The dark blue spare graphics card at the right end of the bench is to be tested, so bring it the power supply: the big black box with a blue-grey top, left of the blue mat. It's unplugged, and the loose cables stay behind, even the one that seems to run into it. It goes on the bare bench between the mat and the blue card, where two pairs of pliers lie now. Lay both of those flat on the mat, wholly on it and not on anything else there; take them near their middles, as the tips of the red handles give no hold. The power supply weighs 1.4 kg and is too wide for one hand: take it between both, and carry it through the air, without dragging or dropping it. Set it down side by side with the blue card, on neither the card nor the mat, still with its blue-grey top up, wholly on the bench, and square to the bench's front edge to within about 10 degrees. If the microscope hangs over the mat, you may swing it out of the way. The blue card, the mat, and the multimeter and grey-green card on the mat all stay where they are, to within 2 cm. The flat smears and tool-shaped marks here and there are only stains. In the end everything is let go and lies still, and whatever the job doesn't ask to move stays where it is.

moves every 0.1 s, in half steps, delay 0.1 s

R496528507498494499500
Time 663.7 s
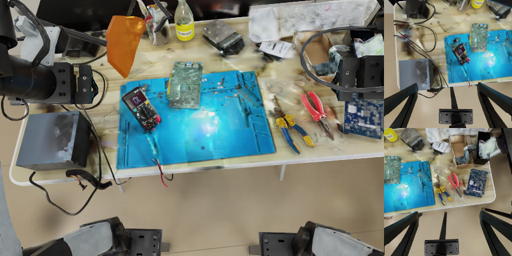C564 R571597324502587549600500497098 L432597326499588547600502500099

R491556515497486501500
R485578521496480500500
R480578526501476498500
R477568531505472499500
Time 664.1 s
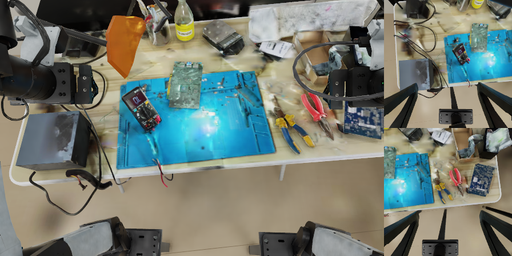C564 R571608325499590543600500501098 L432597326499588547600502500099

R482540527510478499500
R483540529510476499495
R479548532509476501495
R476570530504472500500
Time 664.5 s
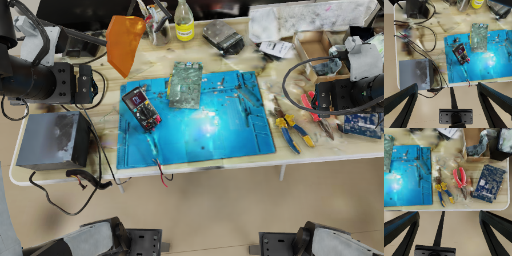C564 R569618328496590543599500510095 L432597326499588547600502500099

R479550525504478500500
R478552529504476500500
R479560532503476502500
R476580532501472503500
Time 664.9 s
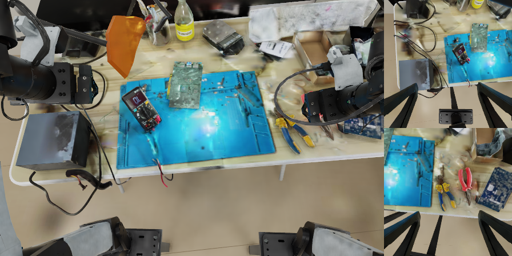C564 R567628331492590542598499520094 L432597326499588547600502500099

R479562525501478503500
R478558526502476501495
R478550529504476500495
R478558526502476501500
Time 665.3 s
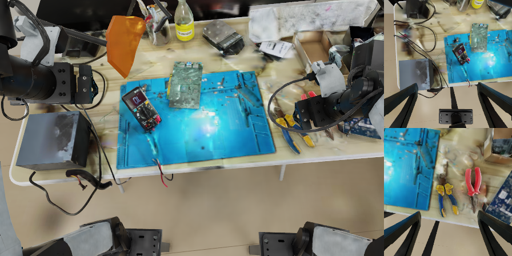C564 R565639334489591539596499529090 L432597326499588547600502500099

R479558520501480503500
R481542517501484503500
R482532515502484504500
R483526513502486504500
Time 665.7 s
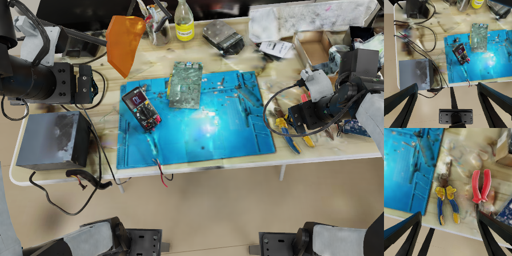C564 R564648337486592538593499536089 L432597326499588547600502500099

R483528506500488504500
R484526504498488503500
R482524503498488503500
R483524501498488503500
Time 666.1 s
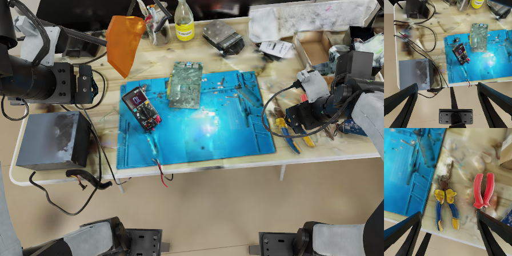C564 R563651338485591538592499539089 L432597326499588547600502500099

R483526501497490505500
R484522500497492505500
R483516497497492505500
R484510495497492505500
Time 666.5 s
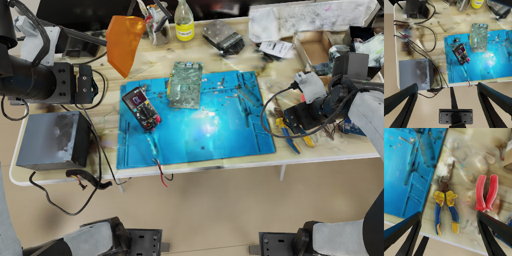C564 R563653339485591537591499541089 L432597326499588547600502500099

R485510494497494505500
R485510494497494505500
R485510494497494505500
R488508493497496505500
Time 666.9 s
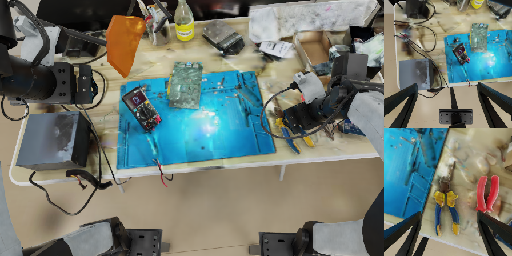C564 R562654339484591537591499542089 L432597326499588547600502500099

R491506495
R495502497
hold
hold
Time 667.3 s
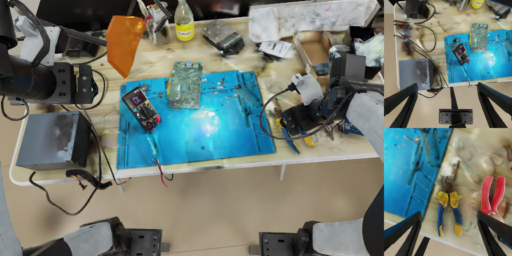C564 R561654339481591536590501544089 L432597326499588547600502500099

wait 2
R498528499498498499491 L492508505499492497495
R495554501498498499491 L482514510499486495495
R495568501498498499493 L472524516495476492490
R497564510 L464530521494470490493
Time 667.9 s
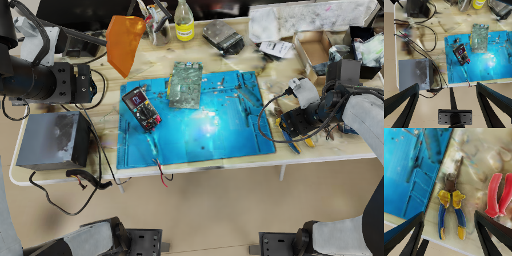C564 R560660337480592533589503545080 L431598327498588547600501503093

R503546518508500498500 L461536526495466488489
R506538522511500497500 L457536526495462488492
R505526519511500497460 L457534526495462488488
R504524509505500499460 L456532527497460489492
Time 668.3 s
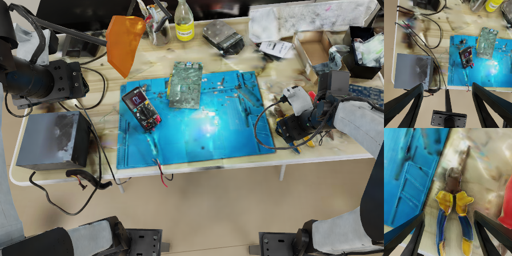C564 R560667339481592535589501545069 L426604330496590543598495518079

R499522497499500502460 L457534526495460488489
R503518490496502500460 L456534523495460488493
R504518489494502499470 L456534523495462488489
R508518486493504496494 L456534523495462488492
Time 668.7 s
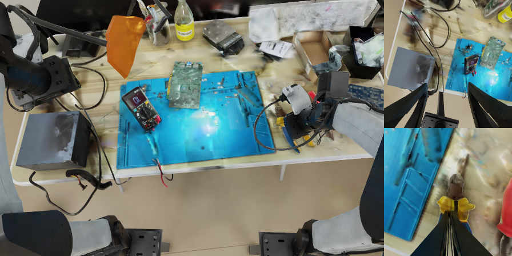C564 R559667340478590538588502547003 L420609334494591541593490536065

R512490488494508494500 L459534522494462490489
R512464488492512493500 L460536521494462490493
R497440489492518493500 L461530519496466491490
R483414497496522495500 L463526515496468491493
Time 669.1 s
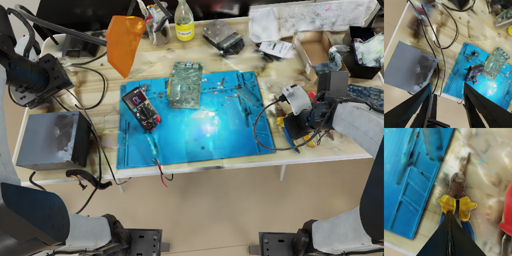C564 R558666339479591536589503546000 L414614338493593537585486551052

R477406507503524495500 L468522511497472494500
R460430509502526497500 L471520513497474494493
R446462505499528497500 L471516513497476494493
R434480505499528497500 L470516512497476494500
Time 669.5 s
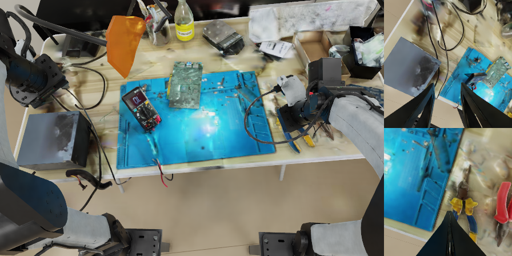C564 R551657339482591536591502541000 L410618340492594534577484562042

R433480511502528497500 L469514514496476495493
R435480520505532496500 L470510515498476496494
R435478527506532497500 L470508515499476497500
R433480530508532498500 L469508514500476496494
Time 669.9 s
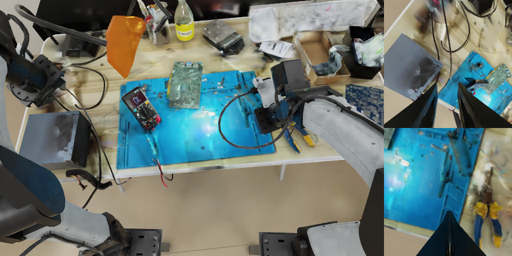C564 R536657338485593534593502536000 L407622342492595531570483570035

R432482532508532498500 L467508513499476495494
R432482532508532498500 L469508514498476496500
R430480535510532499500 L470510515498476496493
R431480534510534499500 L472512512498478496493
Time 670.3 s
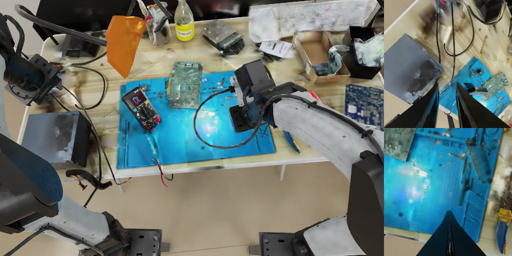C564 R522657339488593534596502529000 L403624344492595529562482577028

R432482529508532498500 L471510510498478496500
R435494527506532497500 L467512513498474496495
R441508525508530495500 L466514515497472494495
R469528521508526495500 L463518515497472494492
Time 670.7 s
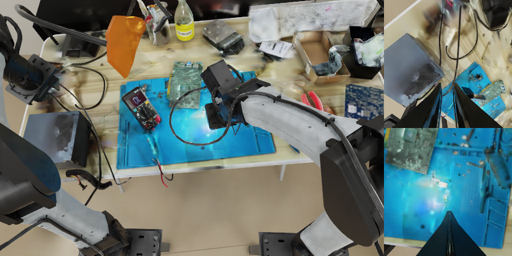C564 R508658341491593536598502521000 L400627346492596527553481583020

R492542521509522496500 L462520513495470492494
R509534524510518499500 L463520511495472492493
R512528523512514500500 L466516510495472492500
R509520524510510499500 L468516507495472492500
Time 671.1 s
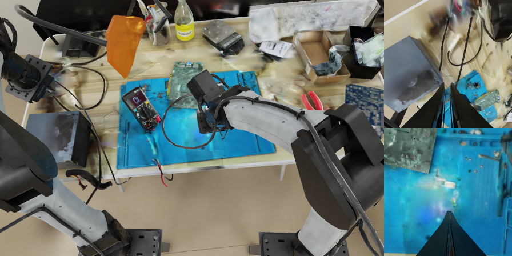C564 R505665341494593535599500515000 L395631349493597525541480589010

R509516524510510499500 L469516505495472492500
R509508524510510499500 L469518501493474491500
R511504521511510497500 L469518501493474491500
R512498519509508496540 L472520497492476490492
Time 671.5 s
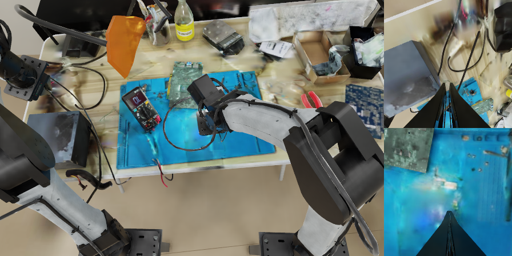C564 R504668341494593536599501515000 L391633351493597523530480593009

R512496519509508496540 L474518496492476490492
R513496517506508497540 L475518495492476490500
R513496517506508497540 L476518493492478490500
R511470513506508497539 L477518491492478490500
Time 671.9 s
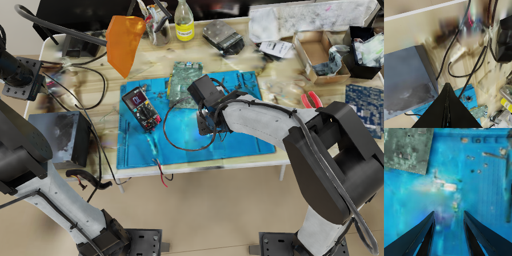C564 R504668342494593538599501514055 L386636352493597521519480596000

R507442511504506498520 L478518490492478490500
R520418509503502499500 L483516490492480490500
R531396511 L485514491492482490500
R540396507 L487512490493486491500
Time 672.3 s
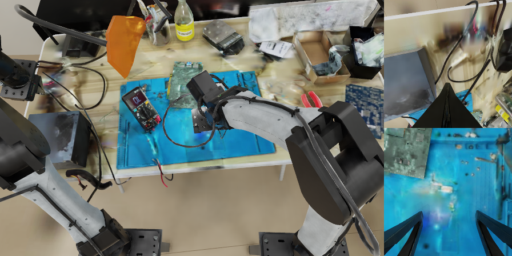C564 R506664343497592538599499511085 L383638353493598520510481598000

R558422504503494502500 L490512489493488491500
R572452501502488501500 L491512488493488491500
R584474499500486500500 L490512489492488493500
R586484495497484501500 L490512489492490493500
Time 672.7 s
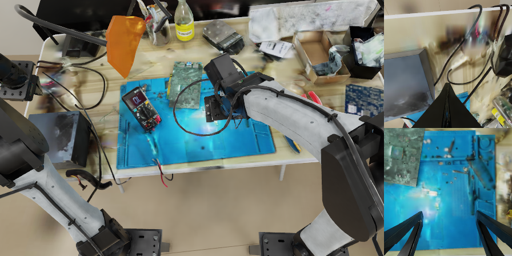C564 R517655346497592540600499509085 L381639353494598519505481598000

R580484498501482503500 L493512489492490493500
R573480502502480504500 L494510487492492493500
R572478503504478505500 L494510487492492493500
R569476508506478506500 L495508488492492493500
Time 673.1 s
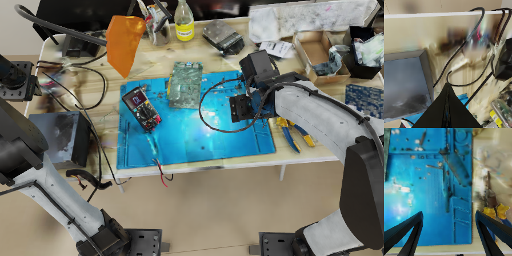C564 R533656346498593537599498511085 L379640353494598519501481598000

R571478509506478506500 L495510488492492493500
R570478507507478504496 L495510488492492493500
R570478507509476505500 L495510488494492494500
R569478506509476505500 L495510488494494494500
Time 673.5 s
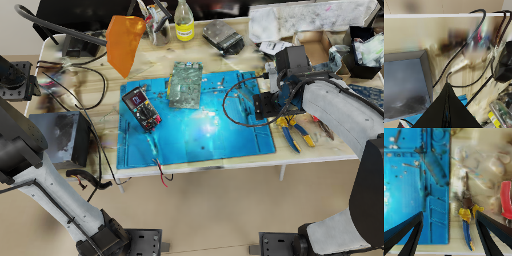C564 R548656347496593536599498515083 L379640353495598518499482598000

R569478508509476505500 L495508488494494494500
R567478509509476505500 L497510489494494494500
R566478511507476504500 L497510489494494494500
R565480513507476504500 L497510489492494493500
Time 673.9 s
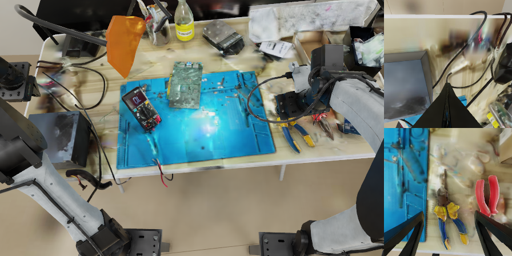C564 R562656347494593537598499519082 L378641353495598518497482598000

R558482516506478506500 L497510489494494494500
R547486511504478505500 L497510489494496494500
R533486510503480506500 L498508487494496494500
R521484508503482506500 L500508488494496494500
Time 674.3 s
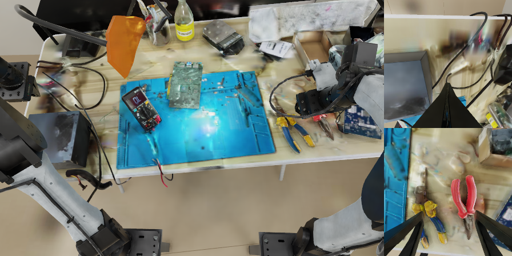C564 R575656349492592538597499523082 L378641353495598518496482598000

R514484508503484506500 L500508488494496494500
R510484506503486506500 L499508490494496494500
R508484507503488506500 L500506493496498495500
R508484507503490506500 L500502496
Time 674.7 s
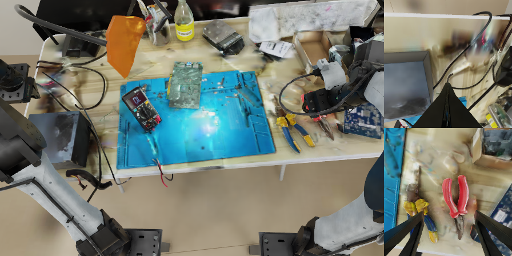C564 R579656349491592537596499527082 L377642352497599516494484599000

R506484506503490506500
R506486506503490506500
R506486506503490506500
R501486505503492506500
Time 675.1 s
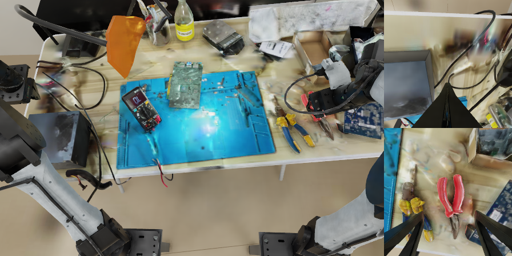C564 R582656350490592537596499528082 L377642352498599515494485599000

R497484505503492506500
R492484505503494506500
R490484506503494506500
R490484506503494506500
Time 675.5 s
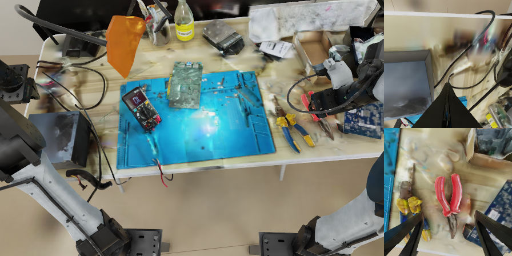C564 R583656350490592537596499529081 L377642352498599515494485599000

R491484507503494506500
R492488505504496505500
R495494501
R496498500
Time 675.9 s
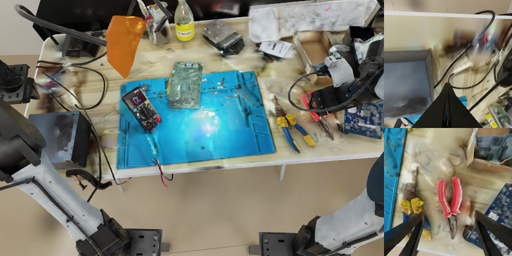C564 R582654351487592538595500531081 L377642352498599515494485599000

hold
hold
hold
hold
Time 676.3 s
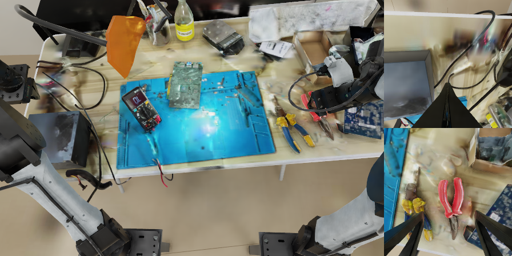C564 R582654350486591538595501531081 L377642352498599515494485599000

R503518499500498500500 L492526502
R504538500 L485550503
R503558502500496500506 L486570501
R502576501498496499506 L489582498
R502572504 L495574497
R503558506 L497564498
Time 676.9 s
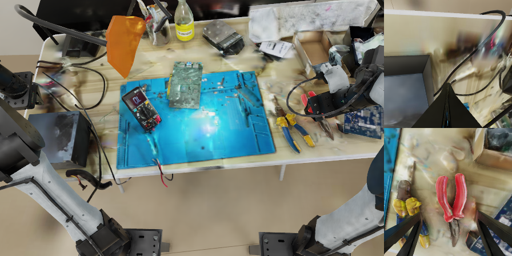C564 R582662350485592536595502532086 L376651351498599514492486599000

R504546509 L497542489
R505544508 L499524483
R504534505503500499460 L498508476
R501524503503500499460 L499494474
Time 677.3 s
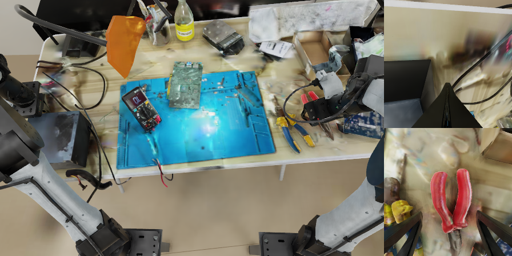C564 R582668350485592537594502533078 L375659349499599513492487599000

R501514503503500499460 L503484472504504505500
R498512499500500500460 L505480464
R498512499500500500460 L506482455
R498512499500500500460 L507486448
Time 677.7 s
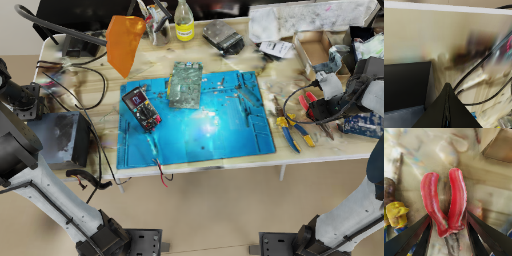C564 R583669351486592538594501533054 L375659349498599517493483598000

R498482499500504500490 L509490442
R498452499500506500490 L511494439491500499500
R499452497 L511496446491502499500
R482430499501510498490 L512498449491502499500
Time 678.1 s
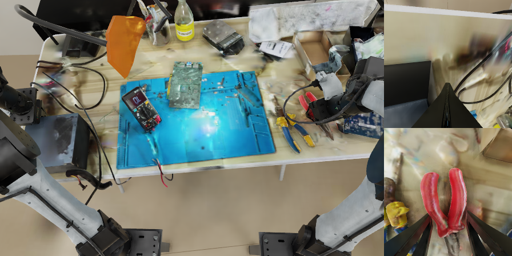C564 R583669350485592537594502533054 L375658345497598519492480598000

R465412505504512498490 L512498449489504498500
R453400512506514497490 L513500447489504498500
R438416515508514495490 L515500444488502497500
R431440510508518495490 L514502441488502497500
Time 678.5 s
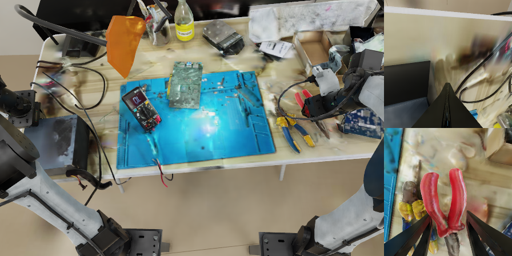C564 R576662350485592536595503530054 L374658343496598521492479598000

R423462505505518496490 L517502440488502497500
R442474500504518498490 L516504445488502497500
R447476503505520496490 L516504449486504496500
R446472510508520495490 L516506456486504496500
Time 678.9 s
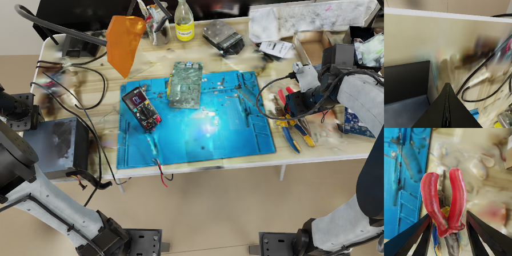C564 R563659349486593535596504528054 L374657341496598521492478597000

R432470513510520494490 L515506458486504496500
R443468513512518495490 L515506458486502496500
R445468514512520495490 L515506458486502496500
R442468515512522495490 L516506461486502496500
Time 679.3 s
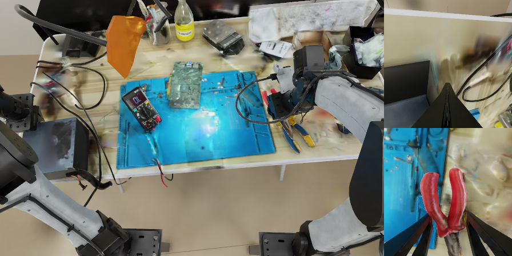C564 R551660349488593534597503524054 L374657340496598521493479597000

R431468515512522495490 L515506467488502497500
R442468515513518498490 L511506477489500498500
R447472520513520498490 L508504486492500498500
R444476525514522496490 L503502495
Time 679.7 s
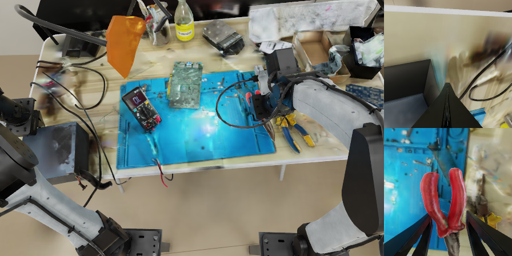C564 R539660348490594533598503521054 L376658336497599516494484598000

R443478526514520496490
R451502527513516498490 L499500506
R477524531513516498490 L498500508
R499532530514514496490 L498500508
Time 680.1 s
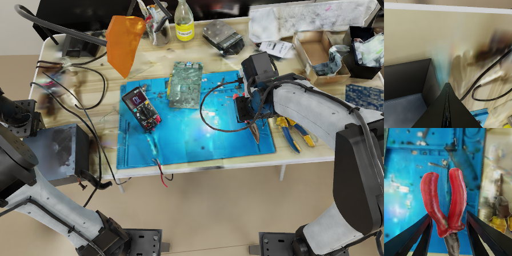C564 R529662347492594534599502517054 L377658335498599514494486599000

R506534525512512495490 L498500508
R507524520511508497490 L498500508
R504512525513508498490 L496500507
R503508523511506497490 L495472516
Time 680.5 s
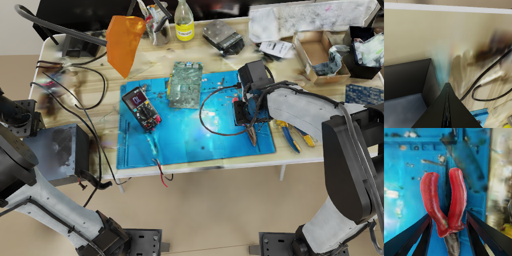C564 R529668348494593535599502514054 L377658335498599514494486599000

R505506519509506496490 L494446522
R504506516509506496532 L491420515511498502514
R505506515506506497532 L488410512520498505506
R506504513506506497528 L495432509519498504500
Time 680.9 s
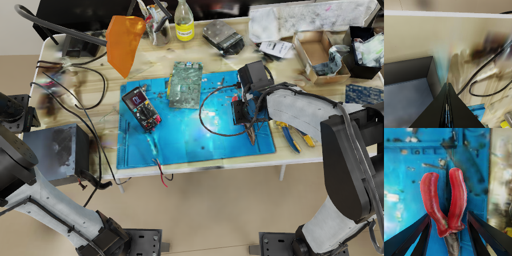C564 R529669349493592538599502513070 L376652334498599512493488599006

R508500510505506496500 L495438485534498506500
R508498507503504495500 L492444470545498510507
R506498501 L494454464548500512507
R503478499 L485454466554502515510
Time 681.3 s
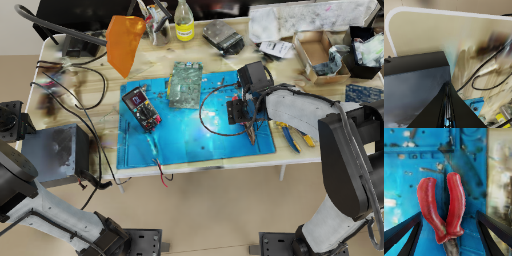C564 R530669351495592540599500511085 L378647325500599517488484598007

R501456498 L481456477561506519507
R498444499 L481462484557506517500
R511420497502494501500 L480456479558508520507
R527404490503490502500 L477452480560508524507
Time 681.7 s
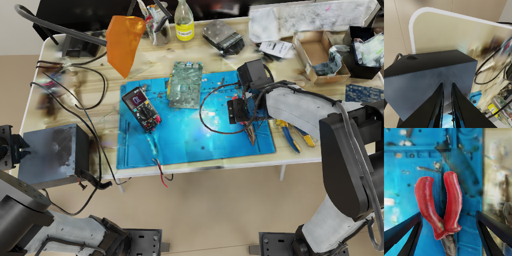C564 R531667350497592538599499511085 L379645312498595532483468593017

R531406486503486502500 L481454482556510524500
R550432478502480504500 L482452480556510524507
R561462471501470503500 L481452482555512525507
R573484459499464502500 L483454474555512525500
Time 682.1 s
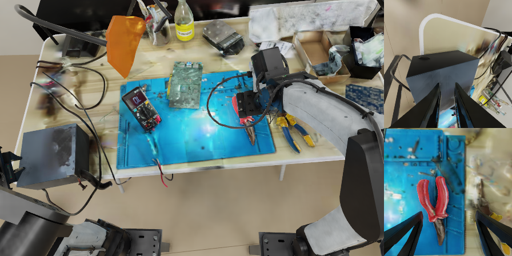C564 R537657350496591541599499513085 L379643302495587549481451585027

R547492463497468501500 L485456491543512525500
R540492463498464503494 L486454492544514528507
R541490466501460505494 L487456483545512526507
R559492458501458505500 L490458466549510527500
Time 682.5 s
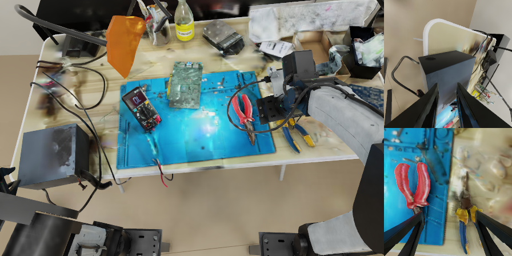C564 R549657345492592538597499524082 L379642294492578562481438576033

R543488467502466504500 L488460481539510525500
R529486471502464504500 L495472488545512526511
R526488471504462505500 L499486486554512527511
R518488473503468506500 L504516486561506527527
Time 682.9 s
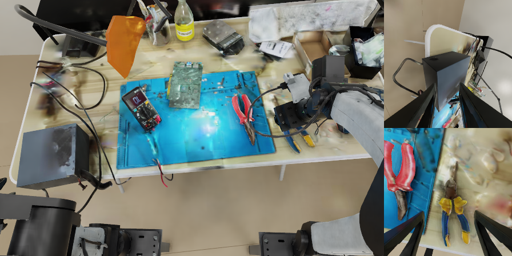C564 R559658342488592536594499534080 L379641286488567573482426565042

R508486479501478505500 L506538497564504529522
R485484486503480506500 L498518515551508532511
R478482490503484506500 L485510521545506538521
R482482492503488506500 L473504519539502544521
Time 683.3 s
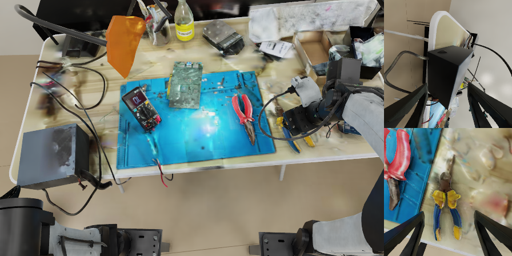C564 R563659340485592535591499541080 L384650284489550586478414546071

R483482490503490506500 L479514516538498538512
R486484492501494505500 L481514512535496532500
R491492495 L474502508529496533500
R495498497 L473496507526498534512
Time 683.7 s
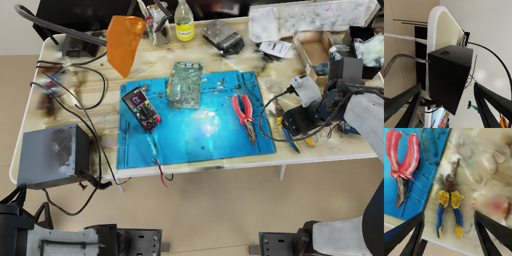C564 R561657339482592536590500544080 L386657285486538592481408535087

L474492508523498532512
L479492508522498529506
L483492506521496527500
L483494506521496527500
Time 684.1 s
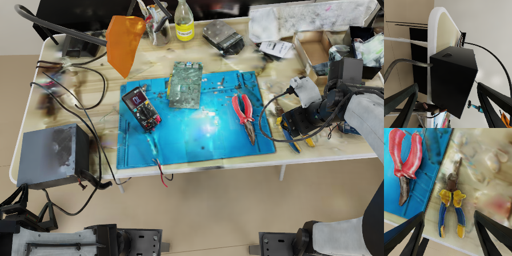C564 R561657338481592535589502545080 L385659286484532593485406530098

L483494506521496524500
L481490505520496526500
L480486502516498524500
L483486501512498523500
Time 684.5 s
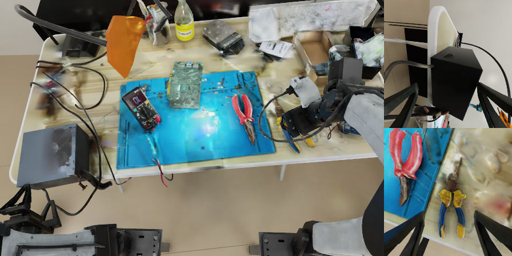C564 R561657338481592535589502545080 L386661287483526595486404524098

L483486501508498521500
L482486499508498518500
L484486500508498518500
L484486500509498517500
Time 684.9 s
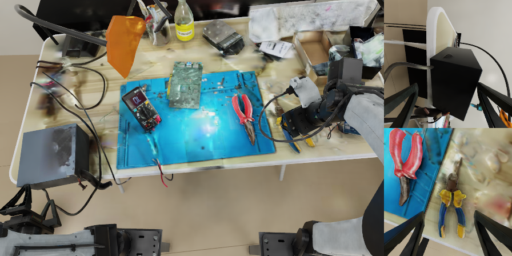C564 R561657338481592535589502545080 L385661287482525595488403523098

L486486501507498516500
L488486500506498513500
L493490500507500509500
L497492501
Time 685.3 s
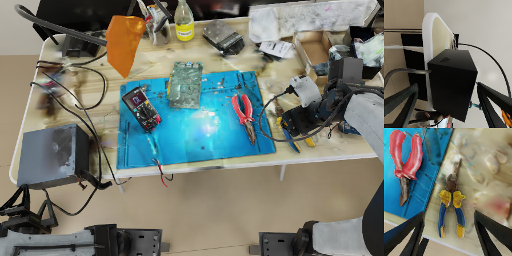C564 R561656339481592535589501545080 L384660287480522596494402521098

L500496500
hold
hold
hold
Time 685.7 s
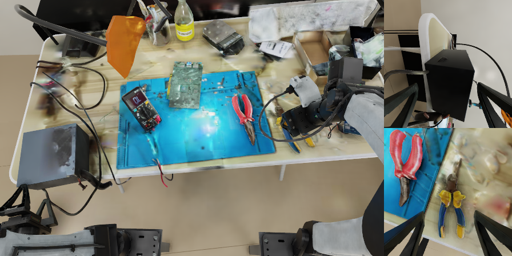C564 R561656339481592535589501545080 L384659287480520596496402519098

hold
hold
hold
hold
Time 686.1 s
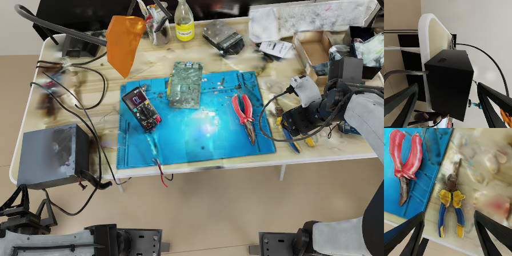C564 R561656339481592535589501545080 L383659287480520596495402519098

hold
hold
R502522501
R502542504500504500500
R502556501
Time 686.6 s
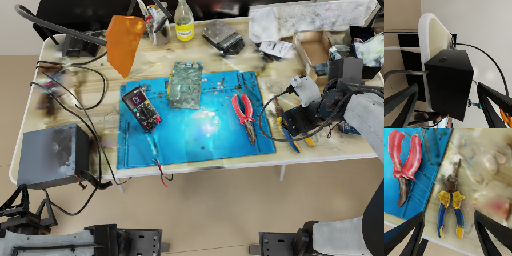C564 R561657339481591536589501545080 L383659287480520596495402519098

R501562494
R500554493
R500546496
R499544495
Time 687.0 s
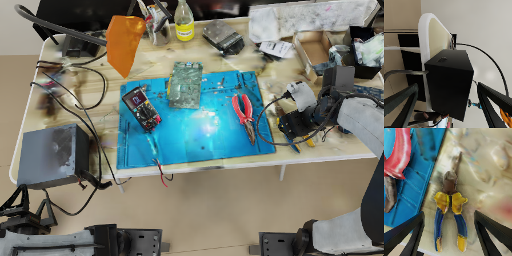C564 R561665340482592536590501543080 L383659287480520596495402519098

R500544493
R499534490500500500460
R499524490500500500460
R497516489497500501460
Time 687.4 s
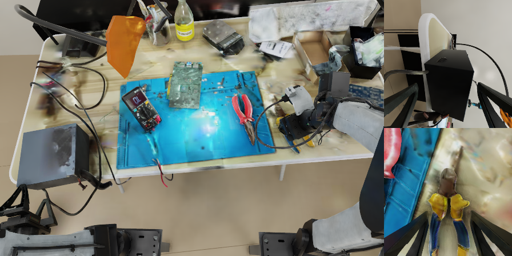C564 R562669340482591537590500543067 L383659287480520596495402519098

R497516489497500501460
R497516489497500501460
R497516489
R497514489
R497494489
R497476489497502501490
R487444490497506501490
R478414490497508501490
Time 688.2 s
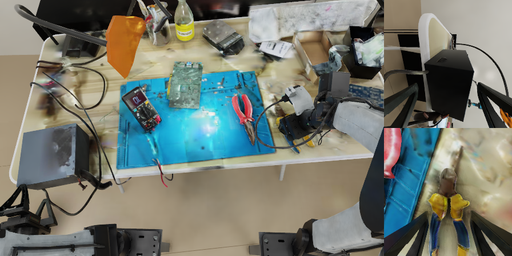C564 R561669340482592536590501543067 L383659287480520596495402519098

R470406496502506501490
R467414501504506500490
R478448494502506501490
R490472489497506501490
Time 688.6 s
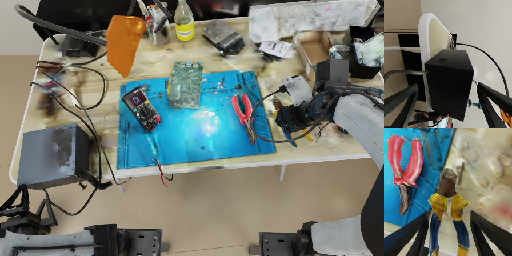C564 R556658341483591537591500541067 L383659287480520596495402519098

R502480492
R504478498
R503474502
R502474504
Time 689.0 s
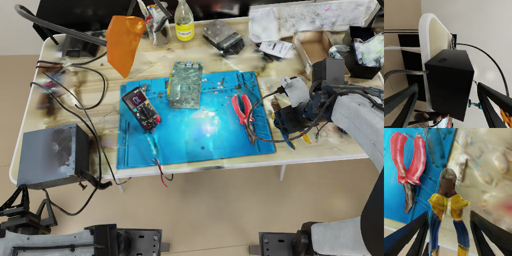C564 R556658339483593534592502540067 L383659287480520596495402519098

R502476504507500500490
R501480505
R501490503
hold
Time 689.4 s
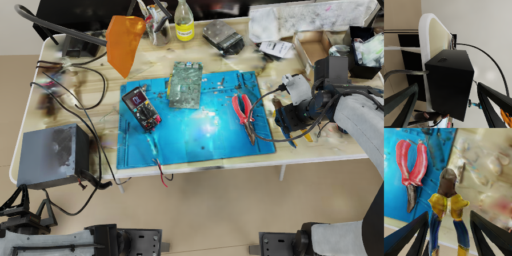C564 R556655339484592537592501539067 L383659287480520596495402519098

hold
hold
R471502502500504500490
R441500505500510500490
R446500505500510500490
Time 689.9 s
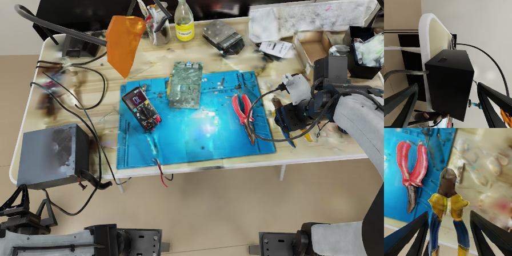C564 R554655339484592536592501539067 L383659287480520596495402519098

R439500508502514501490
R439498513503520499490
R425498516503522499490
R437498516504518500490
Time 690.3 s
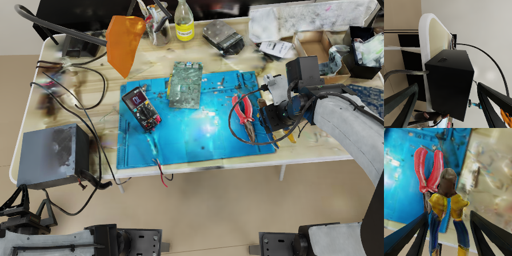C564 R543655339486592536593501536067 L383659287480520596495402519098

R441502521504522500490
R439508520501526498490
R425512521499526497490
R439510517501520498490
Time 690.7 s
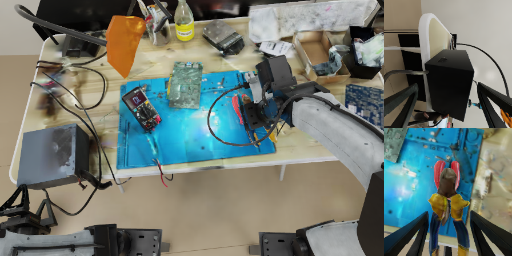C564 R531654340488592538595501530067 L383659287480520596495402519098

R442510515501522498490
R441512514499524497490
R427512517500526496490
R440514511499520497490
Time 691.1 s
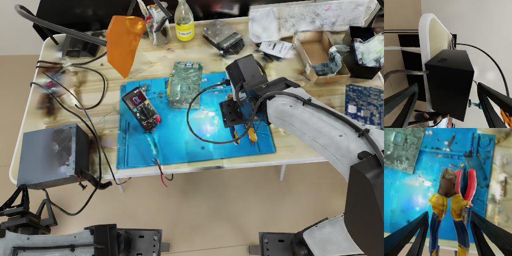C564 R518653342489591539597501523067 L383659287480520596495402519098

R447528508498522496490
R449540507499524495490
R464540509500522493490
R477558503499514495490
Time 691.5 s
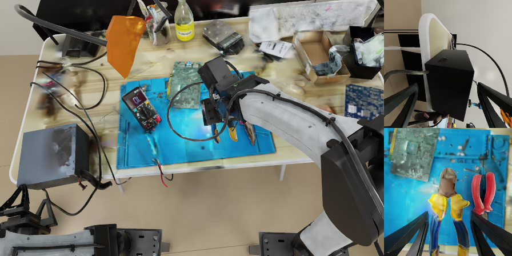C564 R507655343492592539599502516067 L383659287480520596495402519098

R499568506500512496490
R506572510503508495490
R509578505501506494490
R511568502501504494490
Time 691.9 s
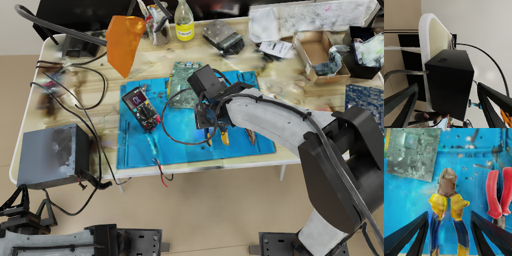C564 R504662343493592539599502513067 L383659287480520596495402519098

R509556505503504495490
R509542505503504495490
R510534506501504494490
R512530503501504494522
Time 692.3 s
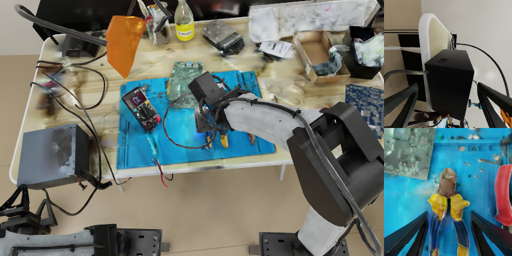C564 R504666343493592540599502513067 L383659287480520596495402519098

R513530498500504493522
R513530498500504493519
R515532495498504492500
R517534491496502491500
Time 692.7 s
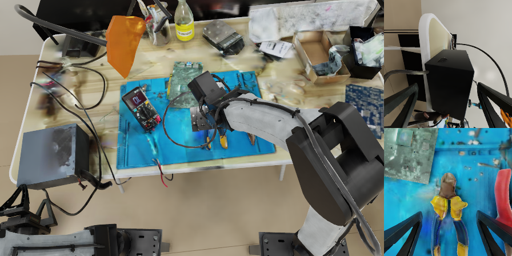C564 R504666345493591542599502512087 L383659287480520596495402519098

R513528489495502492500
R509514493
hold
R500470500
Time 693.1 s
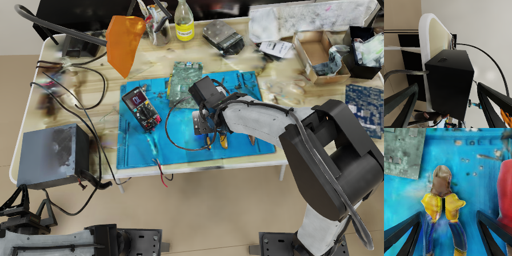C564 R506670344496592540599499511087 L383659287480520596495402519098

R498440499
R498438499
R487412495505498508500
R480398483506496513500
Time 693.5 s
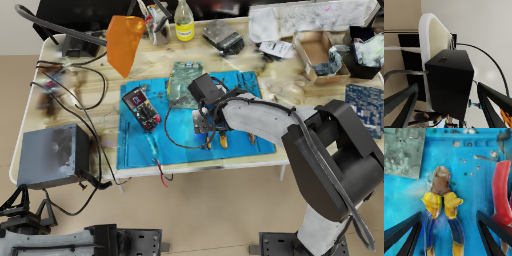C564 R506667343498592539599498511087 L383659287480520596495402519098

R475400476505494515500
R456410460507492527500 L497502501500496500500
R442430445508488537500 L495502501500494500500
R446450442506488536500 L495502501500494500500
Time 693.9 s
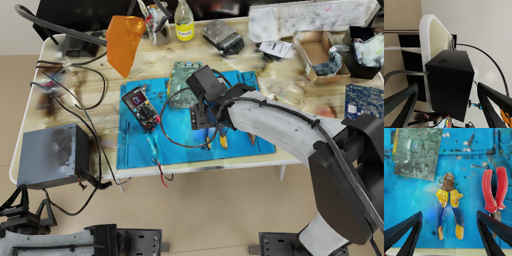C564 R503656340491590543599504512087 L383660287480520596494402519098

R441456439506488541505 L492496509
R431452443510488546505 L490494517
R434452450510488543500 L493494519
R428446448512488547500 L494500518
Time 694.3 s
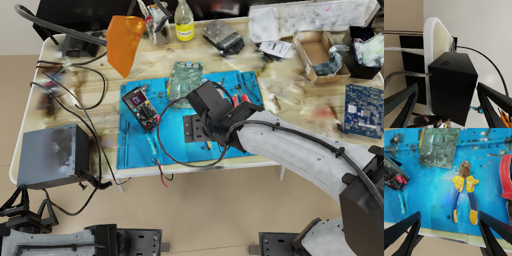C564 R497653330475587543597519517091 L383661287477520595492402519098

R425442451514488550500 L490508513499500506500
R433448451513488545500 L494510510499500506500
R427444450514488548505 L498510511
R421440453513488552505 L500508512
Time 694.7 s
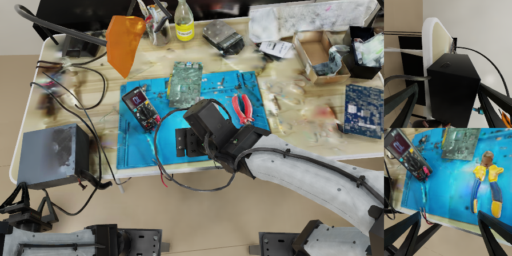C564 R489650321459579545591534523092 L381661289476519595493402518098

R428444457512488547500 L501508510
R424446460508492549500 L503508515
R417444463505496554500 L502506520
R414450461496504558500 L500504528
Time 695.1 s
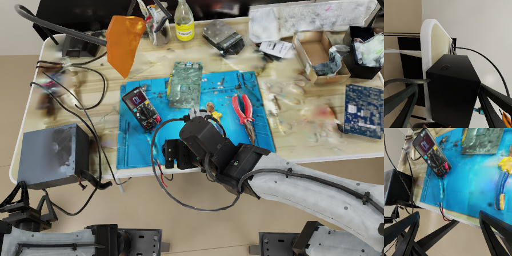C564 R480647314444569546583549528096 L381661290476518595494402517098

R416452465486512559500 L497502533
R416456473479518559500 L493500535
R420468478474522556500 L489498535
R422478479472522555500 L489498523496496502500
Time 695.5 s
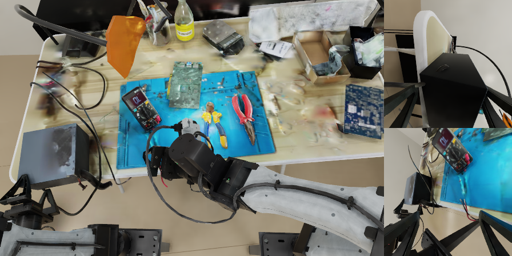C564 R468645308432558544570569519096 L381661295478519596493402517098

R423480480470522554500 L490498513496496502500
R422478482472522555500 L492498505495496504460
R422474482472524555500 L498498503497498505460
R421470484471524557500 L500502504496498502460
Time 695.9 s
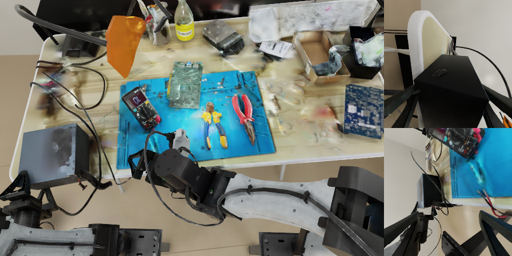C564 R458648304426551544556583500096 L380661296478519596493402518094

R419464484473524558500 L500502504496498502460
R416460492473524561500 L499492506487498502460
R412454495473524561500 L497480510481498500490
R409456500480518553500 L497472512475500499490
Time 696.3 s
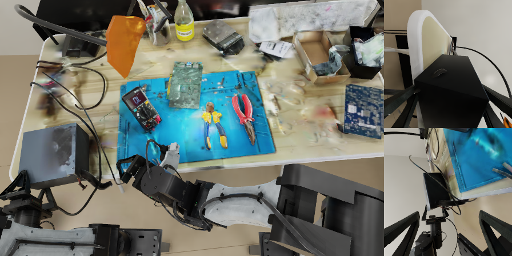C564 R448652300422543546538590480096 L380660297477521595492402519094

R407460503486514543500 L496474511473500498490
R412466508493508531500 L495478509476502497490
R422474510498504522500 L494482506479502499490
R437480509503502515500 L495488504484502500490
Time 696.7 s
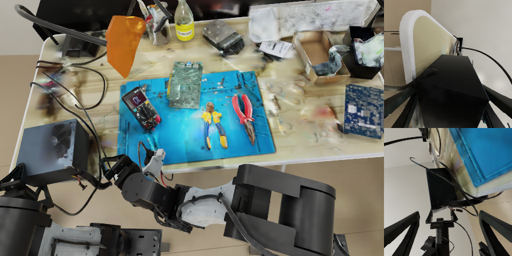C564 R436652301420535549522593470096 L380656299477533592490405531094

R450482505503500511500 L496490502487502502490
R457482502504498509500 L497492501490500501490
R461480500502498508500 L497494501490500501490
R463484499502498508500 L497494501490500501490
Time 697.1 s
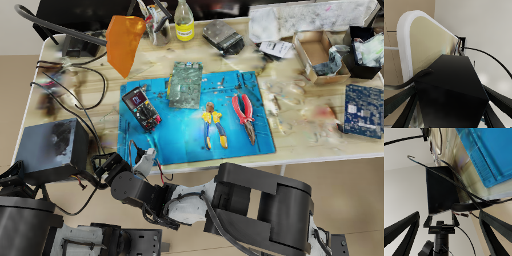C564 R429653302420533550519593470096 L380655300478537590489407535094

R466486499503496506500 L497494501492500502490
R469490498502496504500 L497494501492502502490
R469488498504496505500 L497496501492502502490
R467486497504496505500 L497494501492502502490
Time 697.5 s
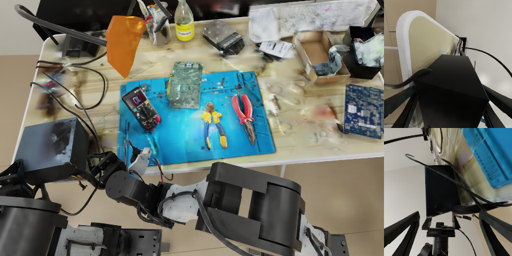C564 R426653303420532550518594470096 L380654300478539590489408537094

R473488495502496504500 L500496500492500502490
R478488494 L500496500494500503490
R483486493
R485488494
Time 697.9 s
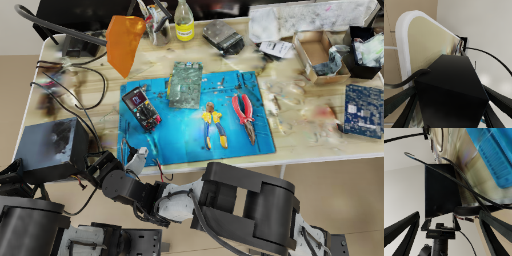C564 R424653304419531550517594470096 L379654300478540589488408538094

R485488494
R485488494
R488488493
R492494493
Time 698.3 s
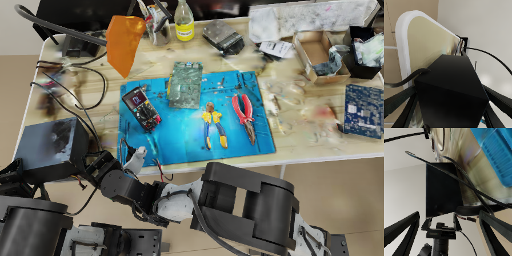C564 R423652304419530550516594470096 L380653300478541589488409539094

R496500495
hold
hold
hold
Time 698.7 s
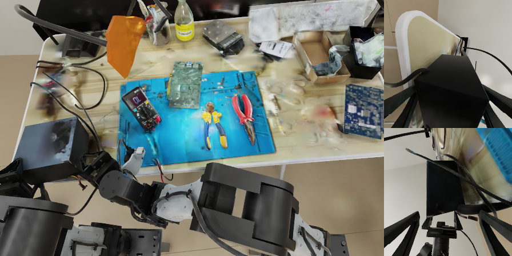C564 R423652303418530550516594471096 L380653300478541589488409540094

hold
R490498501503498499500
R481498500505498496500
R473496503508498495500
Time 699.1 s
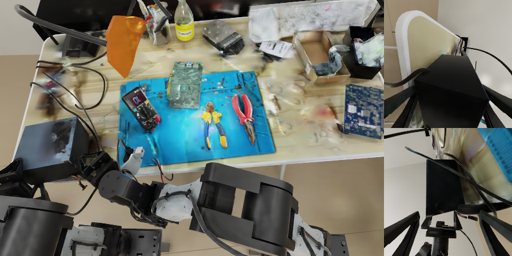C564 R422652303418530549517594472096 L380653300478541589488409540094

R472496500508496495500
R474500501509496493500
R476504502507498492500
R475504504507498492500
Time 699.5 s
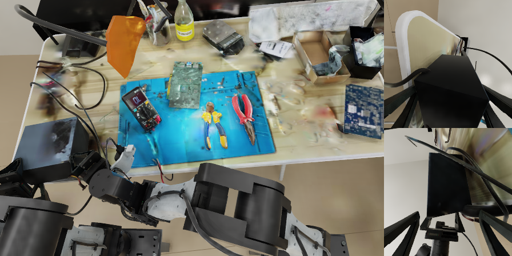C564 R417650303417529548519595476096 L380653300478541589488409540094

R476502502507498492500
R481512500506498494500
R489524498503500495500
R494530499
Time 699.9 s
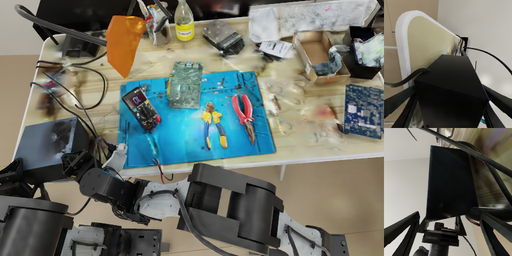C564 R412650303417529548521595479096 L380653300478541589488409540094

R496526500
R488508505
R483508506
R475508511497502501500
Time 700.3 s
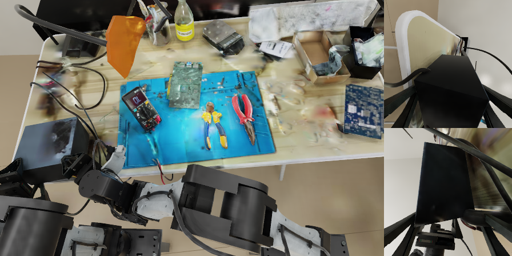C564 R411653303417530548522595479096 L380653300478541589488409540094

R471508513496502502500
R472506516493504508500
R473506519488504512500
R475504522487506513500
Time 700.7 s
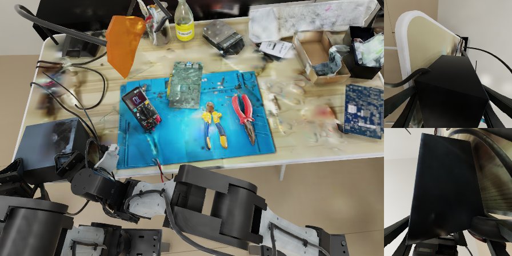C564 R405654305417528548520596479096 L380653300479541589489409540094

R474500524485506517500
R478500522488506512500
R481498521490504508500
R490498517492504505500
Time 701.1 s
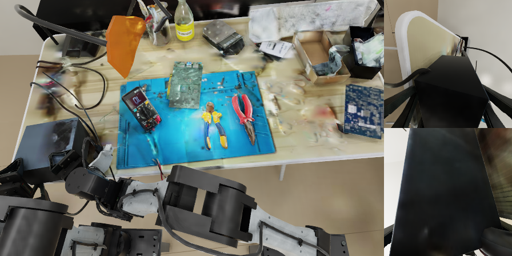C564 R400654306416526547515596475096 L380653300479541589490409540094

R497498517494504503500
R503498515495504504460
R504498514496504502460
R504496514497504505460
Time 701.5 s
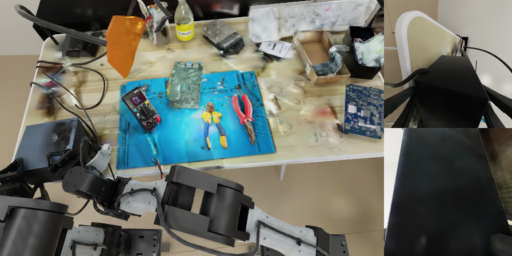C564 R399654306416526547515595473095 L380653300478541588490409540094

R504496514497504505460
R504496514498504503460
R504496514
R504496514
R504468514
R504436514
R502418513
R503420511 L498506499501500498514
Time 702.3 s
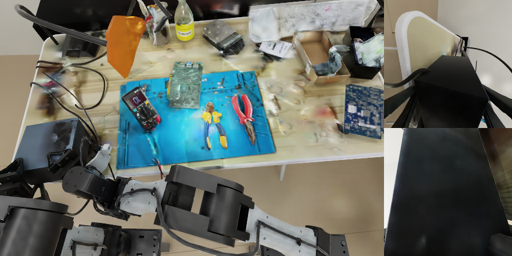C564 R399654306416526547515595473095 L380653300478541588490409540094

R505422512 L498512499501500498506
R505424512 L502520501502500497505
R506426510501504505490 L510526506509500485500
R506426510501504505490 L515530506514498476500
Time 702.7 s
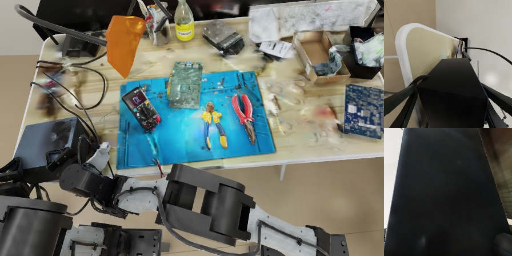C564 R398654306416528546516595472095 L377653300475541588501409542098

R507428509501504505490 L518532508517498471500
R507430509503504506490 L523532509518496466500
R505434508502506508490 L525532508518496462500
R501440505503504511490 L524530503513494459500
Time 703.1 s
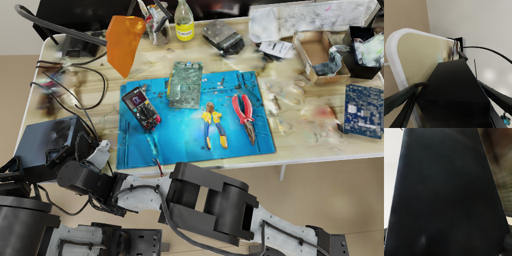C564 R399652307417532545519594471094 L376653302474533591510407536099

R499444506504504514490 L525528501509494457500
R497448505505504515490 L526524499506494455460
R494452506504504516490 L526518499505494456460
R494464506504504516490 L527520497503494455460
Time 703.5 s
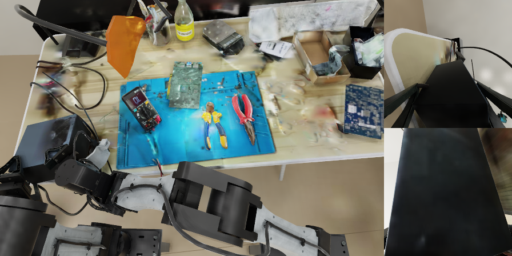C564 R400651307417533546522593471093 L376652302474530592510406533094

R494474506504504516490 L524520498503494455460
R494484503504502516490 L524520498505496456460
R492490502504502516490 L526520499507496457490
R492496502503502515490 L526518499507496457490
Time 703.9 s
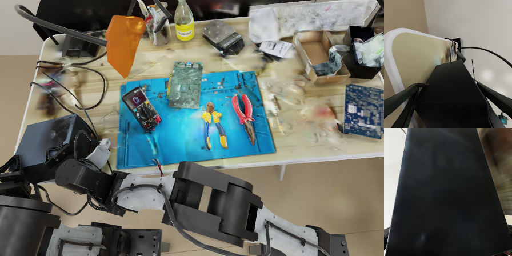C564 R400651307418533547520593471092 L376652302474531591510407535094

R492502502504502514490 L526516499507496457490
R492508502504500514490 L526516499507496457490
R490514501504500514490 L526516499507496457490
R488512500505500512490 L526516499507498457490
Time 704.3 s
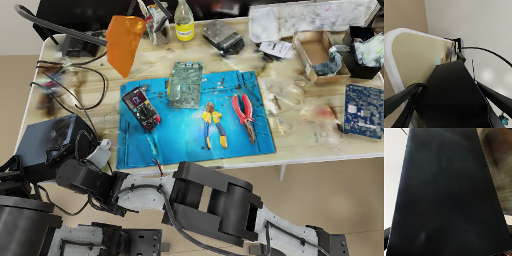C564 R401650307418532547519594470091 L376652302474532591510407535094

R490512501505500512490 L524516498508496456490
R488512500505500512490 L524516498509496457490
R488512500505500512490 L524516498508496458490
R488512500505500512490 L523516500508496458490
R488512500505500512490 L523516500508498458490
R488512500505500512490 L522516499507496460490
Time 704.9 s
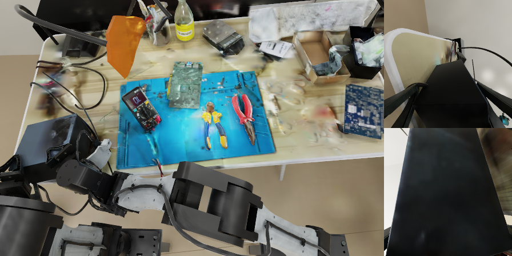C564 R401650307418531548518594470091 L377652302474532591510407536094

R490510501503500511490 L522516499507496460490
R490508501504498509490 L523516500508498463490
R492508502502498508490 L525516501508498463490
R493508500502498508490 L525514501508498463490
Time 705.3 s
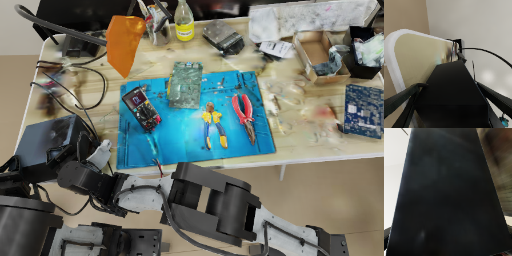C564 R400651307417529548517594471091 L376652302473533591508407536093

R495506501501500505490 L527514502509500466490
R496504500 L527514505509500466490
L527512505508500467490
L527512505508500467490
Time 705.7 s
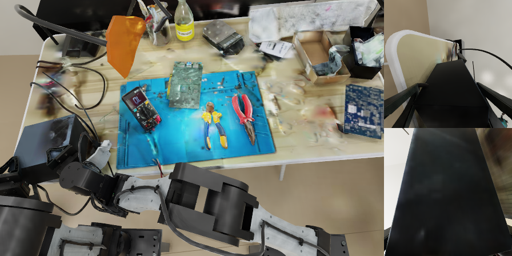C564 R400651308417527548515595472090 L376652301473533590507407536093

L527512505507500469490
L527512505507500469490
R497502498 L527512505507500469490
R497502498 L525512505506500471490
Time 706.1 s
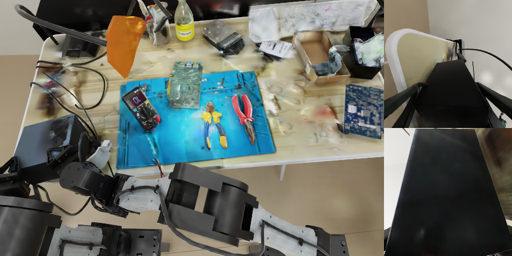C564 R400651308417527549515595473090 L376652301473533590505407536093

R497502498 L525512505506500471490
R496502495 L525512505506500474490
R496502495495498504490 L525510505505500475490
R496502495495498504490 L523510504505500475490
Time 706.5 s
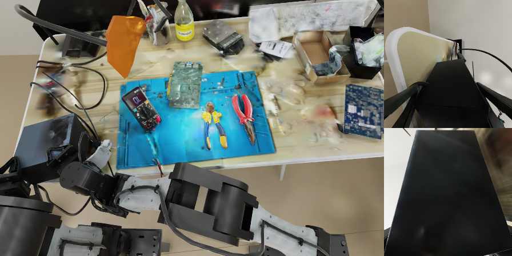C564 R400651308417527549516595474090 L376652301473533591504406535093

R494502494495498504490 L523510504504500477490
R495502492495498504490 L521510503503502479490
R493502491494498506490 L521510503505502480490
R493502491494496506490 L520510502504502481490
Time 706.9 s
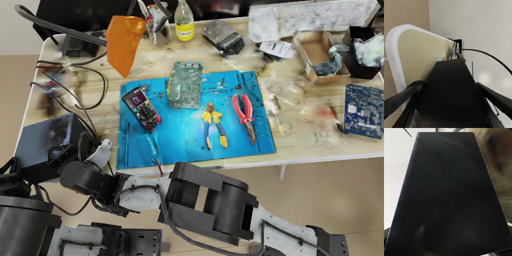C564 R400651309418527550516595475090 L376652301474533591501406534092

R494502490492496505490 L520510502503502483490
R493502489492496505490 L519508504502502485490
R493502489492496505490 L519508504502502485490
R493502489492496505490 L518508501502502485490
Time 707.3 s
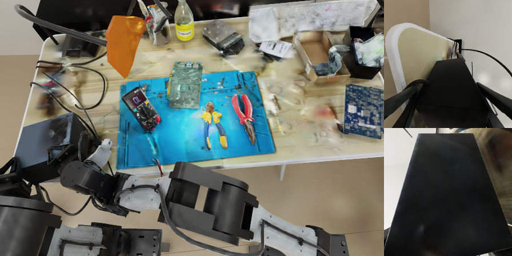C564 R400651309418527550516596475090 L377653301474533591499406534092

R493502489491496507490 L516508500501502487490
R492502486491496507490 L515508502501502487490
R490502485491496507490 L515508502502502489490
R490502485491496507490 L513508501501502491490
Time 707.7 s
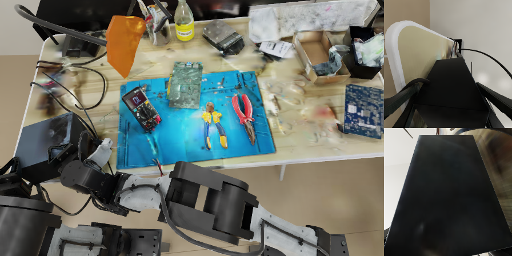C564 R400651310418527550516596476090 L377653302475533591497406533092

R490504485491496507490 L513508501501502491490
R491502483491496507490 L513508501501502491490
R491502483491494507490 L513508501501502491490
R491502483490494506490 L512508500500502493490
R490502482490494506490 L513508501500502493490
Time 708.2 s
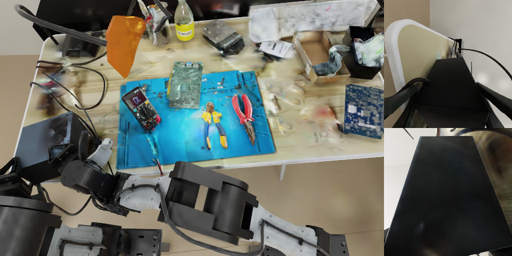C564 R401651310418527551516596476090 L377653302475533591496406533092

R492496486489494507490 L507506500500502496514
R494490490489494507490 L502504501500500500508
R494490490489494507490 L509506501501500498507
R494490487494492503490 L494504499491498527500
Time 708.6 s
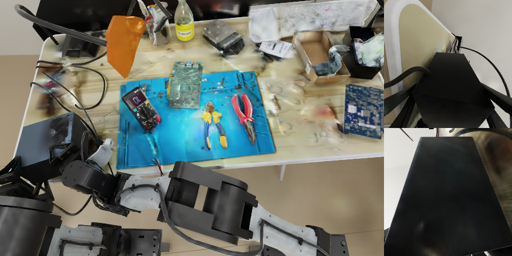C564 R401652310418526551514596474090 L381653302481531593478406527099

R492488486495492501490 L492506498485498537500
R492488486495492501490 L492506498482496543500
R491488488495492501490 L492508498481498544500
R491488488496490500490 L489508498481498544500
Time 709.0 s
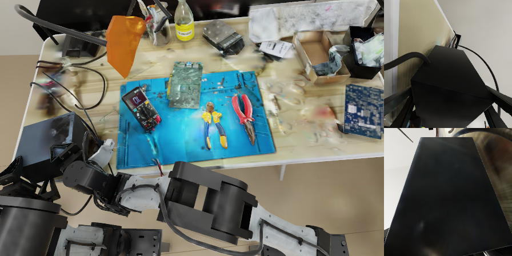C564 R401652310418525552513595473090 L384652303482528594469408522099

R492488486496490500490 L489508498481498544500
R490488485496490500490 L487510499480500546500
R490488485496490500490 L485508498481502547500
R490488485496490500490 L485508498482502545500
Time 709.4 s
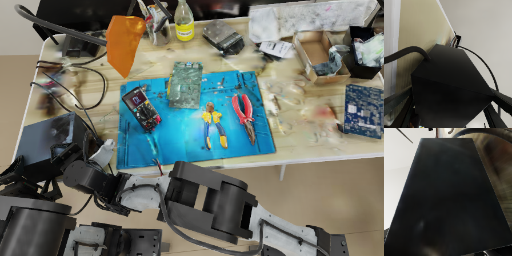C564 R401652311418525552513595473090 L385652303480529594468408522099

R490488485496490500490 L485506498482504545500
R490488485496490500490 L485506498482504545500
R490488485496490500490 L485504498482504545460
R490488485496490500490 L485504498482504545460
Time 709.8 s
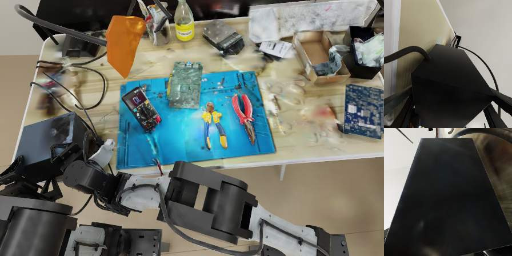C564 R401652311418525552513595473090 L385652303480530593468408522099

R490488485496490500490 L485504498482504545460
R490488485498490499490 L485504498482504545490
R491488483498490499490 L485504498482504545490
R491488483498490499490 L485504498484504546490
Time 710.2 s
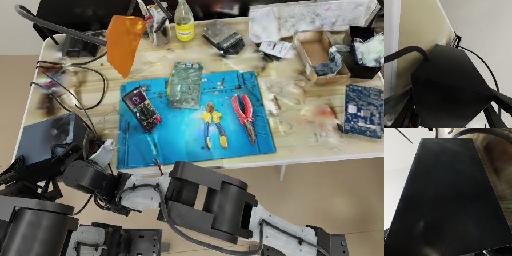C564 R401652311418526552512595472090 L385651303480530593468408523099

R491488483498490499490 L485504498484504546490
R491488483498490499490 L485504498484504546490
R491488483498490499490 L485504498484504546490
R490488485498490499490 L485504498484504546490
R491488483498490499490 L485504498484504546490
R491488483498490499490 L485504498484504546490
R491488483498490499490 L485504498484504546490
R491488483498490499490 L485504498484504546490
R491488483498490499490 L485504498484504546490
R491488483498490499490 L486502496481506547514
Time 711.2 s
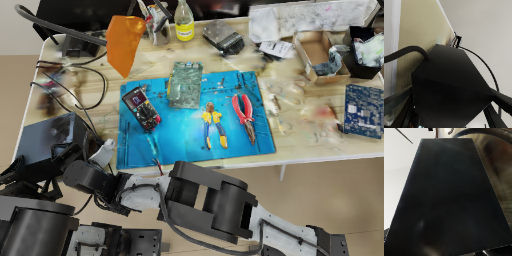C564 R401652311418526552512595473090 L385651303480530593468408523099

R490488482498490499490 L486500496478506550500
R491488483498490499490 L486500496478506550500
R491488483498490499490 L485502498479506548500
R491488483498490499490 L483502497480508549500
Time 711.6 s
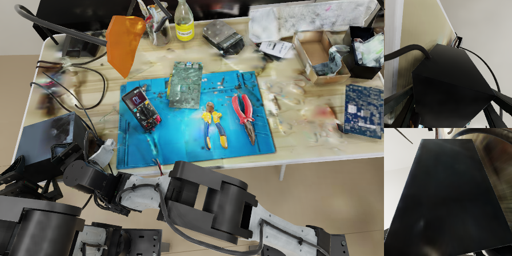C564 R401652311418526552512595472090 L386651303479532592468409524099

R491488483498490499490 L482502499482508550500
R491488483498490499490 L482502499482508550460
R491486483498490499490 L480502498482508550460
R490488482498490499490 L480502498482508550460
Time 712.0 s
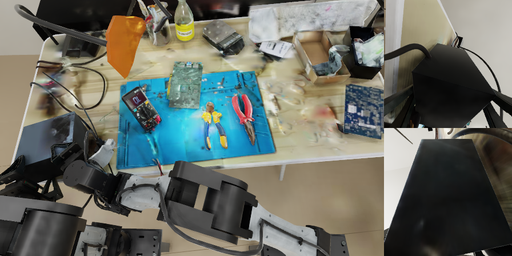C564 R401652311418526552512595472090 L386651303479532592467409525099

R490488482498490499490 L482502499482508550460
R491488483498490499490 L482502499482508550460
R490486482498490499490 L480502498483508548490
R491486483498490499490 L480502498483508548490
R490486485498490499490 L482502499483508548490
R490488482498490499490 L482502499483508548490
R491488483498490499490 L480502498483508548490
R492488486499490497490 L482502499483508548490
R492488486498490499490 L482502499483508548490
R492488486498490499490 L482502499483508548490
R492488486499490497490 L480502498483508548490
R492488486499490497490 L480502498483508548490
R490488485498490499490 L482502499483508548490
R492488486498490499490 L482502499483508548490
R492488486499490497490 L480502498483506548490
R490488485499490497490 L478502498481510556514
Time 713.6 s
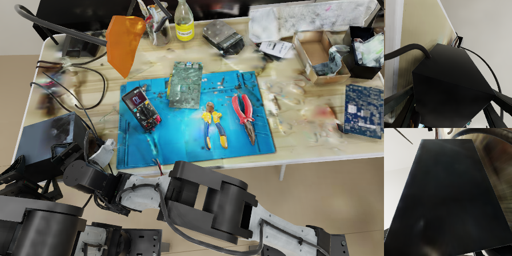C564 R401652311418526552512595472090 L386651303479532592468409525099

R490488485499490497490 L475502499480512565500
R492488486499490497490 L473502498479514571500
R490488485499490497490 L467502497477514579500
R490488485499492497490 L464502495476512576500
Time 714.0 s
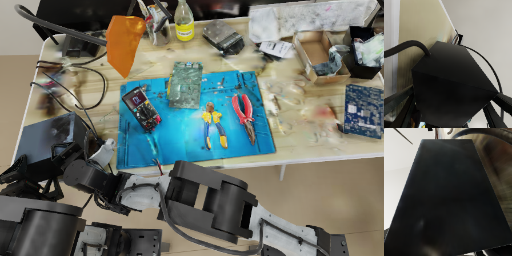C564 R401652311418526552512595472090 L387651303482532593470408525099

R491488483499492497490 L461502495476508572500
R492488486499492497490 L459502494478506568500
R493488489499494497490 L457500493479504567500
R493488489499494497490 L457500493477504566500
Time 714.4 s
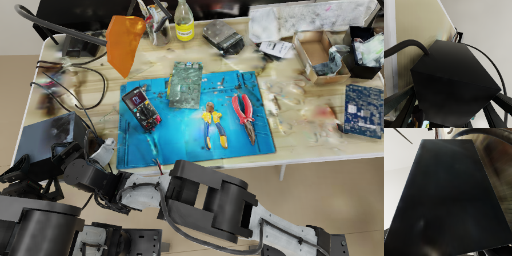C564 R401652311418526551512595472090 L388651303483531593474407526099

R493488489499494497490 L457502493477504566500
R495490488 L456502492477504566500
R495490488 L456502492477502566500
R495490488 L457500493478502564500
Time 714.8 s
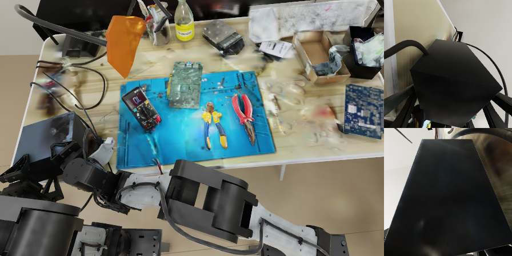C564 R401652311418526551513595472090 L387651303483531594476407527099

R495492488 L460500493479502559500
R497492489 L462500494480502558500
R497494489 L464500495483502553500
R497494489 L468498495484502546500
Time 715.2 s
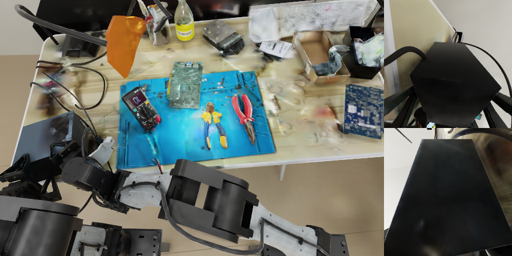C564 R401651311418527551514595471090 L386652303482532593483406529099

R497494489 L468498495485500545500
R497496489 L471498494486500540500
R499496490 L475498495488500532500
R498496492 L480498495488500528500
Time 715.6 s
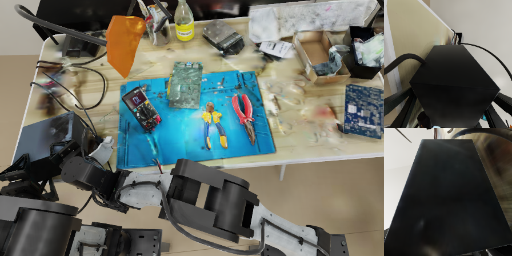C564 R401651311418528550514595471090 L385652303480533592491405531099

R498496492 L484498495491500523500
R498496492 L488500497493500517500
R498496492 L490500497495498513500
R500496493 L493500496497498510500
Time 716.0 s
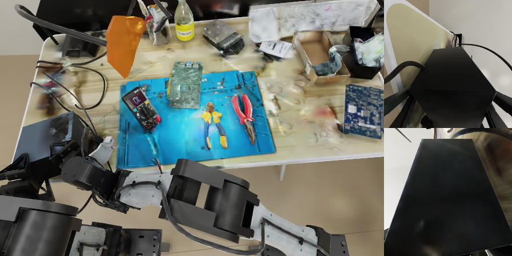C564 R401651311418528550514595471090 L384652303478534592498406534099

R500496493 L495500497
R499496495
R499498495
R499498497
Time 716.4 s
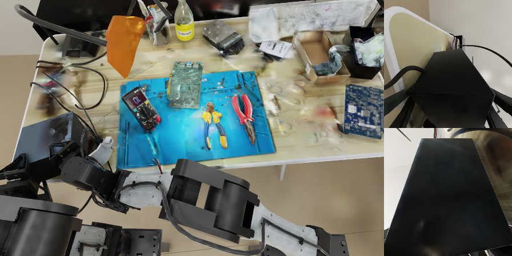C564 R401651311418528549515595471090 L382652303475534591502407536099

R499498497 L504500500
L506500501
L508500502
L508500502
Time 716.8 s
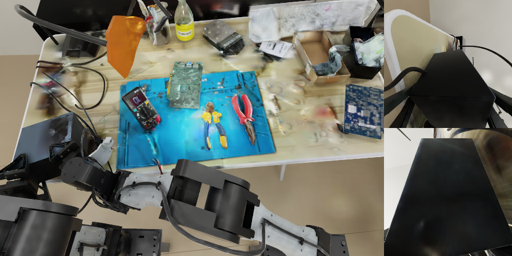C564 R401651310418528549515595471090 L382652302475535590502407536099

L508500502
L508498502504498489500
L510498503504494481500
L510498503504492477500
L509496505505490475500
R501498503 L508494507505494480500
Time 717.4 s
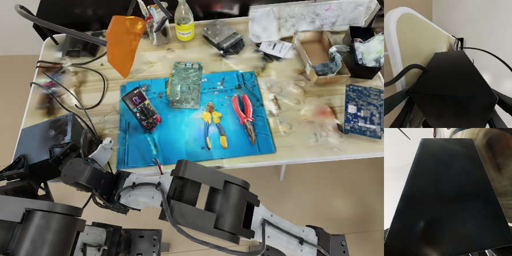C564 R401651310417528549515595471090 L382652302473536589495407536099

R500496504 L508494507506496482500
R501498505 L506494506504500489460
R501498505 L506494506505500491460
R501498505 L507498504502502492460
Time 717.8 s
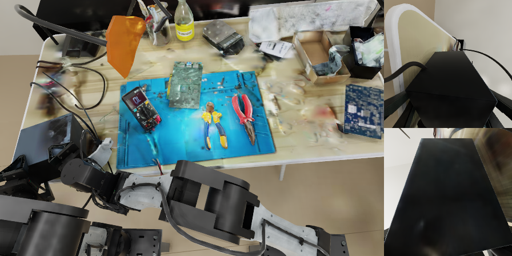C564 R400651309417528549515595471090 L382652302472537589490407535092

R501498505 L507498504503502490460
R501498505 L507498504502502492460
R501498505 L506498506504502493490
R501498505 L506498506504500493490
R501498505 L504498505504500493490
R500498504 L505498503504500493490
R500498504 L505498503504500493490
R500498504 L503498502501500494490
R500498504 L503498502501500494490
R501498503 L503498502501500494490
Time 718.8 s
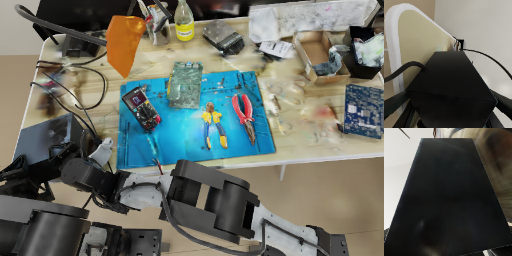C564 R400651310417528548515595471090 L382651302472537589490407535092

L503498502503500495490
L503500502503500495490
hold
hold
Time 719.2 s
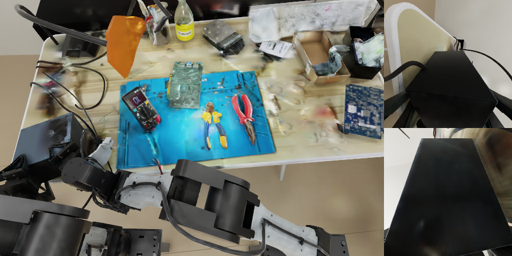C564 R400651310417528548515595471090 L383651303472537589489407535092

R500484500507502504490 L502488501509500501490
R499472497513500505490 L499476502515500506490
R500466500518500506490 L499468502518500508490
R498458499518500508490 L498462503522502510490
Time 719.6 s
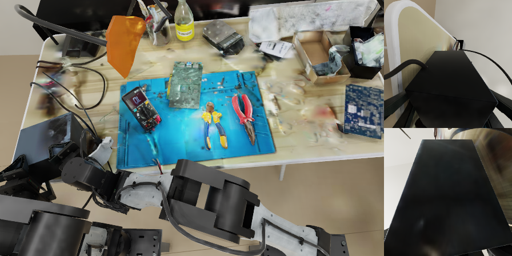C564 R401651310417527549516595473090 L383652303472536589486407533091

R498452499519500511490 L497454505524504514490
R497446498520500514490 L496446507527506518490
R497442498519498516490 L495438509527508521490
R494436499519498518490 L494432510528510523490
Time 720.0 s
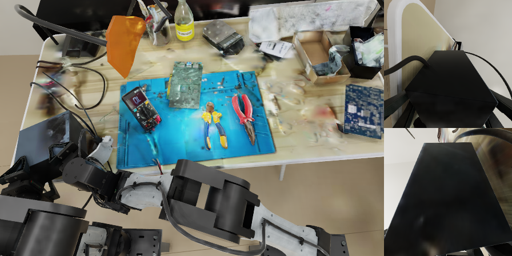C564 R401651311418526550518596478090 L384652302470532590482406528091

R494430499520498521490 L492424514528512528490
R493426500519498523490 L490418513530512532490
R493422500520498526490 L490412513529512533490
R494422499520498526490 L490410513530512536490
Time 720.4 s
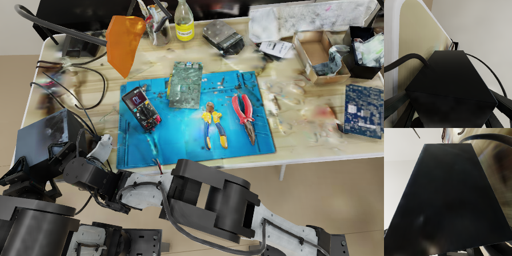C564 R401649311418524551519597484090 L384652303468527591480405522091

R494420499517498526490 L490408513529512538490
R496422500517498526490 L490410513527512537490
R496424500514498527490 L492408514526512539490
R495424501513498529490 L492406514525510540490
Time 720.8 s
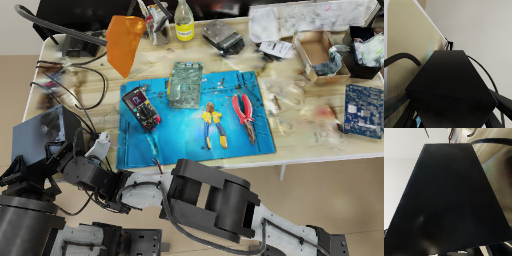C564 R401646312417520552518598492090 L384649304468520593480403514091

R496430500510498527490 L493414512522510538490
R497436498505496526490 L492420509517510538490
R496442495502496524490 L493426508514510536490
R496448495500496523490 L494430506512508535490
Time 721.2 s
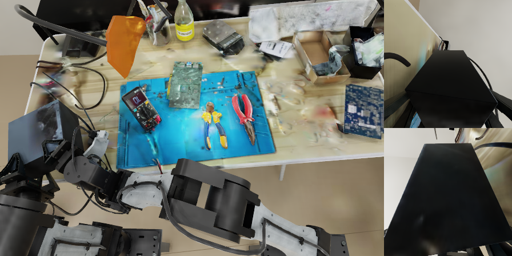C564 R401644313417515554516599497090 L383646304468515594482402509091

R496450495498496522490 L494434506512508535490
R496450495498496522490 L494434506512508535490
R496454495499496521490 L494436506510508534490
R497460494498496520490 L495444504508508533490
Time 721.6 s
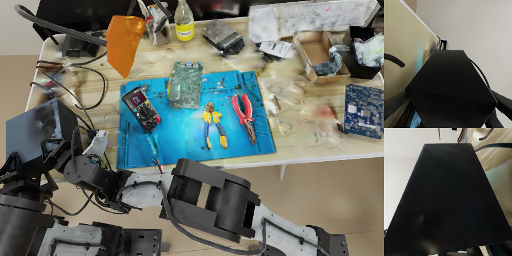C564 R401642313417513554515599499090 L383645305468512594484402507091

R497466494496496519490 L494450503507506532490
R495470492495496516490 L494456503505504531490
R493476491494494515490 L493464500503502527490
R493484489493494512490 L492472498501498526490
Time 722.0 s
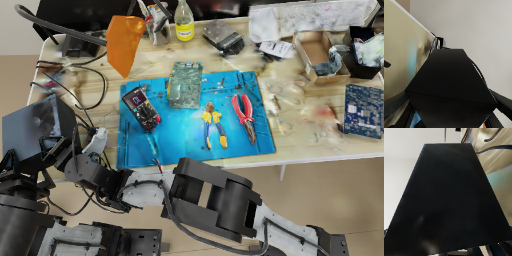C564 R401639314417510554511599500090 L384641306472508596487401505091

R494488490494494510490 L492478498500498523490
R494490490495496509490 L492480498499496521490
R494490490496498507490 L494482499499496521490
R494492490496498507490 L492484498499496518490
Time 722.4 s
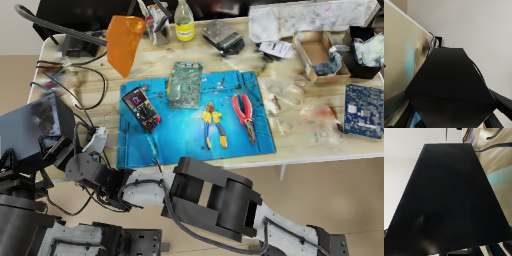C564 R401638314416508553509600499090 L383640305472507596489401504091

R496492491497498505490 L494486499499496518490
R496492491 L494488499500496516490
R495494492 L494492499498496515490
R495496492 L494494499499496513490
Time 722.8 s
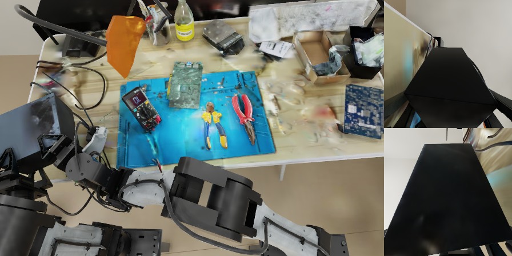C564 R401638314416507553507600498090 L383639305472506596491400504090

R495498492 L494496499498496511490
R496498491 L494496499498496511490
R496498491 L494498499497496510490
R496500491 L494500499498496508490
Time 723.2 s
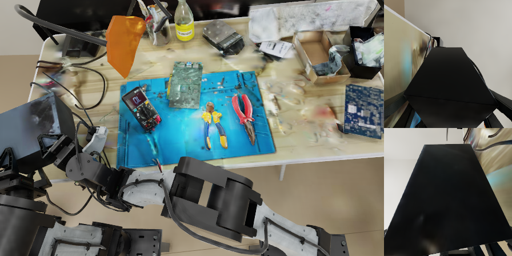C564 R401637314416507553506600497090 L383638305472505596493400503090

R496500491 L494500499498496508490
R496500491 L494500499498496508490
R496500491 L494500499498496508490
R496500491 L494500499498496508490
R496500491 L494500499498496508490
R496500491 L494500499498496508490
R502490501500504500505 L499492509500504504490
R507478509500510500500 L506484517500510500490
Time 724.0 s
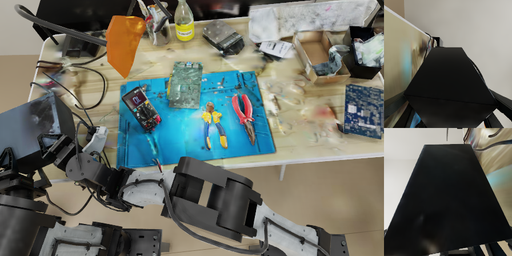C564 R401637314416507553506600497090 L383638305472505596493400503090

R513466517500518500500 L511470532502518501490
R519454527502526501500 L515460546502526501490
R530446536501532498500 L525454559501532498490
R537442543500536496500 L532452568500536496490
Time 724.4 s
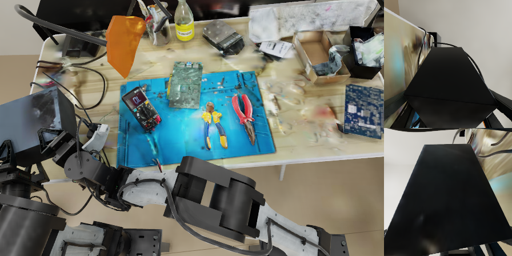C564 R403633317420504560503600497090 L385633310481503598496400503090

R548448545501534494500 L546456567499532495490
R558454543500530493500 L556460563499528495490
R555466537500524493500 L554472550496520495490
R564480533500518493500 L564484545496516495490
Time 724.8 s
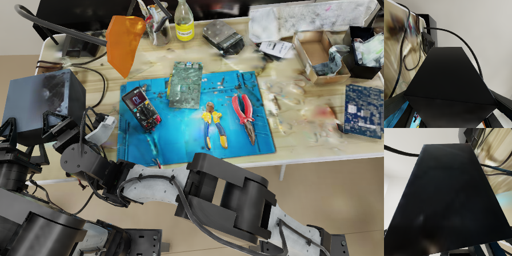C564 R411624323431503572502600498090 L392624320497502600497400502090

R571488533500516493500 L571488544495514497490
R568494531500512493500 L569494541495510497490
R570502527500510493500 L570498534495506497490
R571510526500506493500 L572502531496502500490
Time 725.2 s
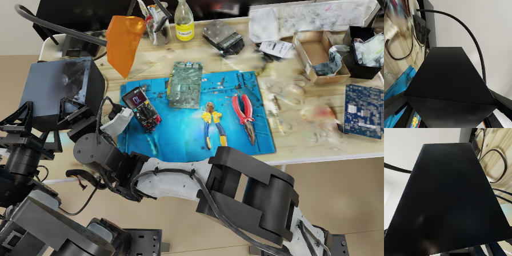C564 R422620329437504578502600497090 L403620327507502600497400503090

R566514523500504493500 L565506527
R567514524501504494500 L567504528496498500490
R566516523501502494500 L567502528496498502490
R561516519501502494500 L560502524
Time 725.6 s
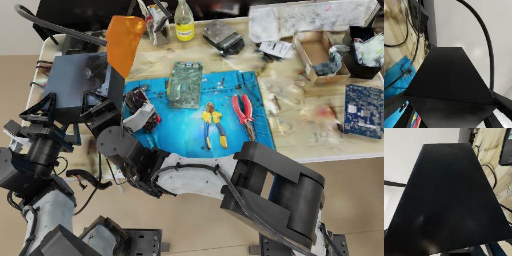C564 R435619332441505580502600495090 L416620331511504599497400505090

R563514519504500493500 L563502523499496502490
R565514520504500493500 L565500524499496502490
R559512518506500494500 L558498523
R562506518507500492500 L561492522502494504490
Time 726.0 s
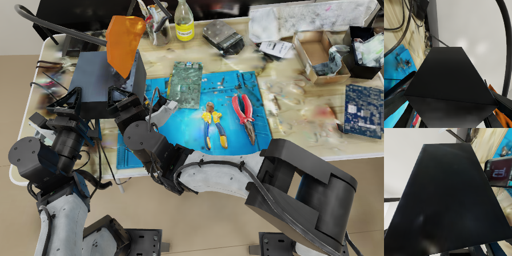C564 R448621336444508583501600491090 L429621335515508599498400508090

R564502517510498492500 L562490520505494503490
R559500514511498493500 L557488517506494501490
R561496515514496492500 L559484518508494502490
R563492516517496491500 L562480518512492503490
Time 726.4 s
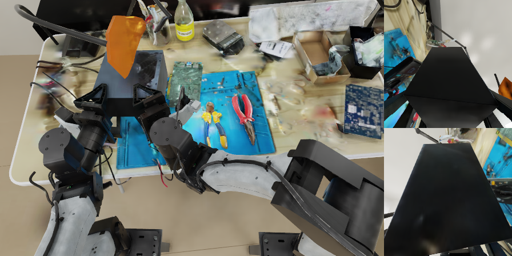C564 R461624338447511584500599487090 L442624338518512598499401512090

R558488516517494491500 L557478517512492503490
R564486514519496491500 L559478518513492501490
R565484515519496491500 L563474519515492502490
R561478515522496490500 L559470518520492502490
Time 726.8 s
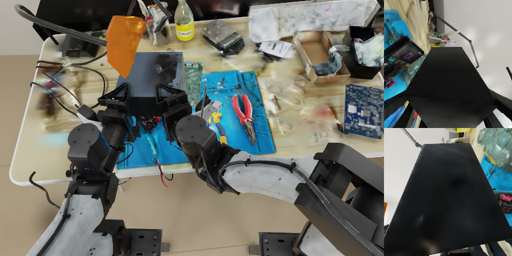C564 R473627339448513584499599484090 L454627340519515597500401516090

R564472514524494491500 L561464519521492503490
R564466517528494491500 L562458520523490504490
R561462515529494494500 L557452522525490505490
R564456517531494495500 L561446522526492506490
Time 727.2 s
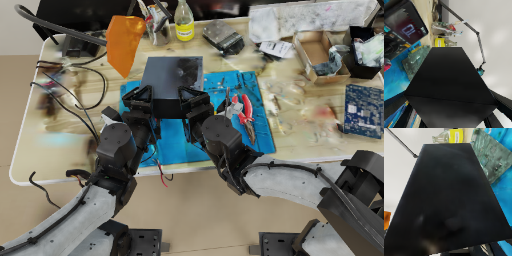C564 R486631340449517584500598480090 L467631340520519596498402519090

R569454517532494493500 L565444524528492507490
R564452517532494493500 L560444524528490507490
R568456515531494495500 L564448522526490506490
R568462515529492494500 L565454520526488506490
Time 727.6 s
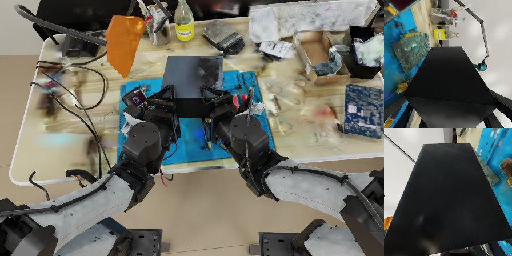C564 R498632341450516585500598481090 L479632341523518596499402518090

R562464513526492495500 L559456518524488507490
R566468511526492495500 L562462518522488506490
R567472509524492495500 L565464515521488508490
R562476509522492494500 L561468515521488508490
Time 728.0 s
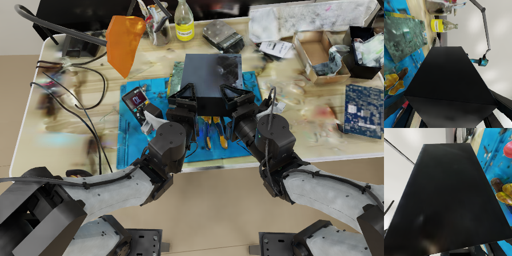C564 R511632341450514586500599483090 L492632342523515596499401516090

R568480507521492496500 L564474514519488507490
R569482506519492495500 L565478513517486507490
R562486504516490496500 L561482511515486506490
R566490502515492495500 L564486510514488508490
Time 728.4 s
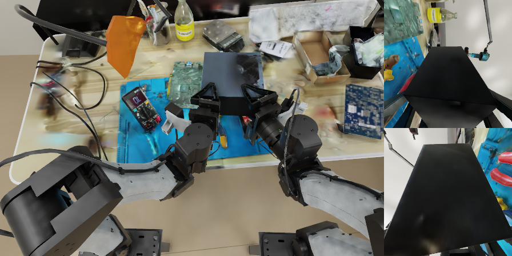C564 R524632342451512586499599486090 L505632342523513596500401513090

R569494501515490495500 L565490508512486507490
R566496499512490495500 L563494507510486506490
R567502497511490497500 L566502506509486505490
R569508497509490496500 L567510505506486506490
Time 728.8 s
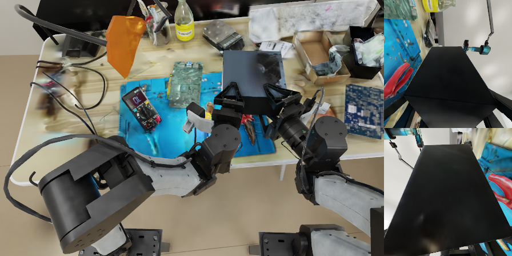C564 R536632342452510587499599488090 L517632342523510597501401510090

R563514495506488497500 L561514503506486506490
R566520495505488496500 L563524503501486505490
R567526493502488497500 L566530499500486504490
R562528493500488496500 L562532502499486506490
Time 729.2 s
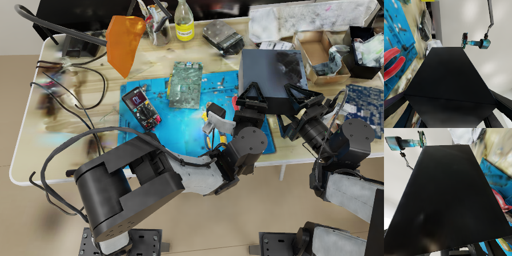C564 R549632341452507588498600491090 L529632342521507597501400507090

R567532493498486496500 L566538502497488505490
R569534494497484498500 L568542498494488506490
R557536494495484497500 L556544500494488506490
R561542492494484499500 L558552497494488506490
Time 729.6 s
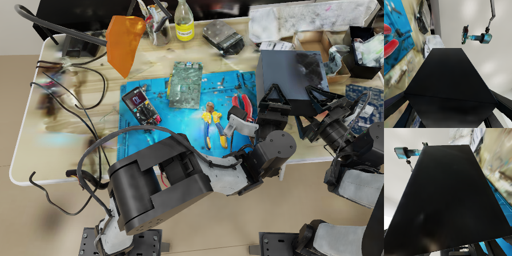C564 R561633341452505588498600493090 L541633341518506598501400506090

R560548489494484499500 L557556494491488507490
R548548489491486499500 L546558497491490507490
R542554488491486499500 L541564497489492507490
R536556486490486501500 L534566494489490507490
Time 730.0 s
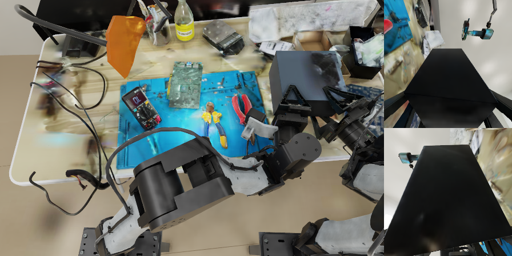C564 R570634340450504587499600494090 L551633340515505599500400505090

R538562487488486500500 L535572495489492507490
R531566486487488502500 L532576493488494509490
R524568486487488502500 L523576493488494509490
R518568485486488504500 L517578494488494512490
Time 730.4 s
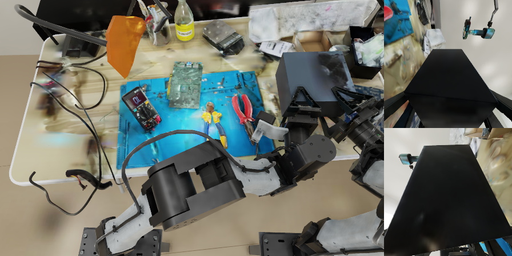C564 R575635341448505585500600494090 L556635340512506599498400506090

R518568485488488505500 L516576493488494512490
R515564483488490505500 L513572494488496512490
R510566483487490506500 L510574492490496513490
R508566482487490506500 L508574491490496513490
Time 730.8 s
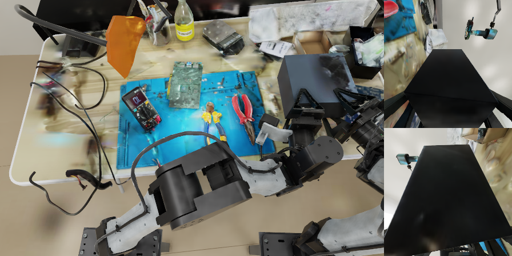C564 R577637341447507584502600493090 L558637340510507599497400507090

R510568483489488507500 L509576489490496513490
R508566482488490509500 L508572491489496514490
R507562481488490509500 L506568490491498515490
R505556480488492509500 L503560490491498515490
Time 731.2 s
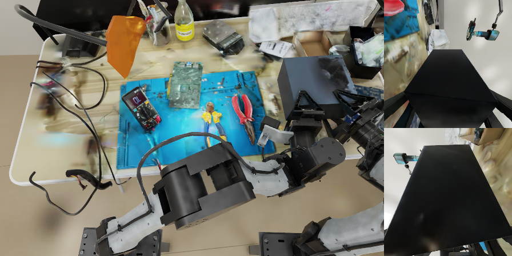C564 R578639341446508584503600492090 L559639340508507599496400508090

R503552479490492508500 L503558490491498515490
R503550479489492510500 L503556490491500515490
R503550479490492508500 L503556490493500517490
R500546481490492508500 L500552493494500515490
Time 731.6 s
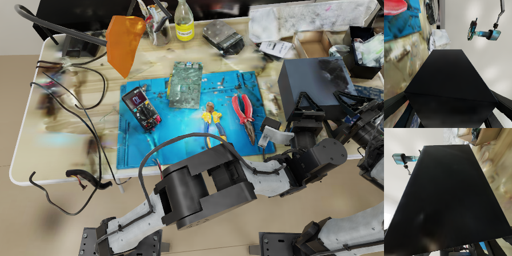C564 R579640341446509583503600491090 L560641339508508599496400509090

R495538485491492507500 L496544495494498515490
R493526489493494508500 L492530498495498516490
R492516490493494508500 L493522500496498514490
R492510490496496507500 L493516500499500513490
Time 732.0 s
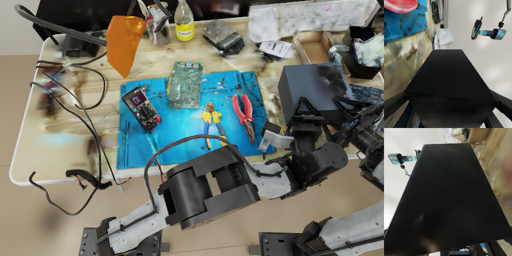C564 R580645340444510583502599490090 L560645338509511599496401511090

R492508493496496507500 L493512500499500513490
R492506493497496505500 L494510503499500513490
R492504493497496505500 L494510503500500512490
R491504495497496505500 L494508503500500512490
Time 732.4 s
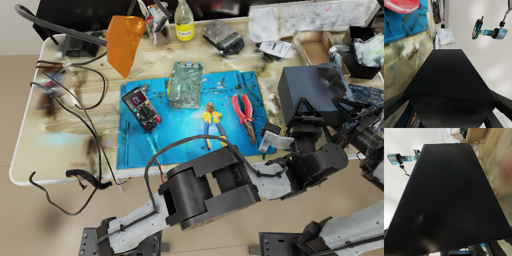C564 R580645339444510582502599489090 L560646338509511599497401512090

R491502495497496505500 L494508503500498512490
R490502494497496505500 L492508502500498512490
R491502495497496505500 L492508502501498510490
R491502495 L492508502499498509490
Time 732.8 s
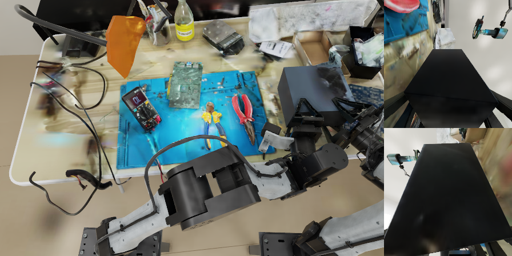C564 R580645339444510582501599489090 L561646338509511599497401512090

R491500495 L495506501499500509490
R491500495 L496506500499500509490
R491500495 L496506500499500509490
R491498495 L496506500499500509490
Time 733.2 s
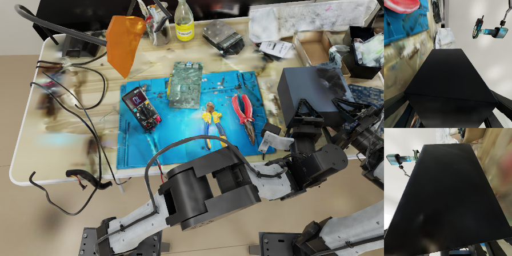C564 R580646339444510582501599488090 L561646338509511599498401512090

R491498495 L497504501500500507490
R491498495 L497504501499500506490
R491498495 L497504501499500506490
R493498496 L497504501499500506490
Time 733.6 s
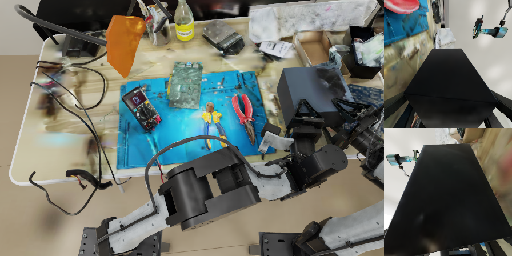C564 R580646339444511582501599488090 L561646338509511599499401511090

R493498496 L497506501499500506490
R493498496 L497504501
R493498496 L497504501
R494508499496498502500 L496516502495498504490
R496520502490498501500 L499526502489498503490
R496528502487496502500 L498534503486498504490
R497530505487496502500 L497538505485498505490
R497530505490498501500 L499536506488498505490
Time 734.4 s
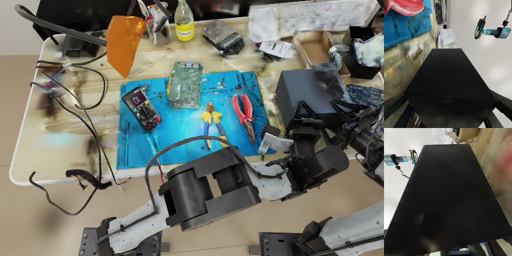C564 R580648339443513581501599485090 L560648337508514599499401514090

R497530505494498503500 L499538506490498506490
R497532505 L498538508492498505490
R499530506 L498538508495498504490
R497528505 L499536506
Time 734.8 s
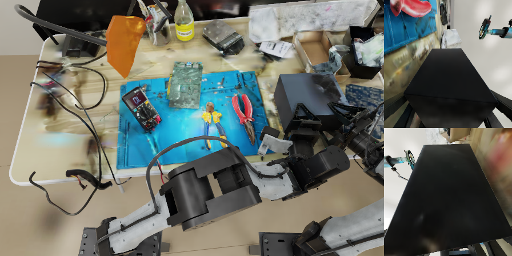C564 R579652339443515580499598481090 L560651337508517598500402517090

R497526505 L499534506
R498526503 L499534506
R498526503 L499536506
R498520503 L499530506
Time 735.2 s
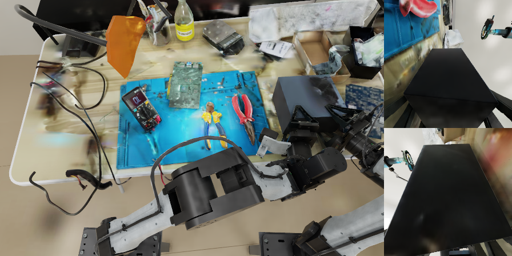C564 R579655339442515580499598481090 L560654337508518598500402518090

R498514503 L499524506
R497510501 L500518504
R497504501498500499514 L498506503
R497498501498500499508 L498494503
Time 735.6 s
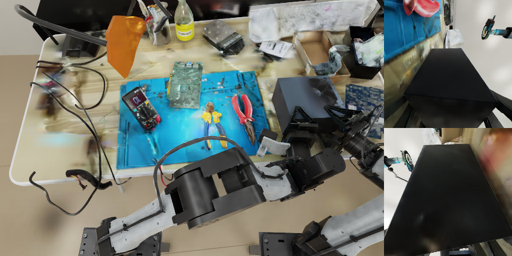C564 R579656339442515580499598481091 L560656338508517598500402517090

R497498501499500497506 L498494503
R504506505500504493500 L498494503
R506506506502504492500 L498494503
R506506506502504489500 L498494503
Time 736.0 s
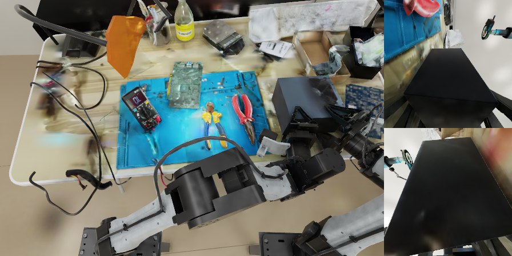C564 R578655339440514579496598480098 L560655338507517598500402517090

R506506506503504490500 L498496503
R506506506503502488500 L498496503
R506506506503504488500 L496496502
R506508506502504489500 L496496502
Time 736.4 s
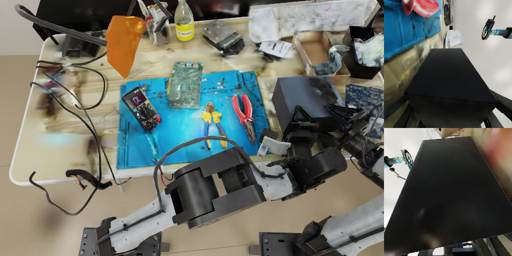C564 R578655339440513579496598480098 L560655338507518598500402518090

R509508505501504491500 L497496501
R509508505501504491500 L497496501
R510508503500506493500 L498496499
R511508504499506495500
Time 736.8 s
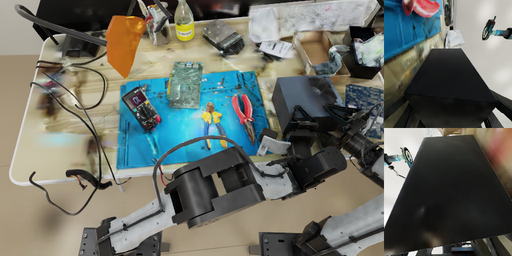C564 R577654339439513578497598481098 L560655338507518598500402518090

R511508504499506495500
R511508504499506495500
R511508504499506495500
R511508504499506495500
R507506500499504495500
R504504498498502496500
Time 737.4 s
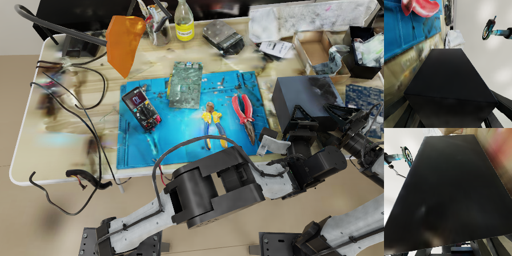C564 R577654339439513578498598482098 L560655338507519598500402519090

R501502491
R501502487495504497500
R505500473495514497500
R505498461497522498500
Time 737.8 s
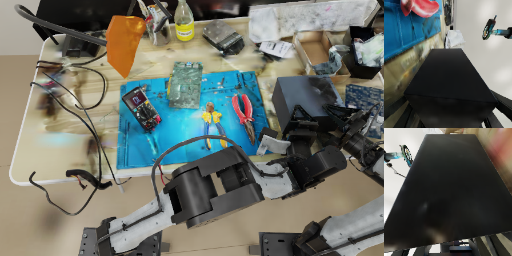C564 R577654338440515579501598482098 L560655338507519598500402519090

R505496447499528497500
R511494451499532497500
R515498458498530496500
R517508464494530499500
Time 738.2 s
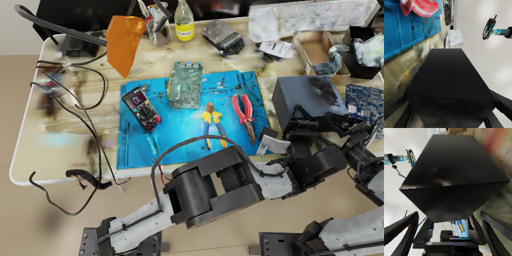C564 R576651330449515585503599484098 L560655338507519598501402519090

R520526470493522500500
R520542474492514502500
R520548477493508500500
R516554477493504500500
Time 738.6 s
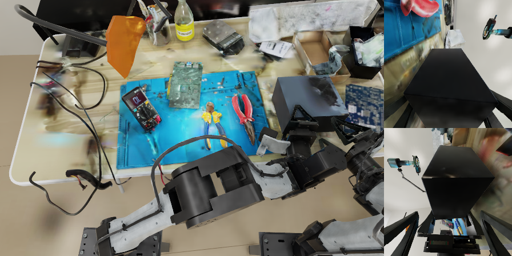C564 R579651327457515589507599487098 L560655338507519598500402519090

R493544484492502502460 L499506502498498499490
R472534493491500507460 L499514502494498499490
R456528500490502508460 L501516503491498499514
R452528502489504510460 L501520503487500499510
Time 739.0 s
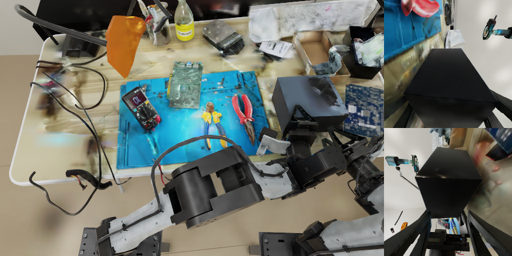C564 R579653325457515589511599488054 L560655338507519598500402519090

R469526509488508509460 L501520503488500500509
R485522517489512507469 L506500506495498485500
R499520513489512507484 L510496492496506486500
R504524505488514509500 L511496477497514485500
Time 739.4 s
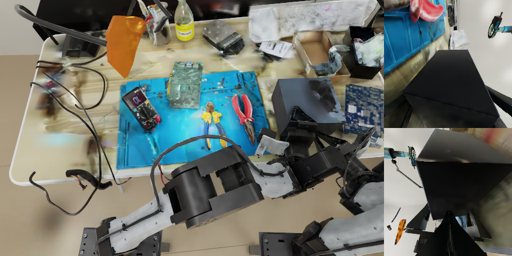C564 R572654327454515587511599489000 L559658338506524597507403523098

R505526499487514511500 L512496460498524487500
R503528495486512512500 L510496452500528488500
R501530494486510512500 L516494442502532489500
R503530495487510511500 L524494435502536489500
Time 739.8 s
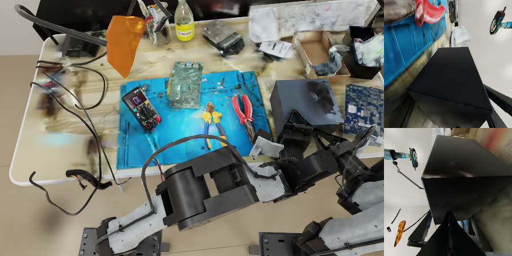C564 R572653328455515588511599489000 L557658335515525596509403524098

R505524496488508509500 L529494431501538491500
R504516498492506505500 L533494429499540490500
R503506499 L522490436498544487500
L510484448498546480500
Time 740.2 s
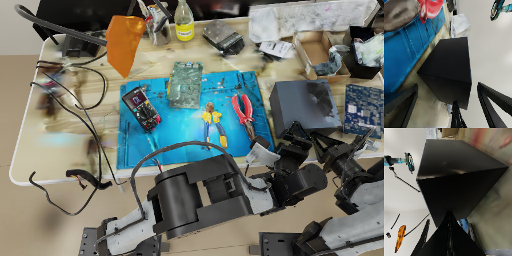C564 R573657327458518589506598483000 L556658325528525593518404521098

L502478462495544476500
L507472469495542474500
R511492486 L511464481496530472500
R520486474 L512458491495520469500
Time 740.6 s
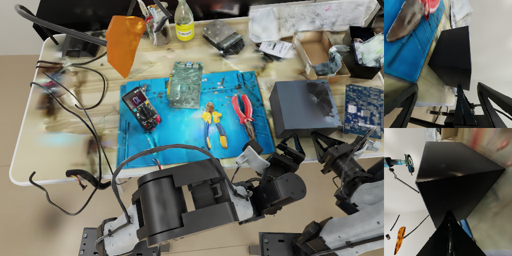C564 R573657328459518589506598483000 L552659319544528585526405518098

R521484473 L516456496496512467500
R515482474503494499500 L515452497494508466500
R507488476501492503500 L513452501494506466500
R503488476500492504500 L511454502494504466500
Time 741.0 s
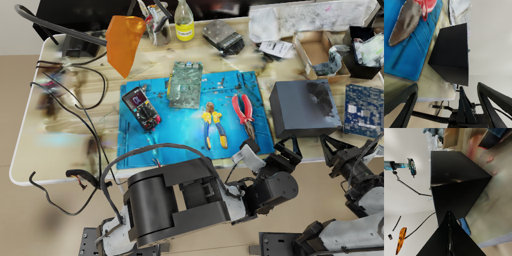C564 R578655324462519590507598482000 L551657318548528583527405516098

R503486479501492503500 L511460502495502469500
R499488483502492504500 L512464503494502471500
R494490487502492504500 L511464502494504471500
R492490490503492502500 L508460502494502471500
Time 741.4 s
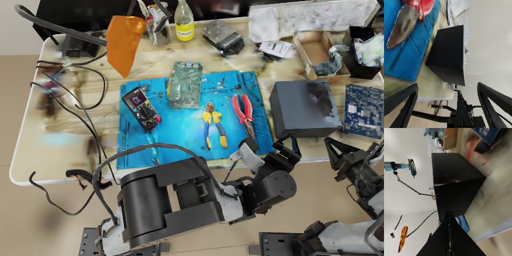C564 R580655322461520590506598481000 L550655318549527583526405516098

R493488496504492500500 L503460502494502471500
R498484499507494500500 L508464502494502471500
R498482499507496500500 L511470502493502473500
R498482499507496500500 L515474502493504473500
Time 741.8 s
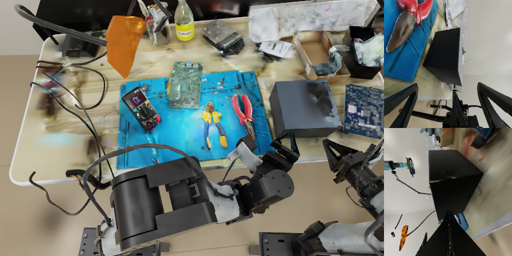C564 R579655321459520589505598480000 L549653318549526583525404516098

R498484499505496499500 L515476502493504473500
R500490500 L515476502493502473500
R500494500 L515476502493502473500
L515474502493502473500
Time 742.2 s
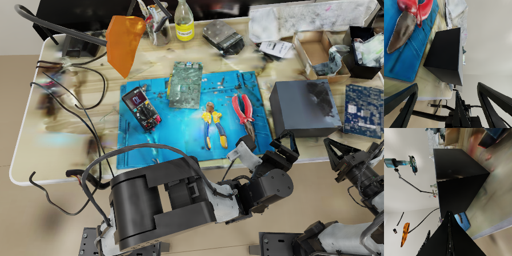C564 R579653321458518589506598483000 L549653318550527582525404516098

L513476501495502474500
L511480502496500479500
L506488501498500487500
L503496499
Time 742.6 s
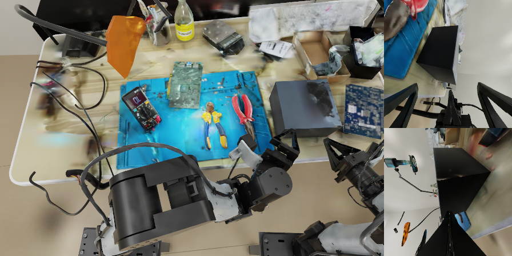C564 R578653321457518589506598483000 L550650318553523581515403518098

hold
hold
hold
hold
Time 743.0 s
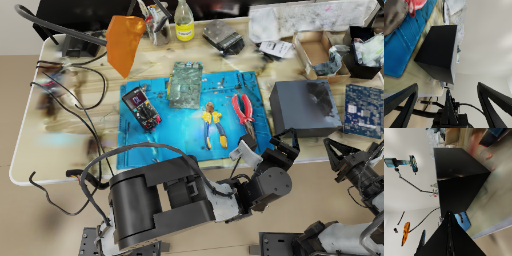C564 R578653321457518589506598483000 L550649318554522581513403518098

R502502501500500500540
R502502501500500500540
R502502501500500500540
R502502501500500500540
R502502501500500500540
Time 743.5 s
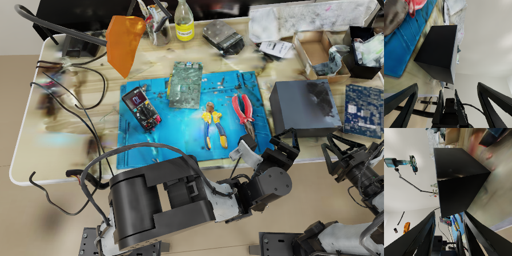C564 R578653321458518589506598483055 L550649318554522581513403518098

R500502500500500500532
R500502500500500500516
R500502500500500500507
hold
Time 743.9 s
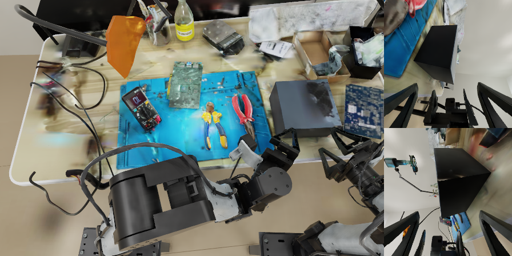C564 R579653321458518589506598483097 L550649318554522581513403518098

hold
hold
hold
hold
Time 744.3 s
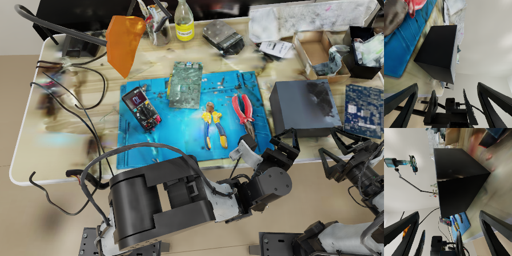C564 R579653321458518589506598483097 L550649318554522581513403518098

hold
hold
hold
hold
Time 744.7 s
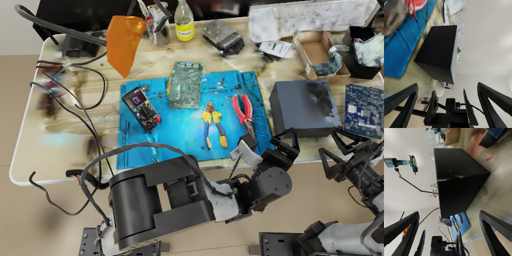C564 R579653321458518589506598483097 L550649318553523581513403518098

hold
hold
hold
hold
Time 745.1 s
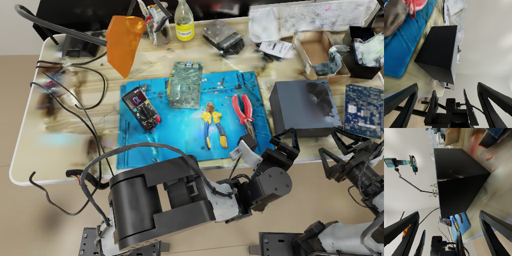C564 R579653321458518589506598483097 L550650318553523581514403518098

hold
hold
hold
hold
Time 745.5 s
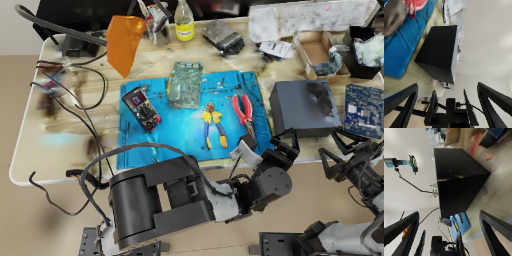C564 R579653321458518589506598483097 L550650318553523581514403518098

done
